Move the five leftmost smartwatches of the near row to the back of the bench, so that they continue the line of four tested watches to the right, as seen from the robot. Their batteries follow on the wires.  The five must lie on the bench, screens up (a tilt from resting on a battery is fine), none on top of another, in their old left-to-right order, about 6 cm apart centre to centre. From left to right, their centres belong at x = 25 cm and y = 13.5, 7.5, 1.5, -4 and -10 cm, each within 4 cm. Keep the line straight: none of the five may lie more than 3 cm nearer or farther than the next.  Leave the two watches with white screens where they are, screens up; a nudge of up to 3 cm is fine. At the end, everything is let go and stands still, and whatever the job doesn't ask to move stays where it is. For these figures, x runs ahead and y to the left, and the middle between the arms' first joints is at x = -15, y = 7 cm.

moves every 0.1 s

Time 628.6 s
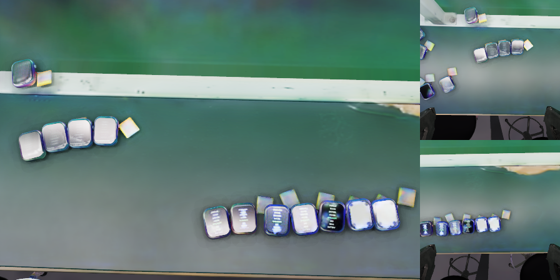C573 R568622281500589546600500499089 L430625284504589545600497498090

R489511499498492498482
R478521498496484496482
R480519498497485496490
R479517499499483495500
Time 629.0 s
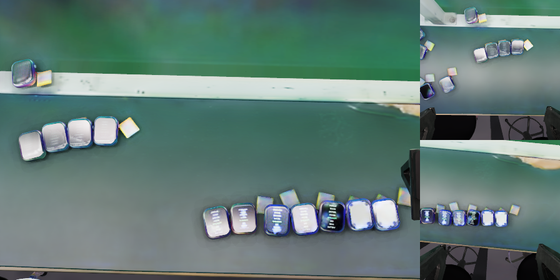C573 R563629280496592539599500511072 L430625284504589545600497498090

R477516500500480494500
R481512500501483494500
R479515500500481494500
R478518500500480493500
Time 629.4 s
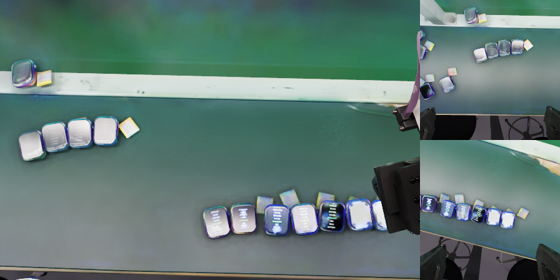C573 R556635279493593535596497529072 L430625284504589545600497498090

R482514500500484495500
R479516500500482494500
R477518501500480494500
R481516500500483495500
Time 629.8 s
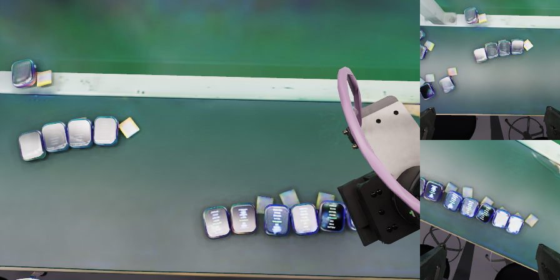C573 R548642278490595530588494547072 L430625284504589545600497498090

R479519500499481495500
R477521502498480494500
R481518502498484495500
R478522501497481495500
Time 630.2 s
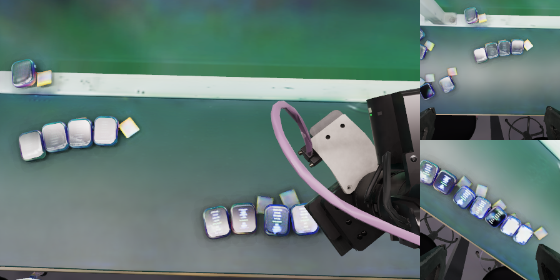C573 R541648278489596525578493563072 L430625284504589545600497498090

R477524501497480495500
R482520500498484495500
R478523499497481495500
R477524500497480494500
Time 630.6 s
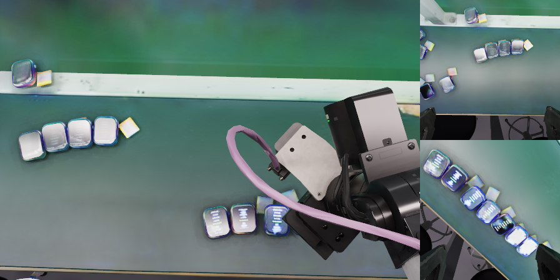C573 R534655278489597520565492576072 L430625284504589545600497498090

R481519500498483495500
R478523499497481495500
R477525499497479495500
R481520499497483496500
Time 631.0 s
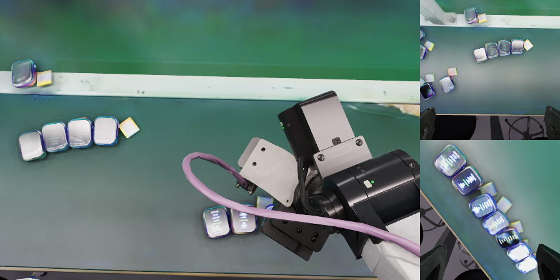C573 R527662277490599514549493587072 L430625284504589545600497498090

R478524498496481495500
R476525498496479494500
R481521498497483495500
R478524497496481495500
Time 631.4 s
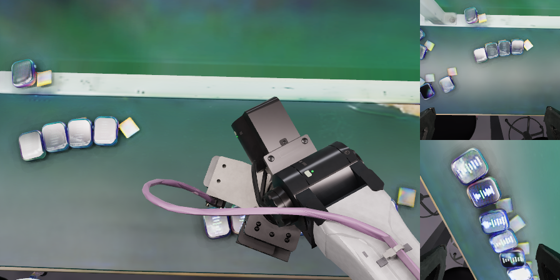C573 R519670277492599507531496595072 L430625284504589545600497498090

R477524499497480495500
R483519499497483496500
R480519498497482496500
R481515501498483496500
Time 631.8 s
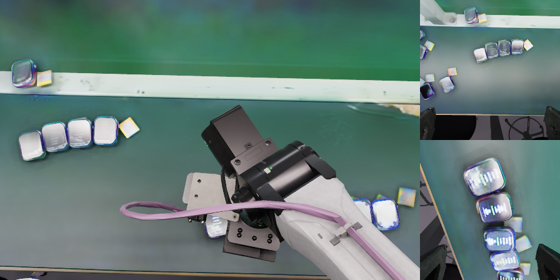C573 R514677275496600502515499599072 L430625284504589545600497498090

R479516501498483496500
R484511502498487497500
R488508502499489498500
R490505502499490498500
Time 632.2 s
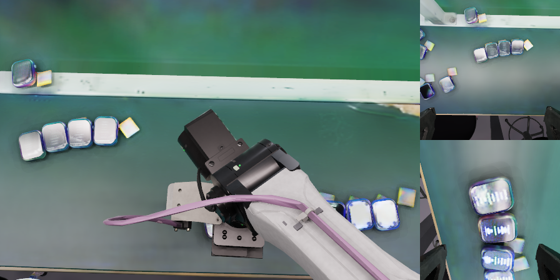C573 R509682276498600499503501600072 L430625284504589545600497498090

R488506502499490498500
R489506501499490497500
R491506500499491497500
R492505500499492498500
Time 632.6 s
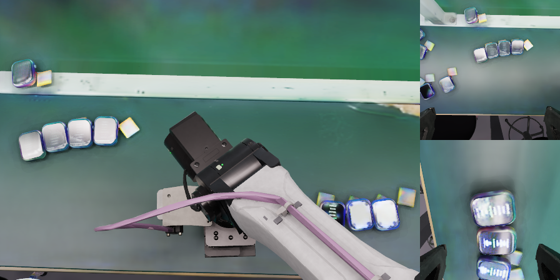C573 R506684276499600498495502600072 L430625284504589545600497498090

R492505500499493498500
R492505501498493498500
R494503501499494498500
R496501501499496498500
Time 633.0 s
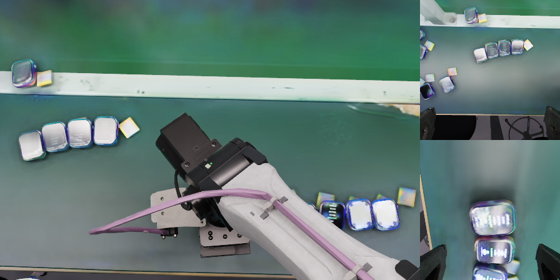C573 R504686276500600498490502599072 L430625284504589545600497498090

R498499499499497498500
R499499499499497499500
R500499499499498498500
hold
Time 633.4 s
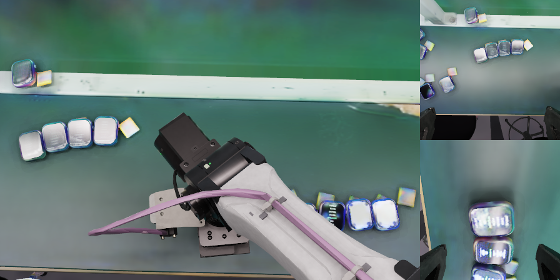C573 R503686276500600498489502599072 L430625284504589545600497498090

hold
R501500498
R502501498
R501500498
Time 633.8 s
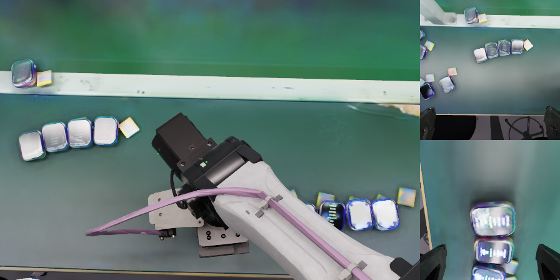C573 R503686276502600497488503599072 L430625284504589545600497498090

hold
hold
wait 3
R498510501500497501500
R497518501500495501500
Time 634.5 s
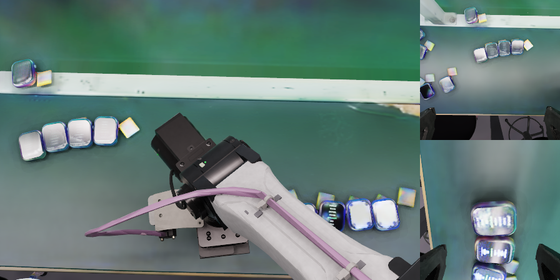C573 R503686276502600497487503599072 L430625284504589545600497498090

R496523501500493501500
R497524499500493500500
R498519498500494500500
R499516498500496501500
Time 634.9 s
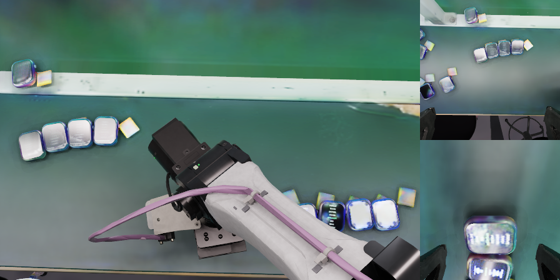C573 R502692277502600497481503598072 L430625284504589545600497498090

R500515498
R502515498
R502516497
R502515497
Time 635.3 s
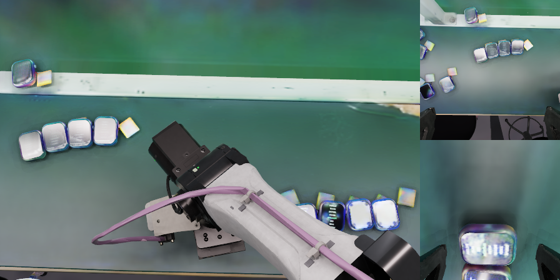C573 R501694277502600498480503598072 L430625284504589545600497498090

R503515497
R503511497
R503509496
R503507496
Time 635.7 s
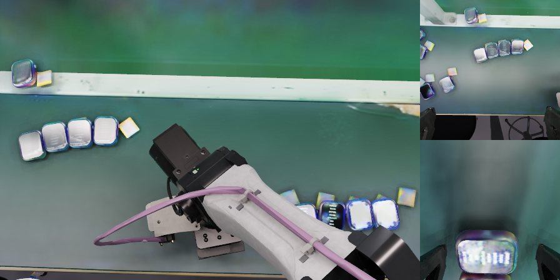C573 R501696277501600498480502598072 L430625284504589545600497498090

R503506496
R504506496
R504506496
R503505496
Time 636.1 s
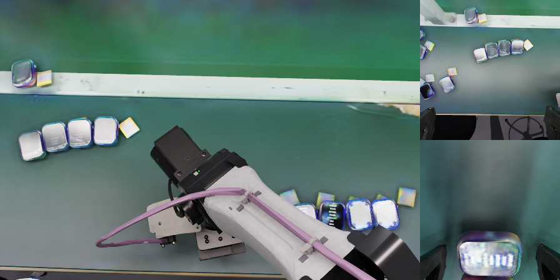C573 R502697276502600497480503598072 L430625284504589545600497498090

R502503498
hold
hold
hold
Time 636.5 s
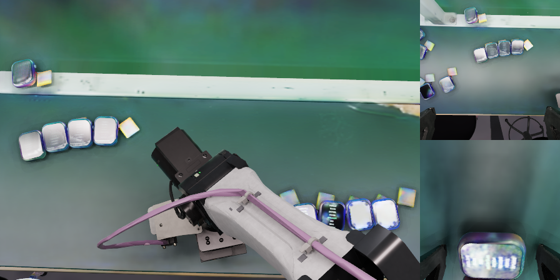C573 R502698276502600497479503598072 L430625284504589545600497498090

R499500499499500500495
R499500499499500500495
R499500499500500500490
R499499500500500500490
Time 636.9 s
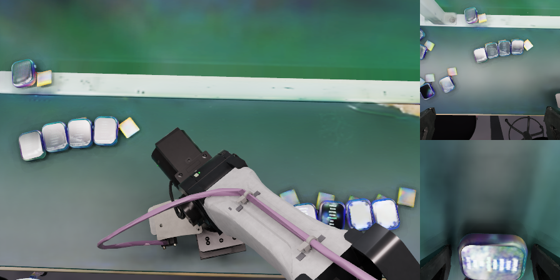C573 R502698276502600497479503598061 L430625284504589545600497498090

R500499500500500500490
R500499500500500500490
R500499500500500500490
R500499500500500500490
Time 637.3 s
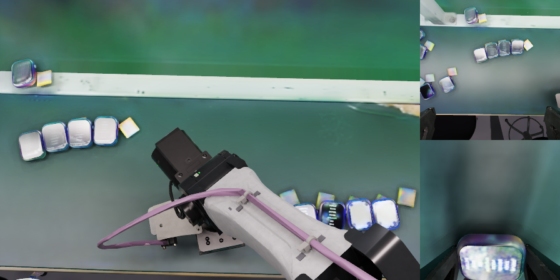C573 R502698276502600497479503598050 L430625284504589545600497498090

R500499500500500500490
R500499500500500500495
R500499500500500500495
R499492500500500500495
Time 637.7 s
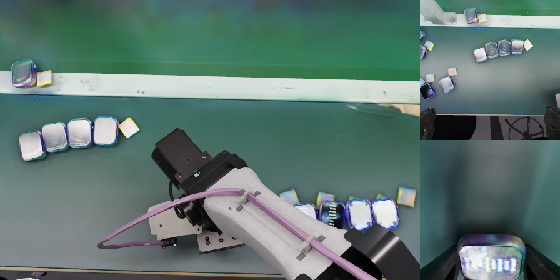C573 R502698276502600497479503598049 L430625284504589545600497498090

R498486500500500500505
R494478501
R488470505
R475464516
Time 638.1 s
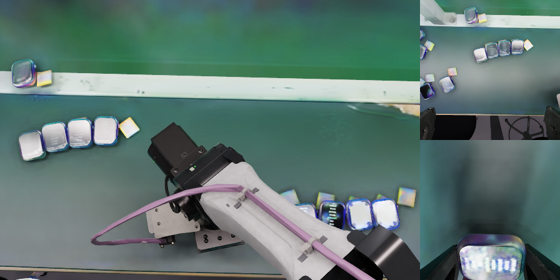C573 R501694276503600495479505598049 L430625284504589545600497498090

R465461524
R469473533501505501500
R480492534499508499500
R494506528496510496500
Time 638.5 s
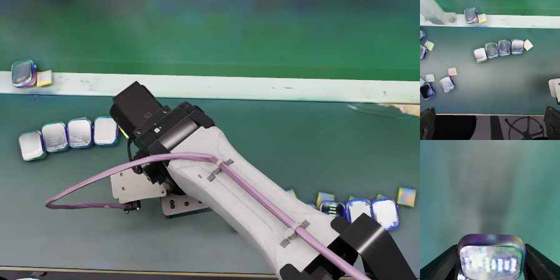C573 R489685288499600499480501598049 L430625284504589545600497498090

R496508531496511497500
R494504538498512498500
R492501538500512499500
R491501538500512499500
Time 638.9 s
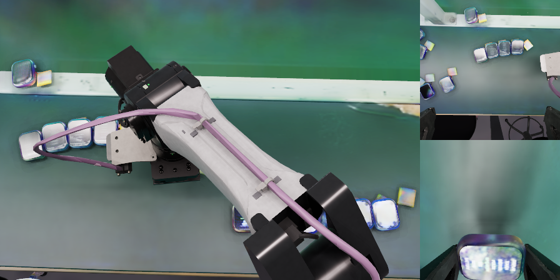C573 R486688301500600498490502599049 L430625284504589545600497498090

R493503535499512499500
R494503533498511499500
R500503521498509498500
R502508512498506498500
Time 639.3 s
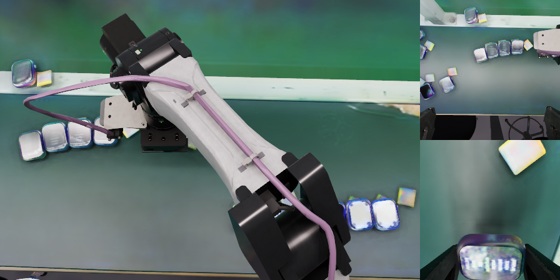C573 R483689311500600498498502600049 L430625284504589545600497498090

R503512506497504498500
R500515509499503499500
R499515511500503499500
R501510508
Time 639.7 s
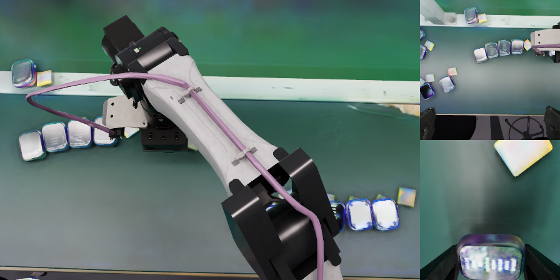C573 R483693313502600496499504600049 L430625284504589545600497498090

R500507507
R501506506
R501508506
R501511506
R501514505
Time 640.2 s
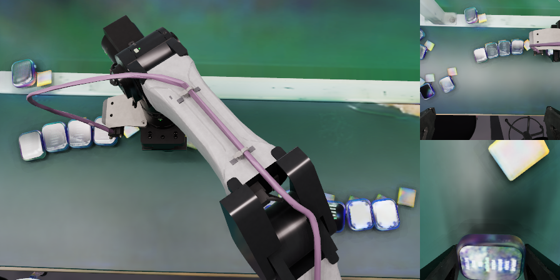C573 R483694313501600496499504600049 L430625284504589545600497498090

R502515504
R503513503
R502510504
R502508504
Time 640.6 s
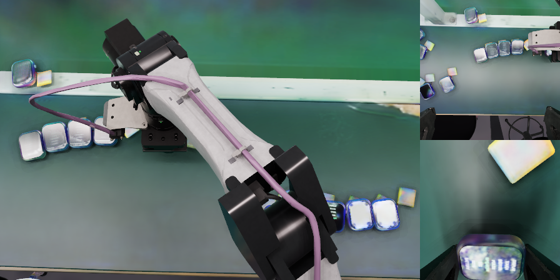C573 R483696313501600496499504600049 L430625284504589545600497498090

R502507504
R502507504
R502506503
R502503503
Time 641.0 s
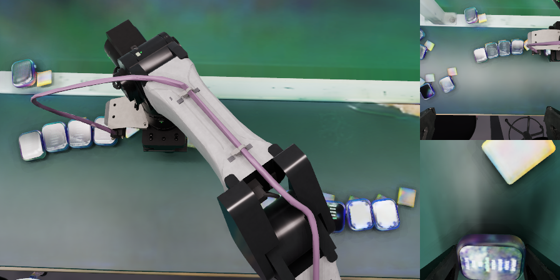C573 R483698314501600496500504600049 L430625284504589545600497498090

R502501502
hold
hold
hold
hold
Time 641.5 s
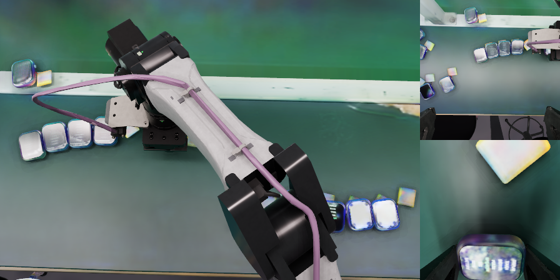C573 R483698314501600497501503600049 L430625284504589545600497498090

R501500499500500500514
R500500499500500500514
R500499500500500500510
R499498501
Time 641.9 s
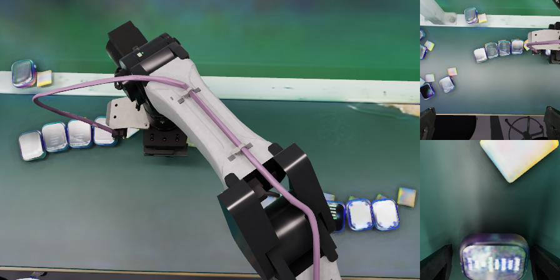C573 R484698314501600496501504600062 L430625284504589545600497498090

R499498501
R499498501
R499491501
R499484501
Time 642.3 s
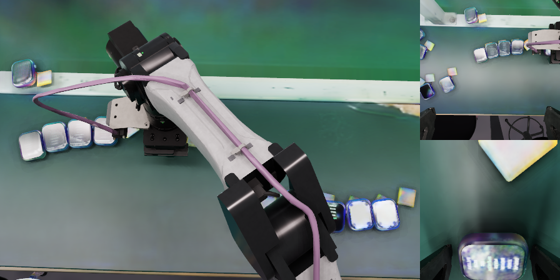C573 R484698314502600496501504600063 L430625284504589545600497498089

R500473500500499501500
R501465498500498501500
R509466488500497500509
R517468478499496500509
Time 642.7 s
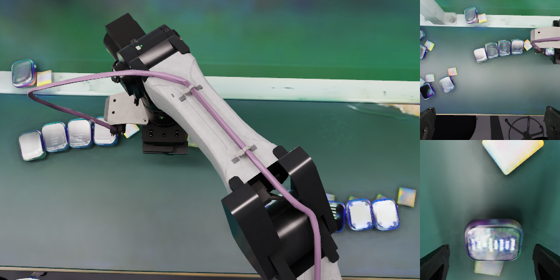C573 R485694312503600494501506600069 L430625284504589545600497498089

R524472470500495500505
R523472472504495503500
R519476478506495505500
R518482480507495505500
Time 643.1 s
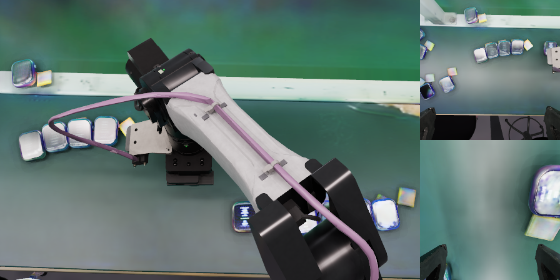C573 R495690299505599491499509600071 L430625284504589545600497498089

R518486481507495505500
R518488480506495505500
R518487479506495505500
R517487480506495505500
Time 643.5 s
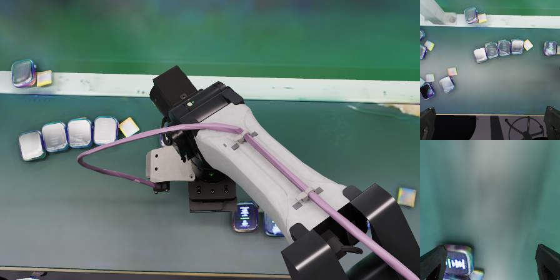C573 R503690289505600492496508600071 L430625284504589545600497498089

R517488480505495504500
R510488489505496504500
R507489492505496504500
R507490493504496503500
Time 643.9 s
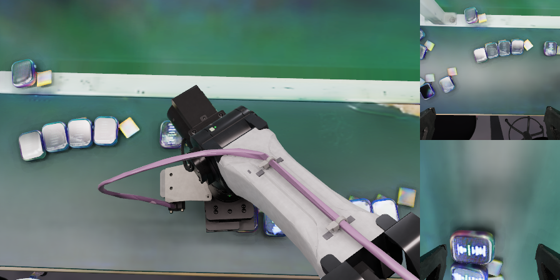C573 R507689283504600494494507600071 L430625284504589545600497498089

R509491490503496503500
R508490491503496503500
R506490493503497503500
R504490494503497503500
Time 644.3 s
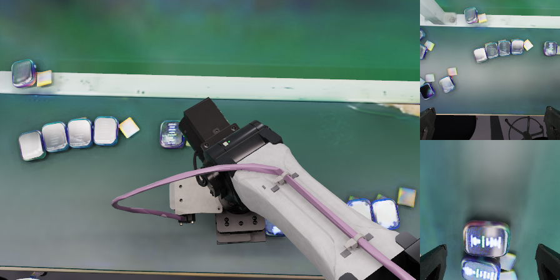C573 R511689280503600494493506600071 L430625284504589545600497498089

R503491495503497502500
R504491494503497502500
R504491495503497502500
R503491496503497502500
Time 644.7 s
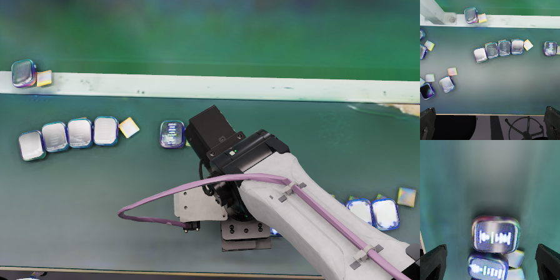C573 R512689277503600494493506600071 L430625284504589545600497498089

R501491499503497502500
R500491500503497502500
R499491500502498502500
R499491500502498502500
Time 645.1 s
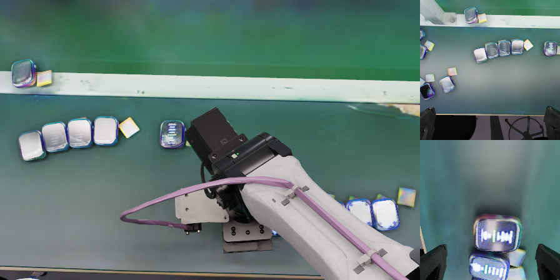C573 R512689277503600495492505600071 L430625284504589545600497498089

R499491500502498502500
R499491500502498502500
R499493500502498502500
R500496499
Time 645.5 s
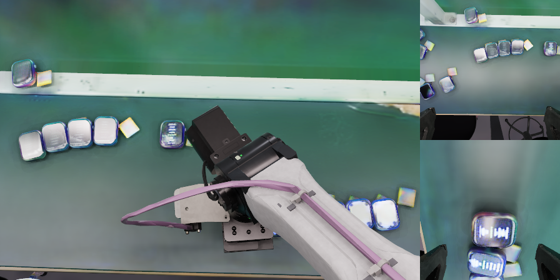C573 R512687277502600497491503600071 L430625284504589545600497498089

hold
hold
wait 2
R502508502499505500500
R504514504499510500500
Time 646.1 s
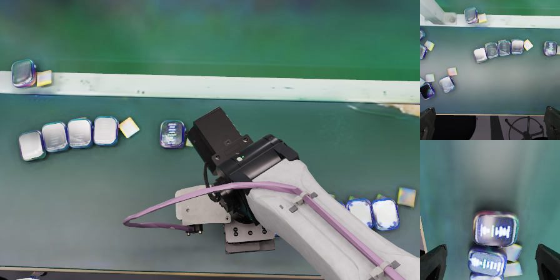C573 R513687277502600497491503600071 L430625284504589545600497498089

R504515504499510500500
R502518503499508500500
R499521501499505500500
R499522500498504500500
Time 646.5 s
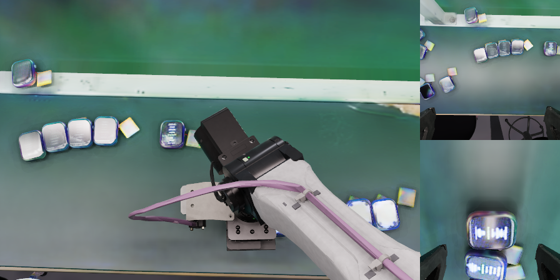C573 R514690278501600498497502600071 L430625284504589545600497498089

R499521500498503500500
R498518501499503500500
R498517501499503500500
R498517500498503500500
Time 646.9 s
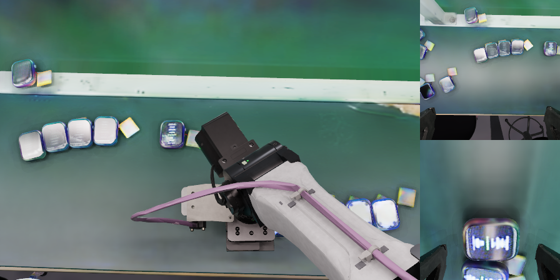C573 R514693278501600499497501600071 L430625284504589545600497498089

R499518499498502499500
R499515499498502499500
R499512498498502499500
R499509499
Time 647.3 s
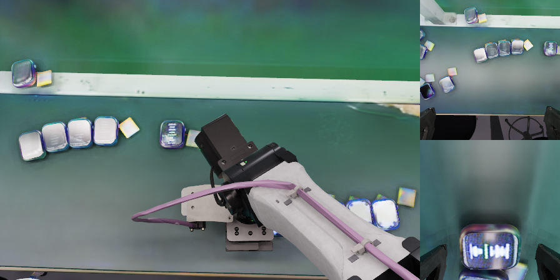C573 R514695279501600499497501600071 L430625284504589545600497498089

R499509498498502499500
R500509498498502499500
R500509498498502499500
R500508498
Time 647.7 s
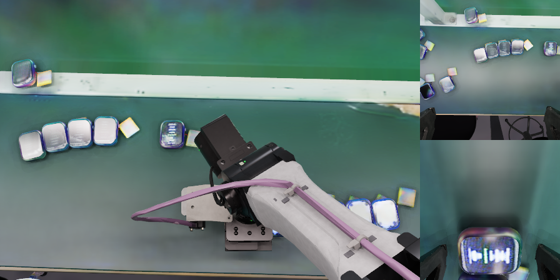C573 R514697279501600498498502600071 L430625284504589545600497498089

R500504498
hold
hold
hold
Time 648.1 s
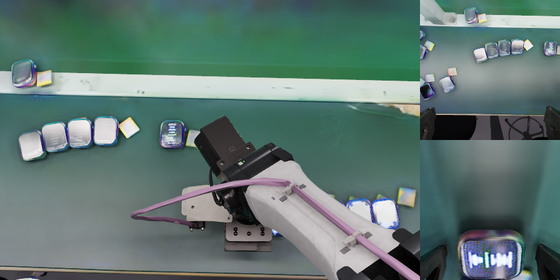C573 R514697278501600497499503600071 L430625284504589545600497498089

R500500500500500500495
R500500500499500500495
R500500500500500500490
R499500499500500500490
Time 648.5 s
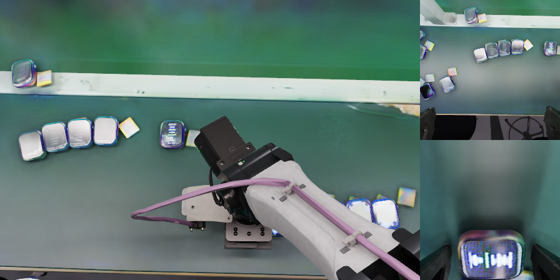C573 R514697278502600497500503600061 L430625284504589545600497498089

R499500500500500500490
R500500500500500500490
R500500500500500500490
R500500500500500500490
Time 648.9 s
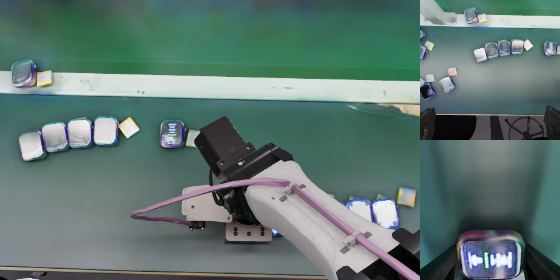C573 R514697278502600497500503600050 L430625284504589545600497498089

R500500500500500500490
R500500500500500500495
R500500500500500500495
R498496500500500509495
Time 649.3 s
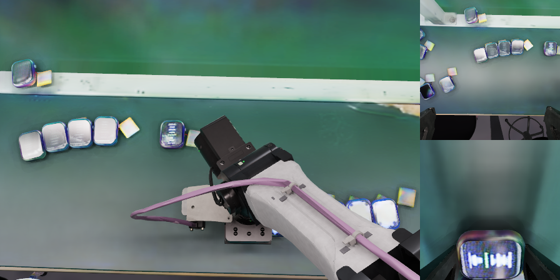C573 R514697278501600497500503600049 L430625284504589545600497498089

R496493501500500517505
R491489503500499525500
R485485506500498528500
R475480513502497529500
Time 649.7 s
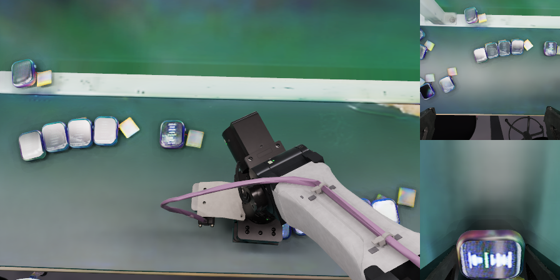C573 R514697278482598494503506600049 L430625284504589545600497498089

R466477519504496530500
R467470531504496515500
R471463542504496500500
R476469552504497489500
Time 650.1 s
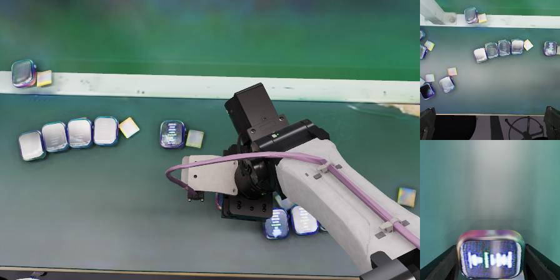C573 R505689289469595497501503600049 L430625284504589545600497498089

R485484546502498482500
R498499529498500480500
R505505527496502477500
R505501529497502477500
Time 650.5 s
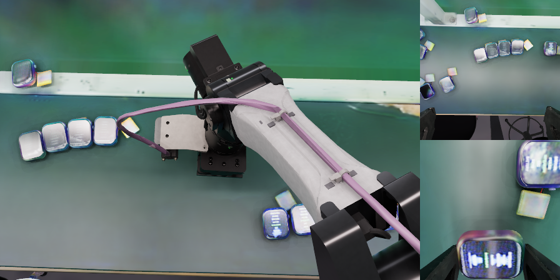C573 R501688303485599497500503600049 L430625284504589545600497498089

R502496532499501479500
R504495519500501484500
R508502508499501489500
R509508503498500492500
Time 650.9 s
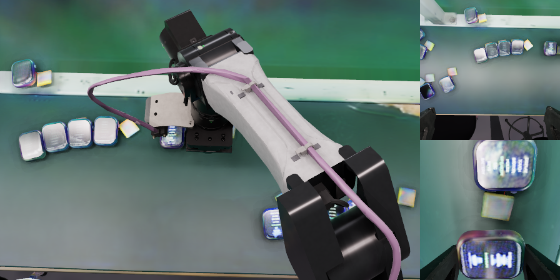C573 R500689311498600496501504600049 L430625284504589545600497498089

R504511508499500495500
R502511511501500497500
R501505509
R501502508
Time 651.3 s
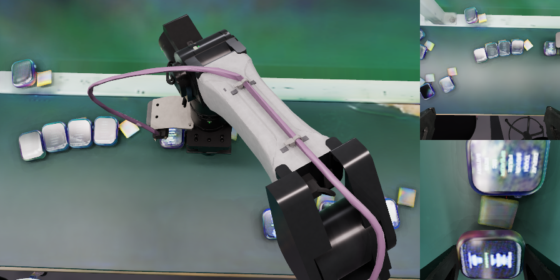C573 R500694311500600494502506600049 L430625284504589545600497498089

R500503508503499499500
R500505508503499499500
R500508507
R501510506
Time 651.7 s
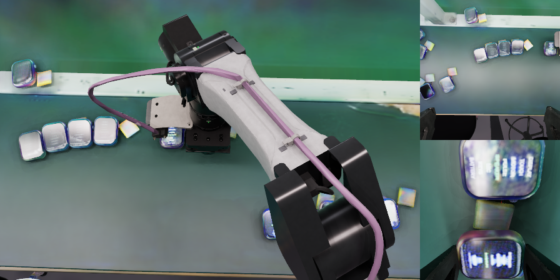C573 R499695312499600495501505600049 L430625284504589545600497498089

R502508505
R503507503
R503505502
R503504502
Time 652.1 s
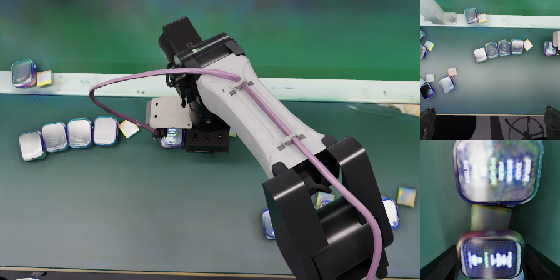C573 R499696313499600496501504600049 L430625284504589545600497498089

R503503502
R503503502
R503503501
R502502501
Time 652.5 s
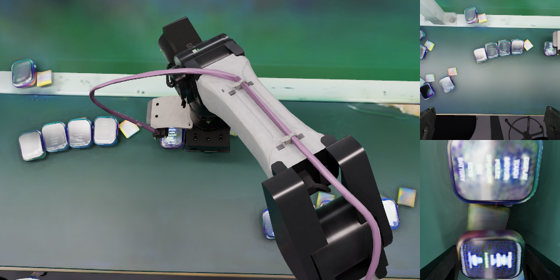C573 R500696313500600496501504600049 L430625284504589545600497498089

hold
hold
R500501500500500500519
R500501500500500500519
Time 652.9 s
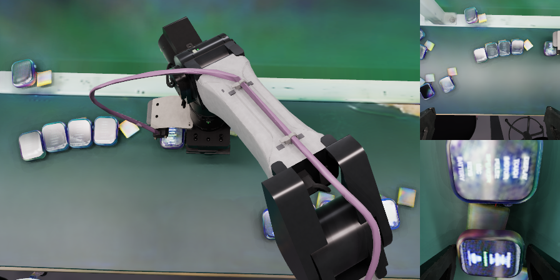C573 R500697313501600497501503600061 L430625284504589545600497498089

R500501500500500500512
hold
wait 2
R500492499
R500485499
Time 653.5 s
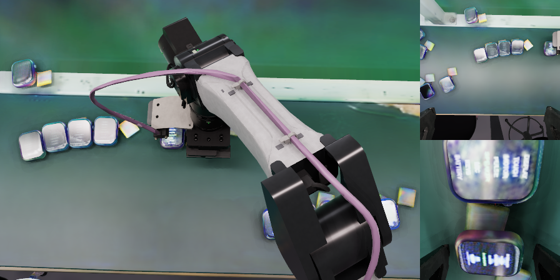C573 R500697313501600496501504600067 L430625284504589545600497498089

R501474498
R501464498
R506459492
R512457484503501502500
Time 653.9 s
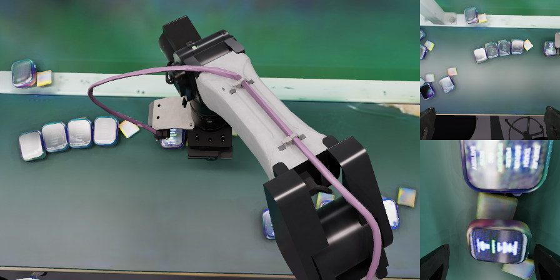C573 R502694310503600493501507600067 L430625284504589545600497498089

R521463473503502502500
R525470470504502502500
R521478477505502503500
R520484480506502503500
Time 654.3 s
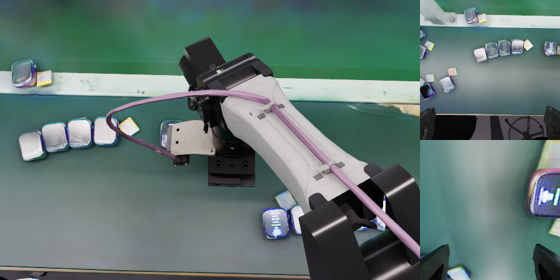C573 R510689298504599491503509600067 L430625284504589545600497498089

R520487480506501504500
R518486482506501504500
R519485482507501504500
R517485484507501504500
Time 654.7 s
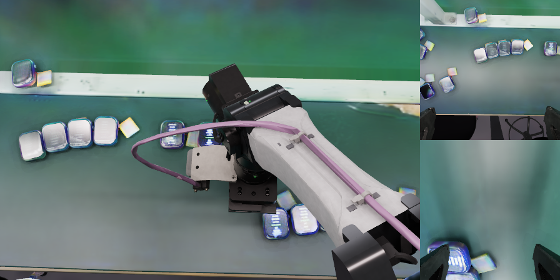C573 R517690288504600491504509600067 L430625284504589545600497498089

R517487482506501503500
R510486491506501503500
R508487495506500503500
R507488495506500503500
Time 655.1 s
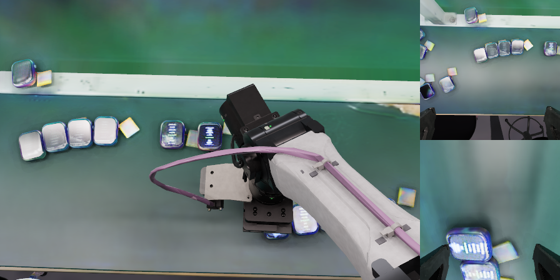C573 R521689282503600492504508600067 L430625284504589545600497498089

R509489493505501503500
R508488494505501503500
R506488497505501503500
R504489498505500502500
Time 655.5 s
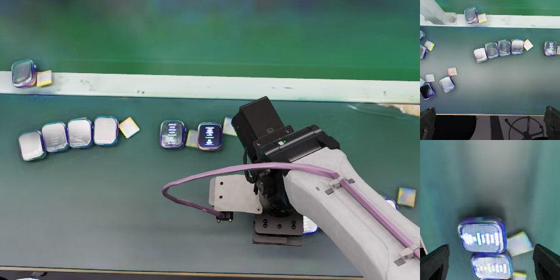C573 R524689278503600493504507600067 L430625284504589545600497498089

R504490498504500502500
R504490498504500502500
R505490498504501502500
R504489500504501502500
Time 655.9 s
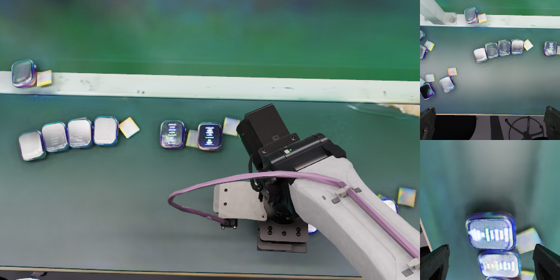C573 R526689276503600493504507600067 L430625284504589545600497498089

R502489502505501502500
R500489504505501502500
R499489504504500502500
R499489504504500502500
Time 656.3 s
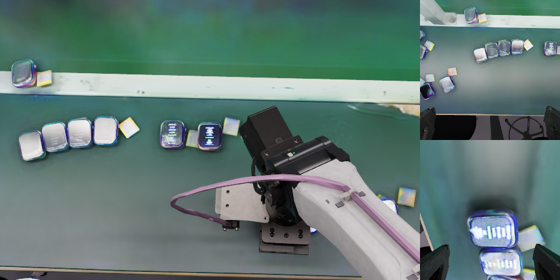C573 R526689276503600493504507600067 L430625284504589545600497498089

R499489504504500502500
R499490504503501502500
R500494503
R500498501
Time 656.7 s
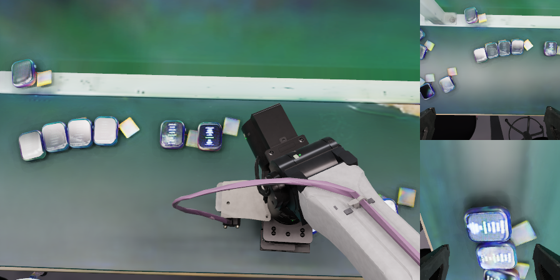C573 R526687277501600497505503600067 L430625284504589545600497498089

hold
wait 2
R497507498500492500500
R494514496500484500500
R494515496500484500500
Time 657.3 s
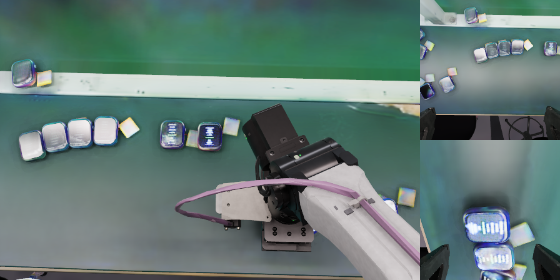C573 R526687277501600497499503600067 L430625284504589545600497498089

R496519495499489500500
R497520496499493500500
R498522497499496500500
R498522496498497499500
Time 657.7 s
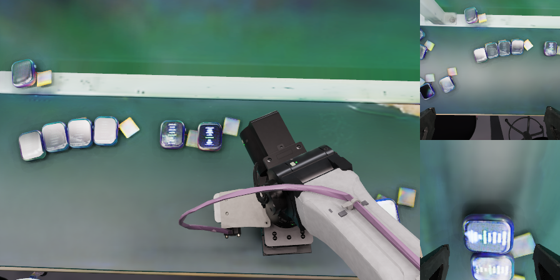C573 R526691276501600498492502600067 L430625284504589545600497498089

R498520497
R498519497
R499519496
R499519495
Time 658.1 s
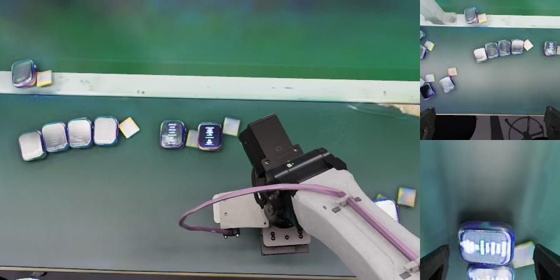C573 R526694277501600498492502600067 L430625284504589545600497498089

R499516495
R499513495
R499511495
R499510495
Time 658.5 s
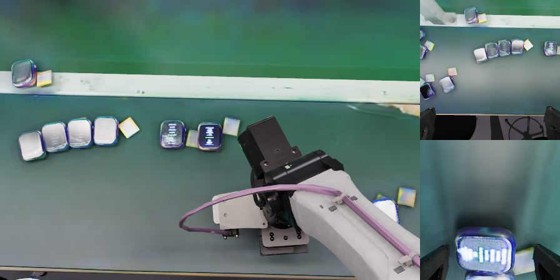C573 R525696276501600498492502600067 L430625284504589545600497498089

R500509495
R500505497
R500502499
hold
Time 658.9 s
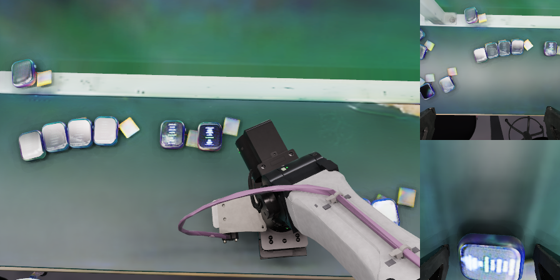C573 R525697276501600497491504599067 L430625284504589545600497498089

hold
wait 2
R500500499500500500495
R500500499500500500495
R501500499500500500490
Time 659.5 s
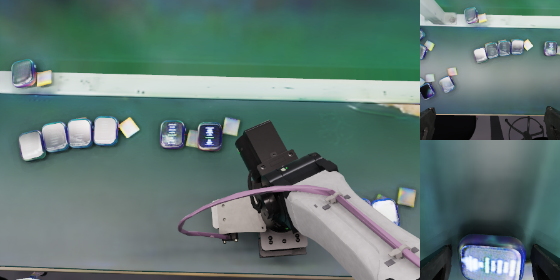C573 R525697275501600496490504599061 L430625284504589545600497498089

R500499500500500500490
R500499501500500500490
R500499501500500500490
R500499501500500500490
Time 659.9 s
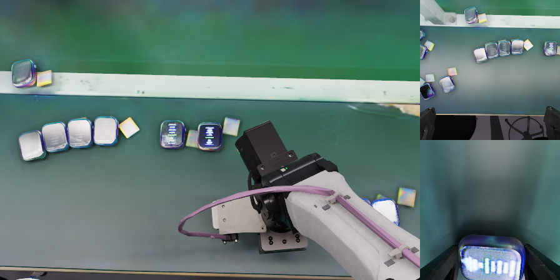C573 R525698275502600496490504599050 L430625284504589545600497498089

R500499501500500500490
R500499501501500500495
R500499501500500500495
R497494503500500500495
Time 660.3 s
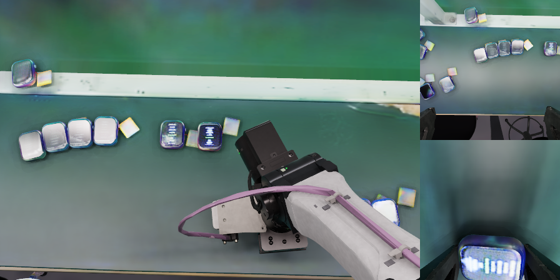C573 R525697275502600496490504599049 L430625284504589545600497498089

R495489505500500500505
R490481512
R485476518
R481471528
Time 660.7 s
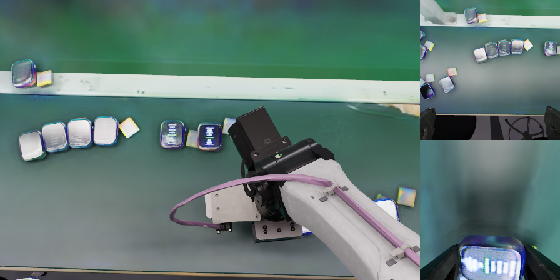C573 R522692280501600498489502599049 L430625284504589545600497498089

R481469534
R486479538498504499500
R492491537498506499500
R497501534496508499500
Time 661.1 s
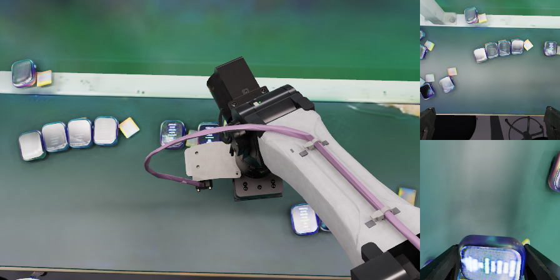C573 R515686294500600499489501599049 L430625284504589545600497498089

R500504536496510499500
R499502540498510499500
R497500537499510500500
R498500526499508500500
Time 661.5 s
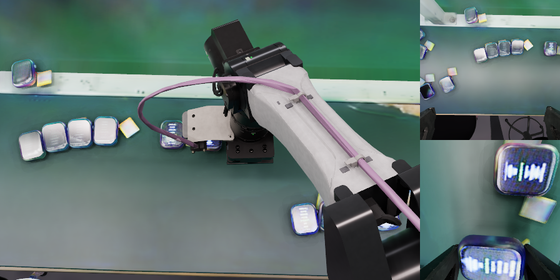C573 R514688307501600498496502600049 L430625284504589545600497498089

R501506517498506499500
R502511511498505499500
R502514510498504500500
R502513510499504500500
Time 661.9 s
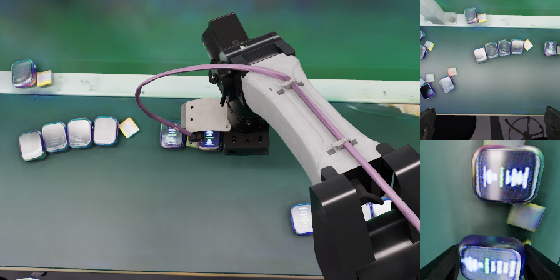C573 R514691310502600495498505600049 L430625284504589545600497498089

R502507510500503500500
R501505509502503501500
R501505508502503501500
R501508507502503501500
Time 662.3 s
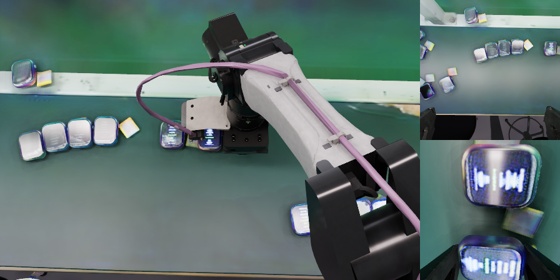C573 R514693311501600496498504600049 L430625284504589545600497498089

R502511505501503501500
R503513503
R503513501
R503510501
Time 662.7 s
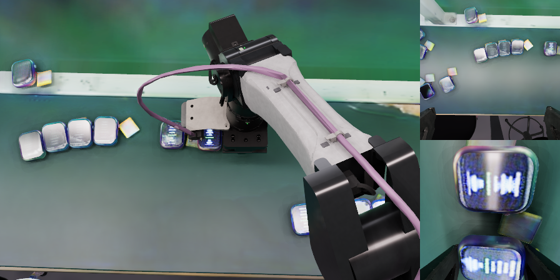C573 R513695312501600497498503600049 L430625284504589545600497498089

R503508501
R503506501
R503506501
R503506500
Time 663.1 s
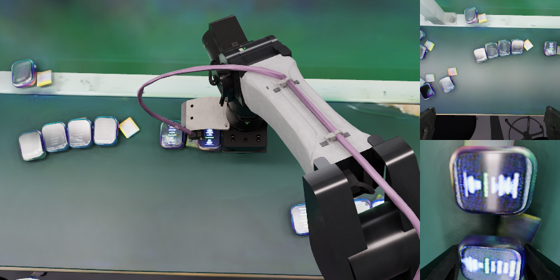C573 R514695313501600497499503600049 L430625284504589545600497498089

R503505500
R502504500
hold
hold
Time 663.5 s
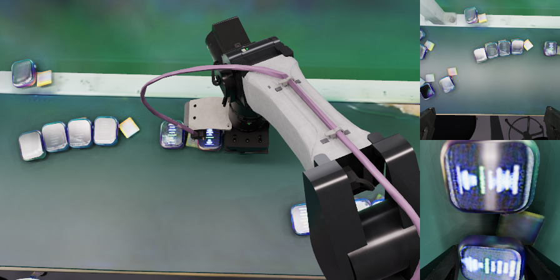C573 R514697313501600497501503600049 L430625284504589545600497498089

hold
hold
R499499500500500500514
R499499500500499500514
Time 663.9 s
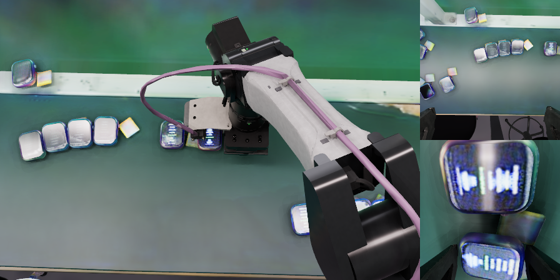C573 R514697313501600497501503600058 L430625284504589545600497498089

R499499500500500500510
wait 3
R499492500
R499485500
R500474499500498500500
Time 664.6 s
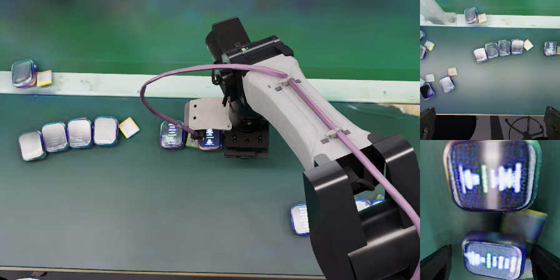C573 R515696312501600495501504600063 L430625284504589545600497498089

R501465499501496500500
R507463489501494500509
R513463480502492501509
R520468470503492501500
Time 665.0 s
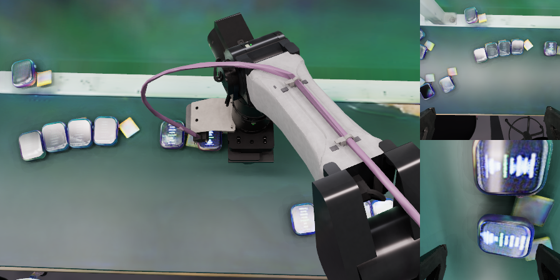C573 R516691308502600494498507600071 L430625284504589545600497498089

R525475465503492501500
R527484467504493501500
R519489480504494502500
R517491482505494502500
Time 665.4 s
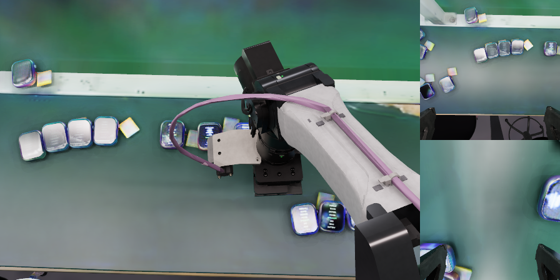C573 R524688295503600491494509599071 L430625284504589545600497498089

R518491480506494502500
R521492472505494502500
R517489480506494502500
R514489487506495502500
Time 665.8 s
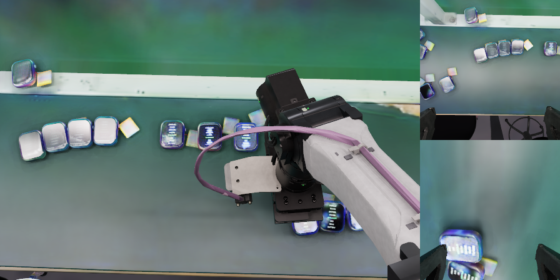C573 R530688286502600492491508599071 L430625284504589545600497498089

R512491489506495502500
R512493487505495501500
R511493488504495501500
R508492492505496501500
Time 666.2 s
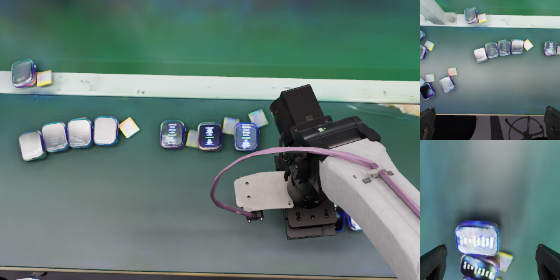C573 R534688281502600493488507599071 L430625284504589545600497498089

R508493494504496501500
R507493495504497501500
R507493495504497501500
R506493495504497501500
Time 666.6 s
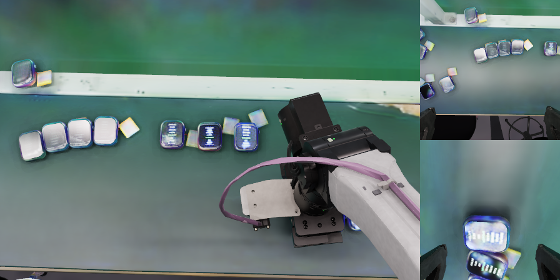C573 R536688278502600493487507599071 L430625284504589545600497498089

R506493494504497501500
R505493497504497501500
R503493499503497501500
R502493501503497501500
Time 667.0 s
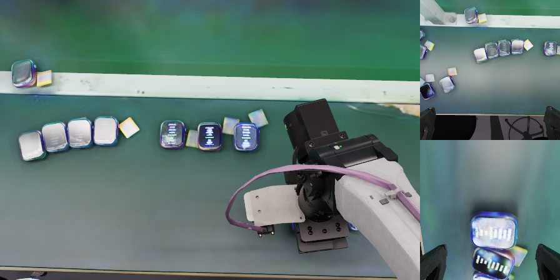C573 R537688277502600494486506599071 L430625284504589545600497498089

R501494501503498501500
R501494501503498501500
R501494501503498501500
R501494501503499501500
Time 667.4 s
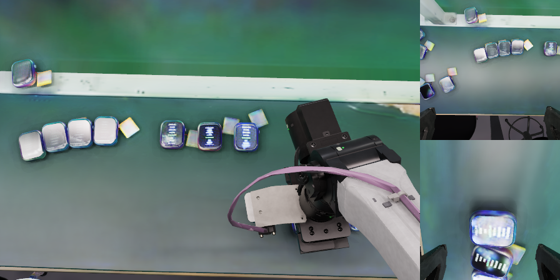C573 R537687277501600496485505599071 L430625284504589545600497498089

R500496501
hold
hold
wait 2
R500509499500501500500
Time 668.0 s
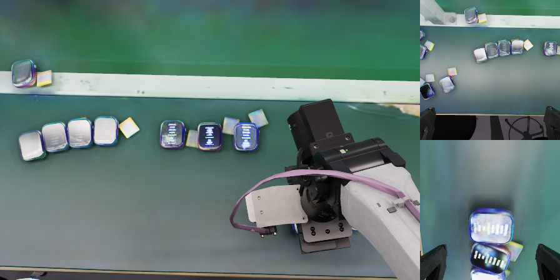C573 R537686277501600497485503599071 L430625284504589545600497498089

R500516499500502499500
R501521499499503499500
R500520501500504499500
R500519502500504499500
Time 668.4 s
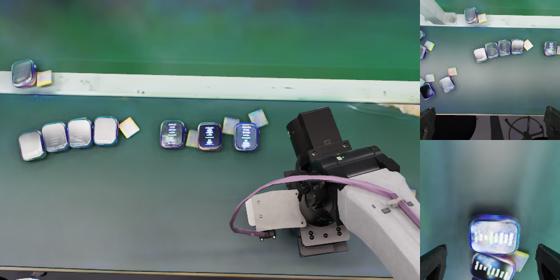C573 R537691276501600497485503599071 L430625284504589545600497498089

R500517502499503499500
R500515502
R500515502
R500515500
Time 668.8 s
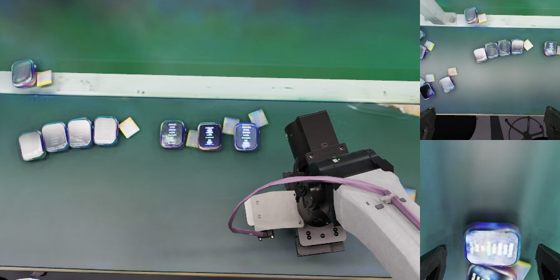C573 R537694277500600498486502599071 L430625284504589545600497498089

R500514500
R501512499
R501509499
R501507499
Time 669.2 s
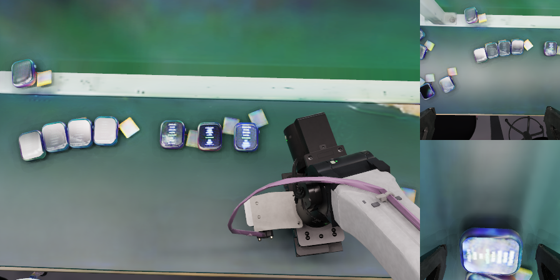C573 R537696277500600498486502599071 L430625284504589545600497498089

R501506498
R501506498498502499500
R501506498498502499500
R501505498
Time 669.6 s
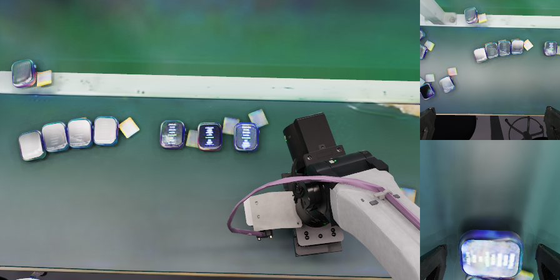C573 R537697277500600497487503599071 L430625284504589545600497498089

R501503498
hold
hold
hold
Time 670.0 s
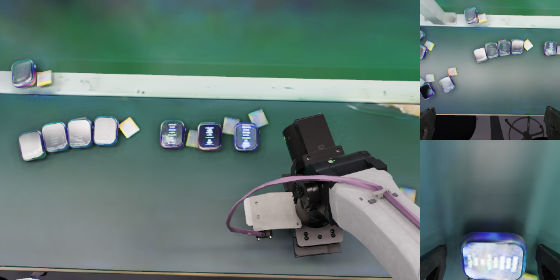C573 R537697277501600497488503599071 L430625284504589545600497498089

hold
R500500500500500500495
R500500500500500500495
R500500500500500500490
R500500500500500500490
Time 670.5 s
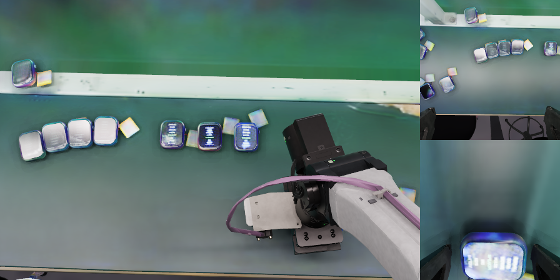C573 R537697277501600497488503599061 L430625284504589545600497498089

R500500500500500500490
R500500500500500500490
R500500500500500500490
R500500500500500500490
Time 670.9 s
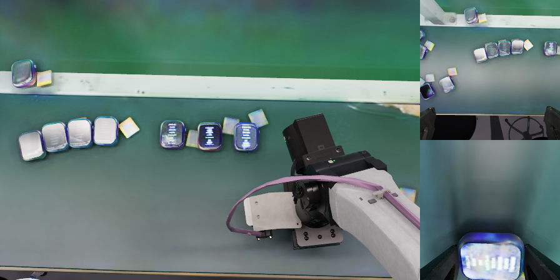C573 R537697277501600497488503599050 L430625284504589545600497498089

R500500500500500500490
R500500500500500500495
R500500500500500500495
R499497500499500508495
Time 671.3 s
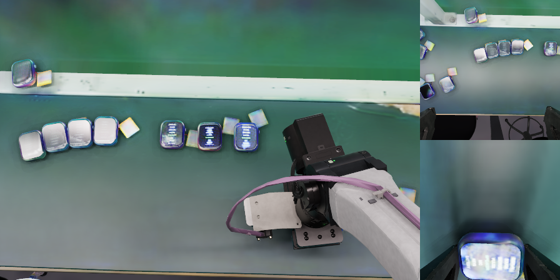C573 R537697277500600497488503599049 L430625284504589545600497498089

R497493501498500516505
R491490502497500524500
R484486504498498528500
R473482508499496529500
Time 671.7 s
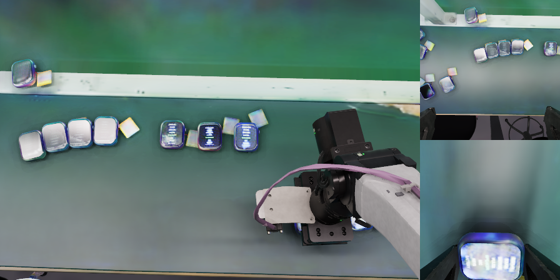C573 R538696277482598494492505600049 L430625284504589545600497498089

R464479514499496530500
R464472528501496515500
R467467538502496500500
R479473543502500489500
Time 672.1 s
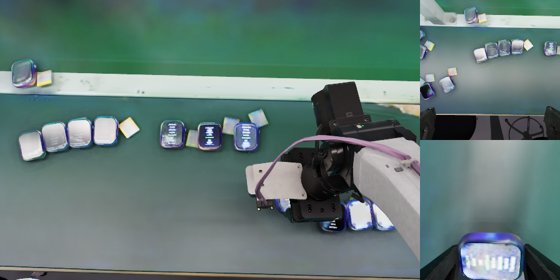C573 R529689287470595495488501599049 L430625284504589545600497498089

R490484540501504485500
R505498536498509482500
R511502535497511480500
R510499538499510480500
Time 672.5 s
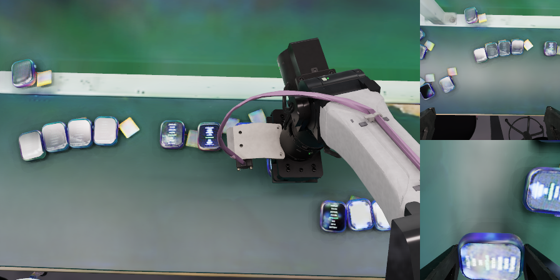C573 R527689301486599496494503600049 L430625284504589545600497498089

R507496537500509481500
R506495526500507486500
R506502516499505490500
R506508509499502494500
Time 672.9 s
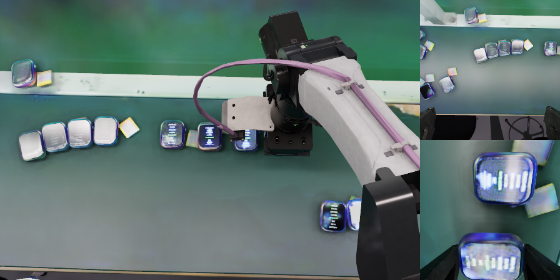C573 R529690309498600497501503600049 L430625284504589545600497498089

R503510509499501497500
R501509511
R500503512
R499502511
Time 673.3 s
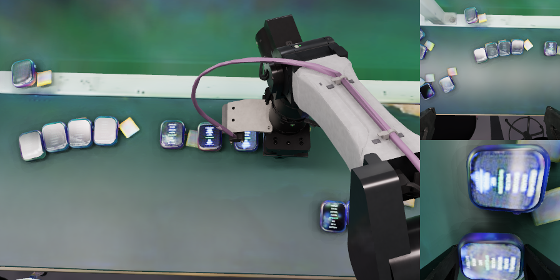C573 R529694310500600493501507600049 L430625284504589545600497498089

R499502510503500500500
R499504510503500500500
R499506508
R499507507
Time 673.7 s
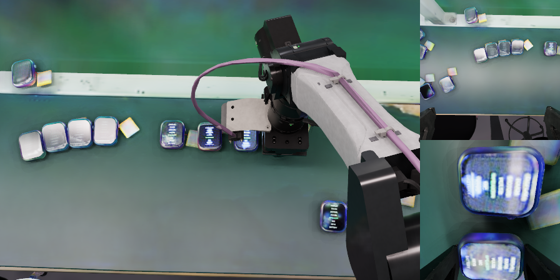C573 R529695311500600495501505600050 L430625284504589545600497498089

R500506506
R500505504
R501504502
R501503501
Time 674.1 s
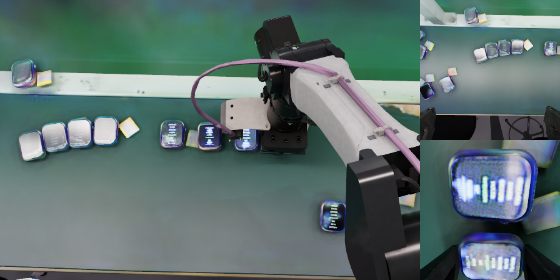C573 R528696312500600496501504600050 L430625284504589545600497498089

R501502501
R501502501
R501502501
R501501501
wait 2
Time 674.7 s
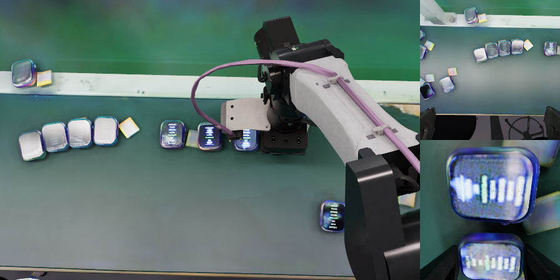C573 R529697312500600496501504600050 L430625284504589545600497498089

hold
hold
R500500501500500500514
R500500501500500500514
R500500501500500500510
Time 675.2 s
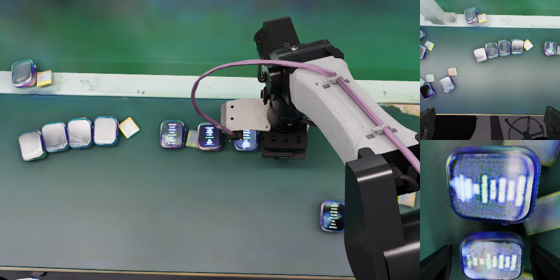C573 R529697312501600496501504600062 L430625284504589545600497498089

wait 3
R500492501
R500485501
R500474500
R501465498501502500500
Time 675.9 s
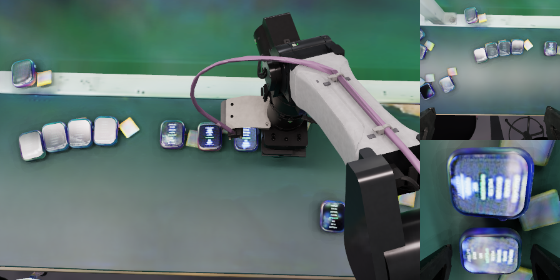C573 R529695312501600495501505600063 L430625284504589545600497498089

R508464487501503500509
R513464477502504500509
R520469467502504500500
R524478461502504500500
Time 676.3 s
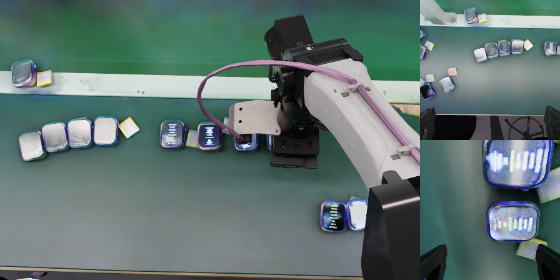C573 R532688305501600494504506600071 L430625284504589545600497498089

R525488461502504501500
R524493464503503501500
R522493468504503501500
R519492472505502501500
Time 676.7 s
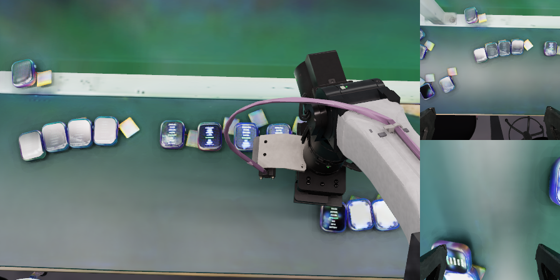C573 R541688291501600492510508599071 L430625284504589545600497498089

R513492481506500501500
R511492485505499501500
R510493487505499501500
R510494486504499501500
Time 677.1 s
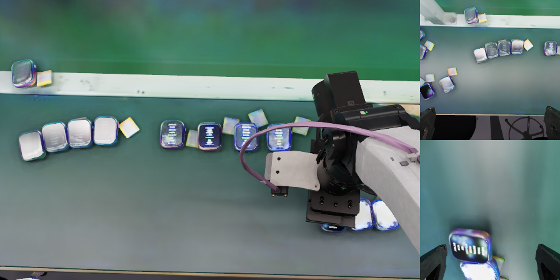C573 R544688285501600493512507599071 L430625284504589545600497498089

R509494486504499501500
R507494489504499501500
R506494491504498501500
R505494492503498501500
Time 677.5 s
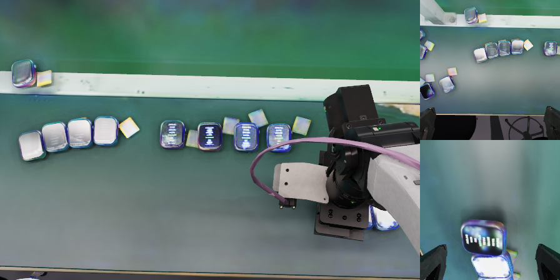C573 R547688281501600494513506599071 L430625284504589545600497498089

R505494492503498501500
R505495492503499501500
R504495492503499501500
R502495494503498501500
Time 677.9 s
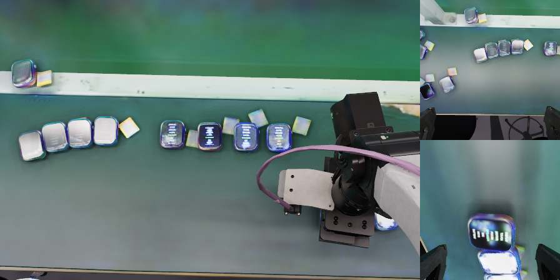C573 R548688279501600494514506599071 L430625284504589545600497498089

R501494497503498501500
R500494498503498501500
R500495499503498501500
R500495499503498501500
R500495499503498501500
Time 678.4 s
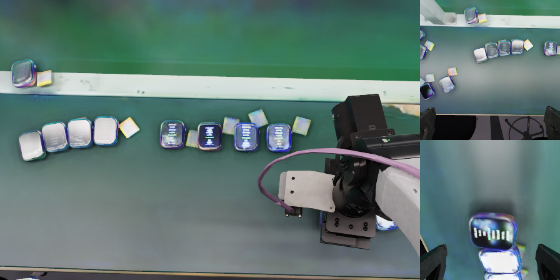C573 R548687278501600495513505599071 L430625284504589545600497498089

R500495499
R500497499
hold
hold
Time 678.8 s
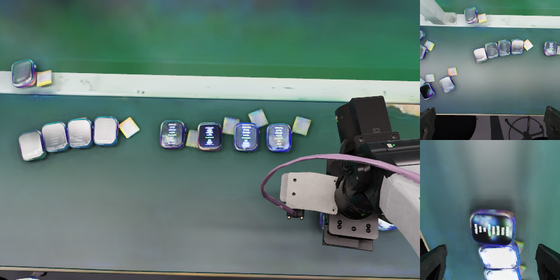C573 R549686278501600497511503599071 L430625284504589545600497498089

hold
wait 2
R500509500500501500500
R501516501
R502520501500502500500
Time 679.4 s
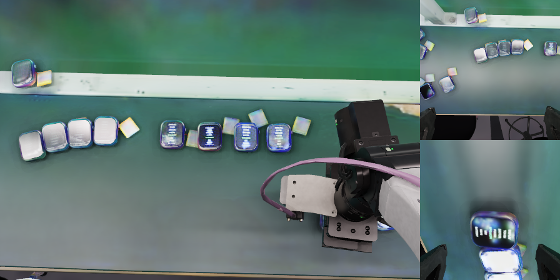C573 R549688278500600497512503599071 L430625284504589545600497498089

R502520502
R501516502
R500514502
R499513502
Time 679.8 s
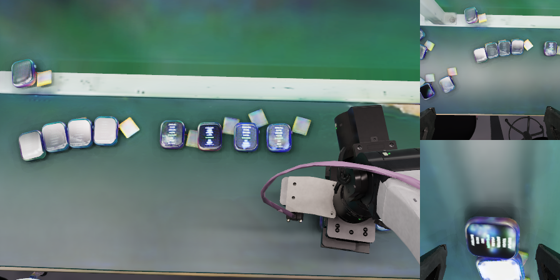C573 R549692278500600499512501599071 L430625284504589545600497498089

R500515500
R500516499
R500516499
R500515500
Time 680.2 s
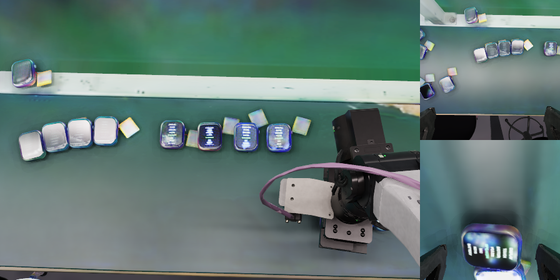C573 R549695278500600499512501599071 L430625284504589545600497498089

R500512499
R500509499
R500507499
R500506498
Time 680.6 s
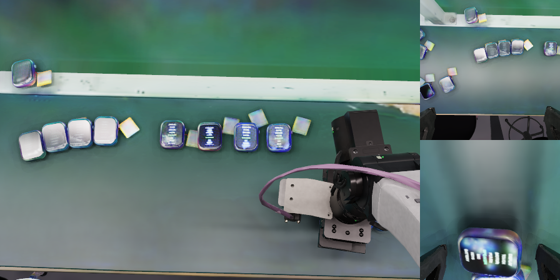C573 R549696279500600499512501599071 L430625284504589545600497498089

R500506498497501500500
R500506498497501500500
R500505498
R500502500
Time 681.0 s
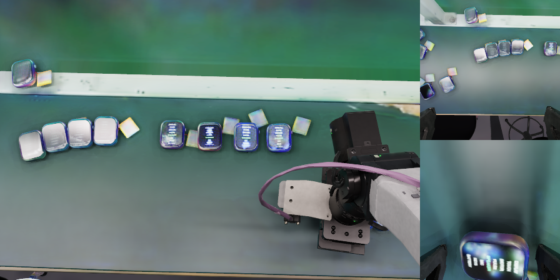C573 R549697278500600497512503599071 L430625284504589545600497498089

hold
hold
hold
hold
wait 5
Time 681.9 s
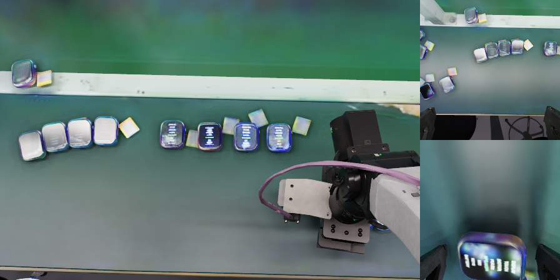C573 R549697278500600497513503599071 L430625284504589545600497498089

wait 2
R500500499500500500495
R500500499500500500495
R500500499500500500490
R500500499500500500490
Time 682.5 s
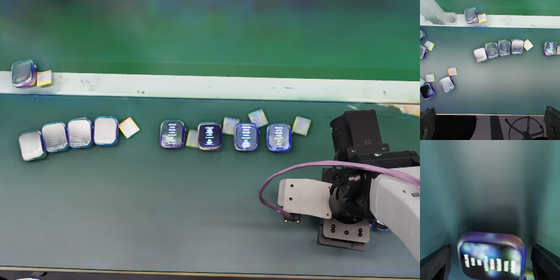C573 R549697278500600497513503599061 L430625284504589545600497498089

R500500499500500500490
R500500499500500500490
R500500499500500500490
R500500499500500500490
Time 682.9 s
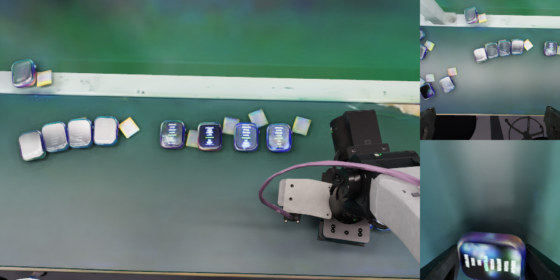C573 R549697278500600497513503599050 L430625284504589545600497498089

R500500499500500500490
R500500499500500500495
R500500499500500500495
R498497500501500508495
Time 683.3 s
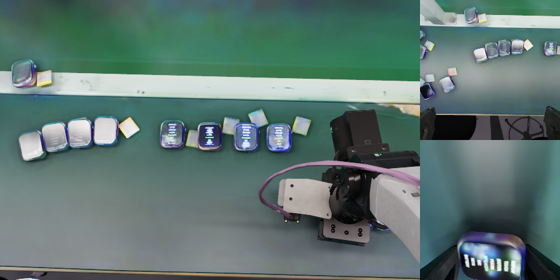C573 R549697278500600497513503599050 L430625284504589545600497498089

R496493500502500516505
R492490504503500524500
R487487506505498527500
R477484513506496527500
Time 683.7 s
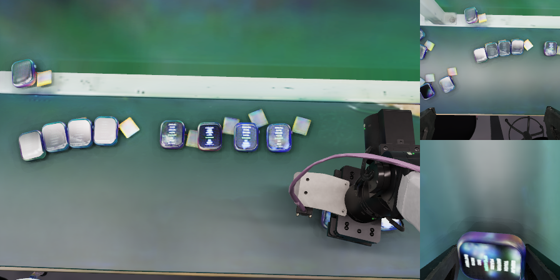C573 R549696279479598499518505598050 L430625284504589545600497498089

R470481520507495527500
R472474533505494512500
R478470544502495497500
R488478544500494487500
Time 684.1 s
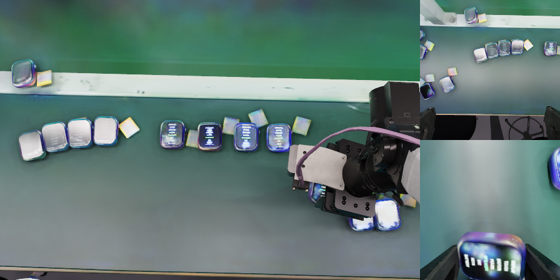C573 R543688291469595504513500599050 L430625284504589545600497498089

R495491535497494483500
R506503525494495481500
R510507524493495479500
R511505527496494478500
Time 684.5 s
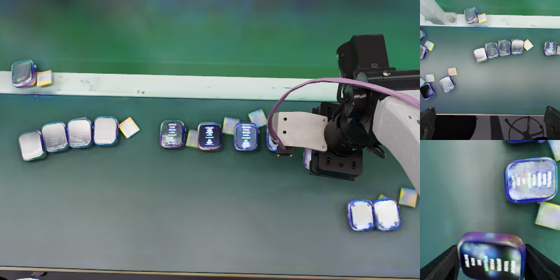C573 R542687302484599500507502600050 L430625284504589545600497498089

R508502529497492479500
R507501518498494484500
R507508512498496489500
R507513506498497493500
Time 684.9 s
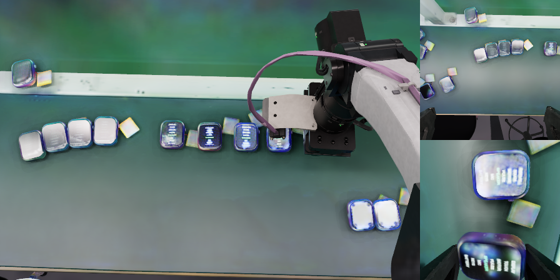C573 R543688309496600498504502600050 L430625284504589545600497498089

R505516509498498495500
R503515511499497496500
R502510511501497497500
R502508509502497497500
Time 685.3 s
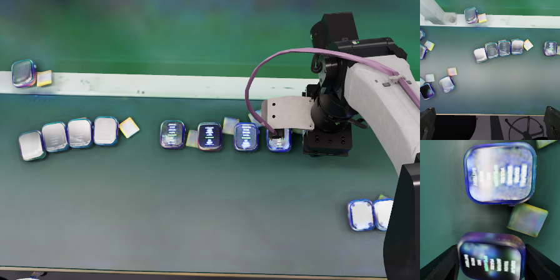C573 R544692310498600495504505600050 L430625284504589545600497498089

R502508508502497497500
R501510507502497497500
R501513506501497498500
R502514505501497498500
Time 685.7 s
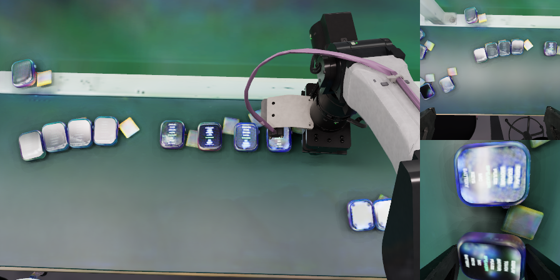C573 R544693311498600496504504600050 L430625284504589545600497498089

R502513503501497498500
R501511502500497498500
R501509500500497498500
R501508500500497498500
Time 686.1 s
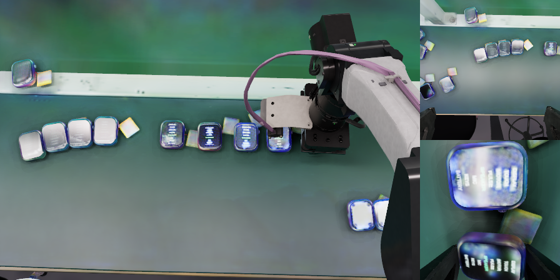C573 R544695312498600497504503600050 L430625284504589545600497498089

R501507500500497498500
R501507499499497498500
R502506499499498498500
R502505499
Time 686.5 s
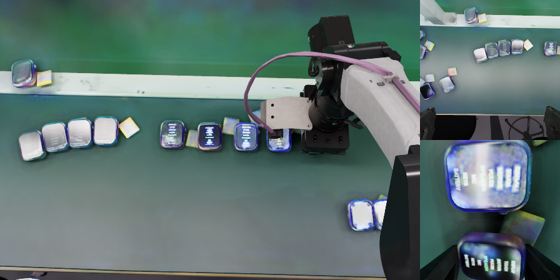C573 R544696312499600496502504600050 L430625284504589545600497498089

R501502500
hold
hold
hold
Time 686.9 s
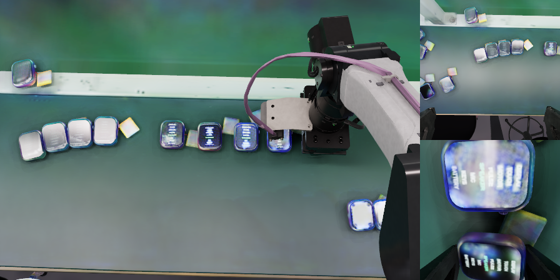C573 R544696312500600496502504600050 L430625284504589545600497498089

hold
R499500500500500500514
R499500500500500500514
R499500500500500500510
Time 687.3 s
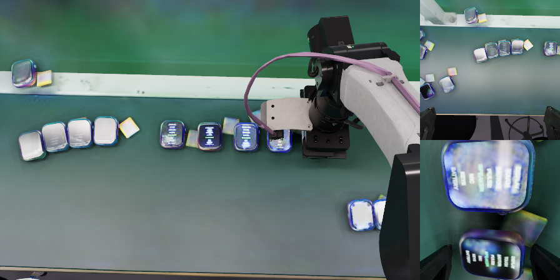C573 R544696312500600496502504600063 L430625284504589545600497498089

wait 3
R499492500
R500484500
R502464499
R503445501
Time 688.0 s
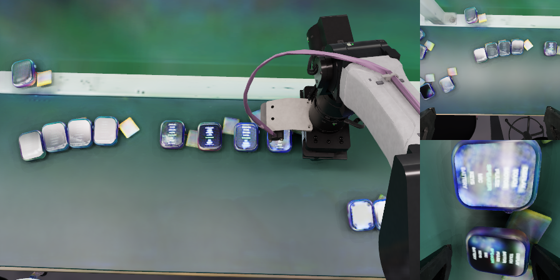C573 R544694311500600494501506600063 L430625284504589545600497498089

R509427499
R516415494
R514432491
R512455491
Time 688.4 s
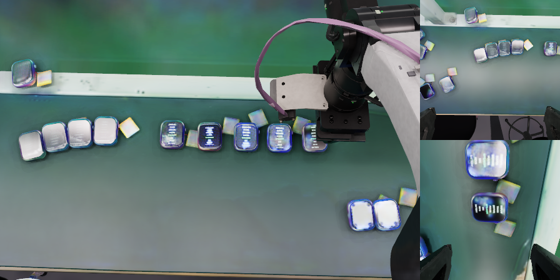C573 R546676312500600497501503600063 L430625284504589545600497498089

R508478490
R505488493
R504488497
R504488499
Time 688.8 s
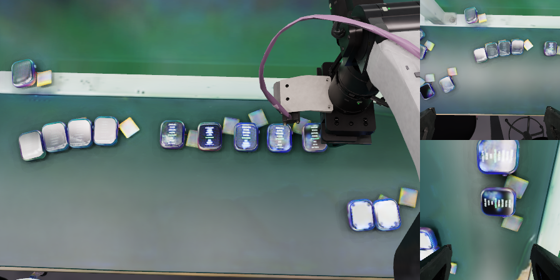C573 R547675310500600494501506600063 L430625284504589545600497498089

R504488500
R503489502503501500500
R501489503503500500500
R500492503
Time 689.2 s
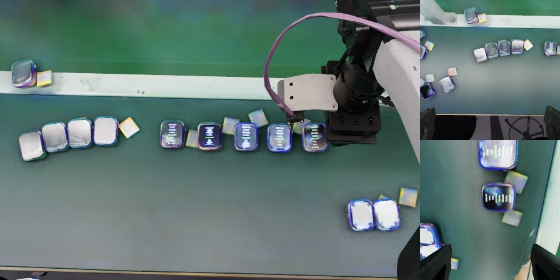C573 R548672310500600495501504600063 L430625284504589545600497498089

R499497502
hold
R499502500
R499502500
hold
R499502500
R500502499
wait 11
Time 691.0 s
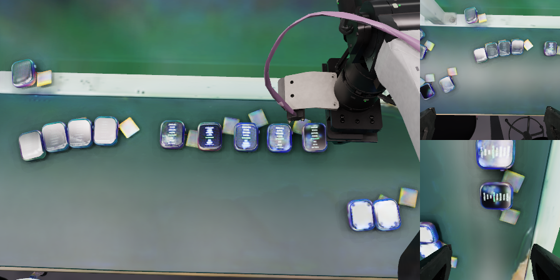C573 R548671310500600496501504600063 L430625284504589545600497498089

hold
hold
hold
hold
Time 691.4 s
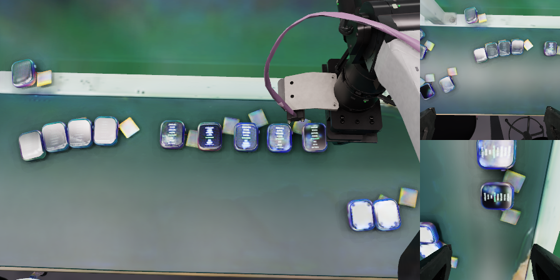C573 R548671310500600496501504600063 L430625284504589545600497498089

done
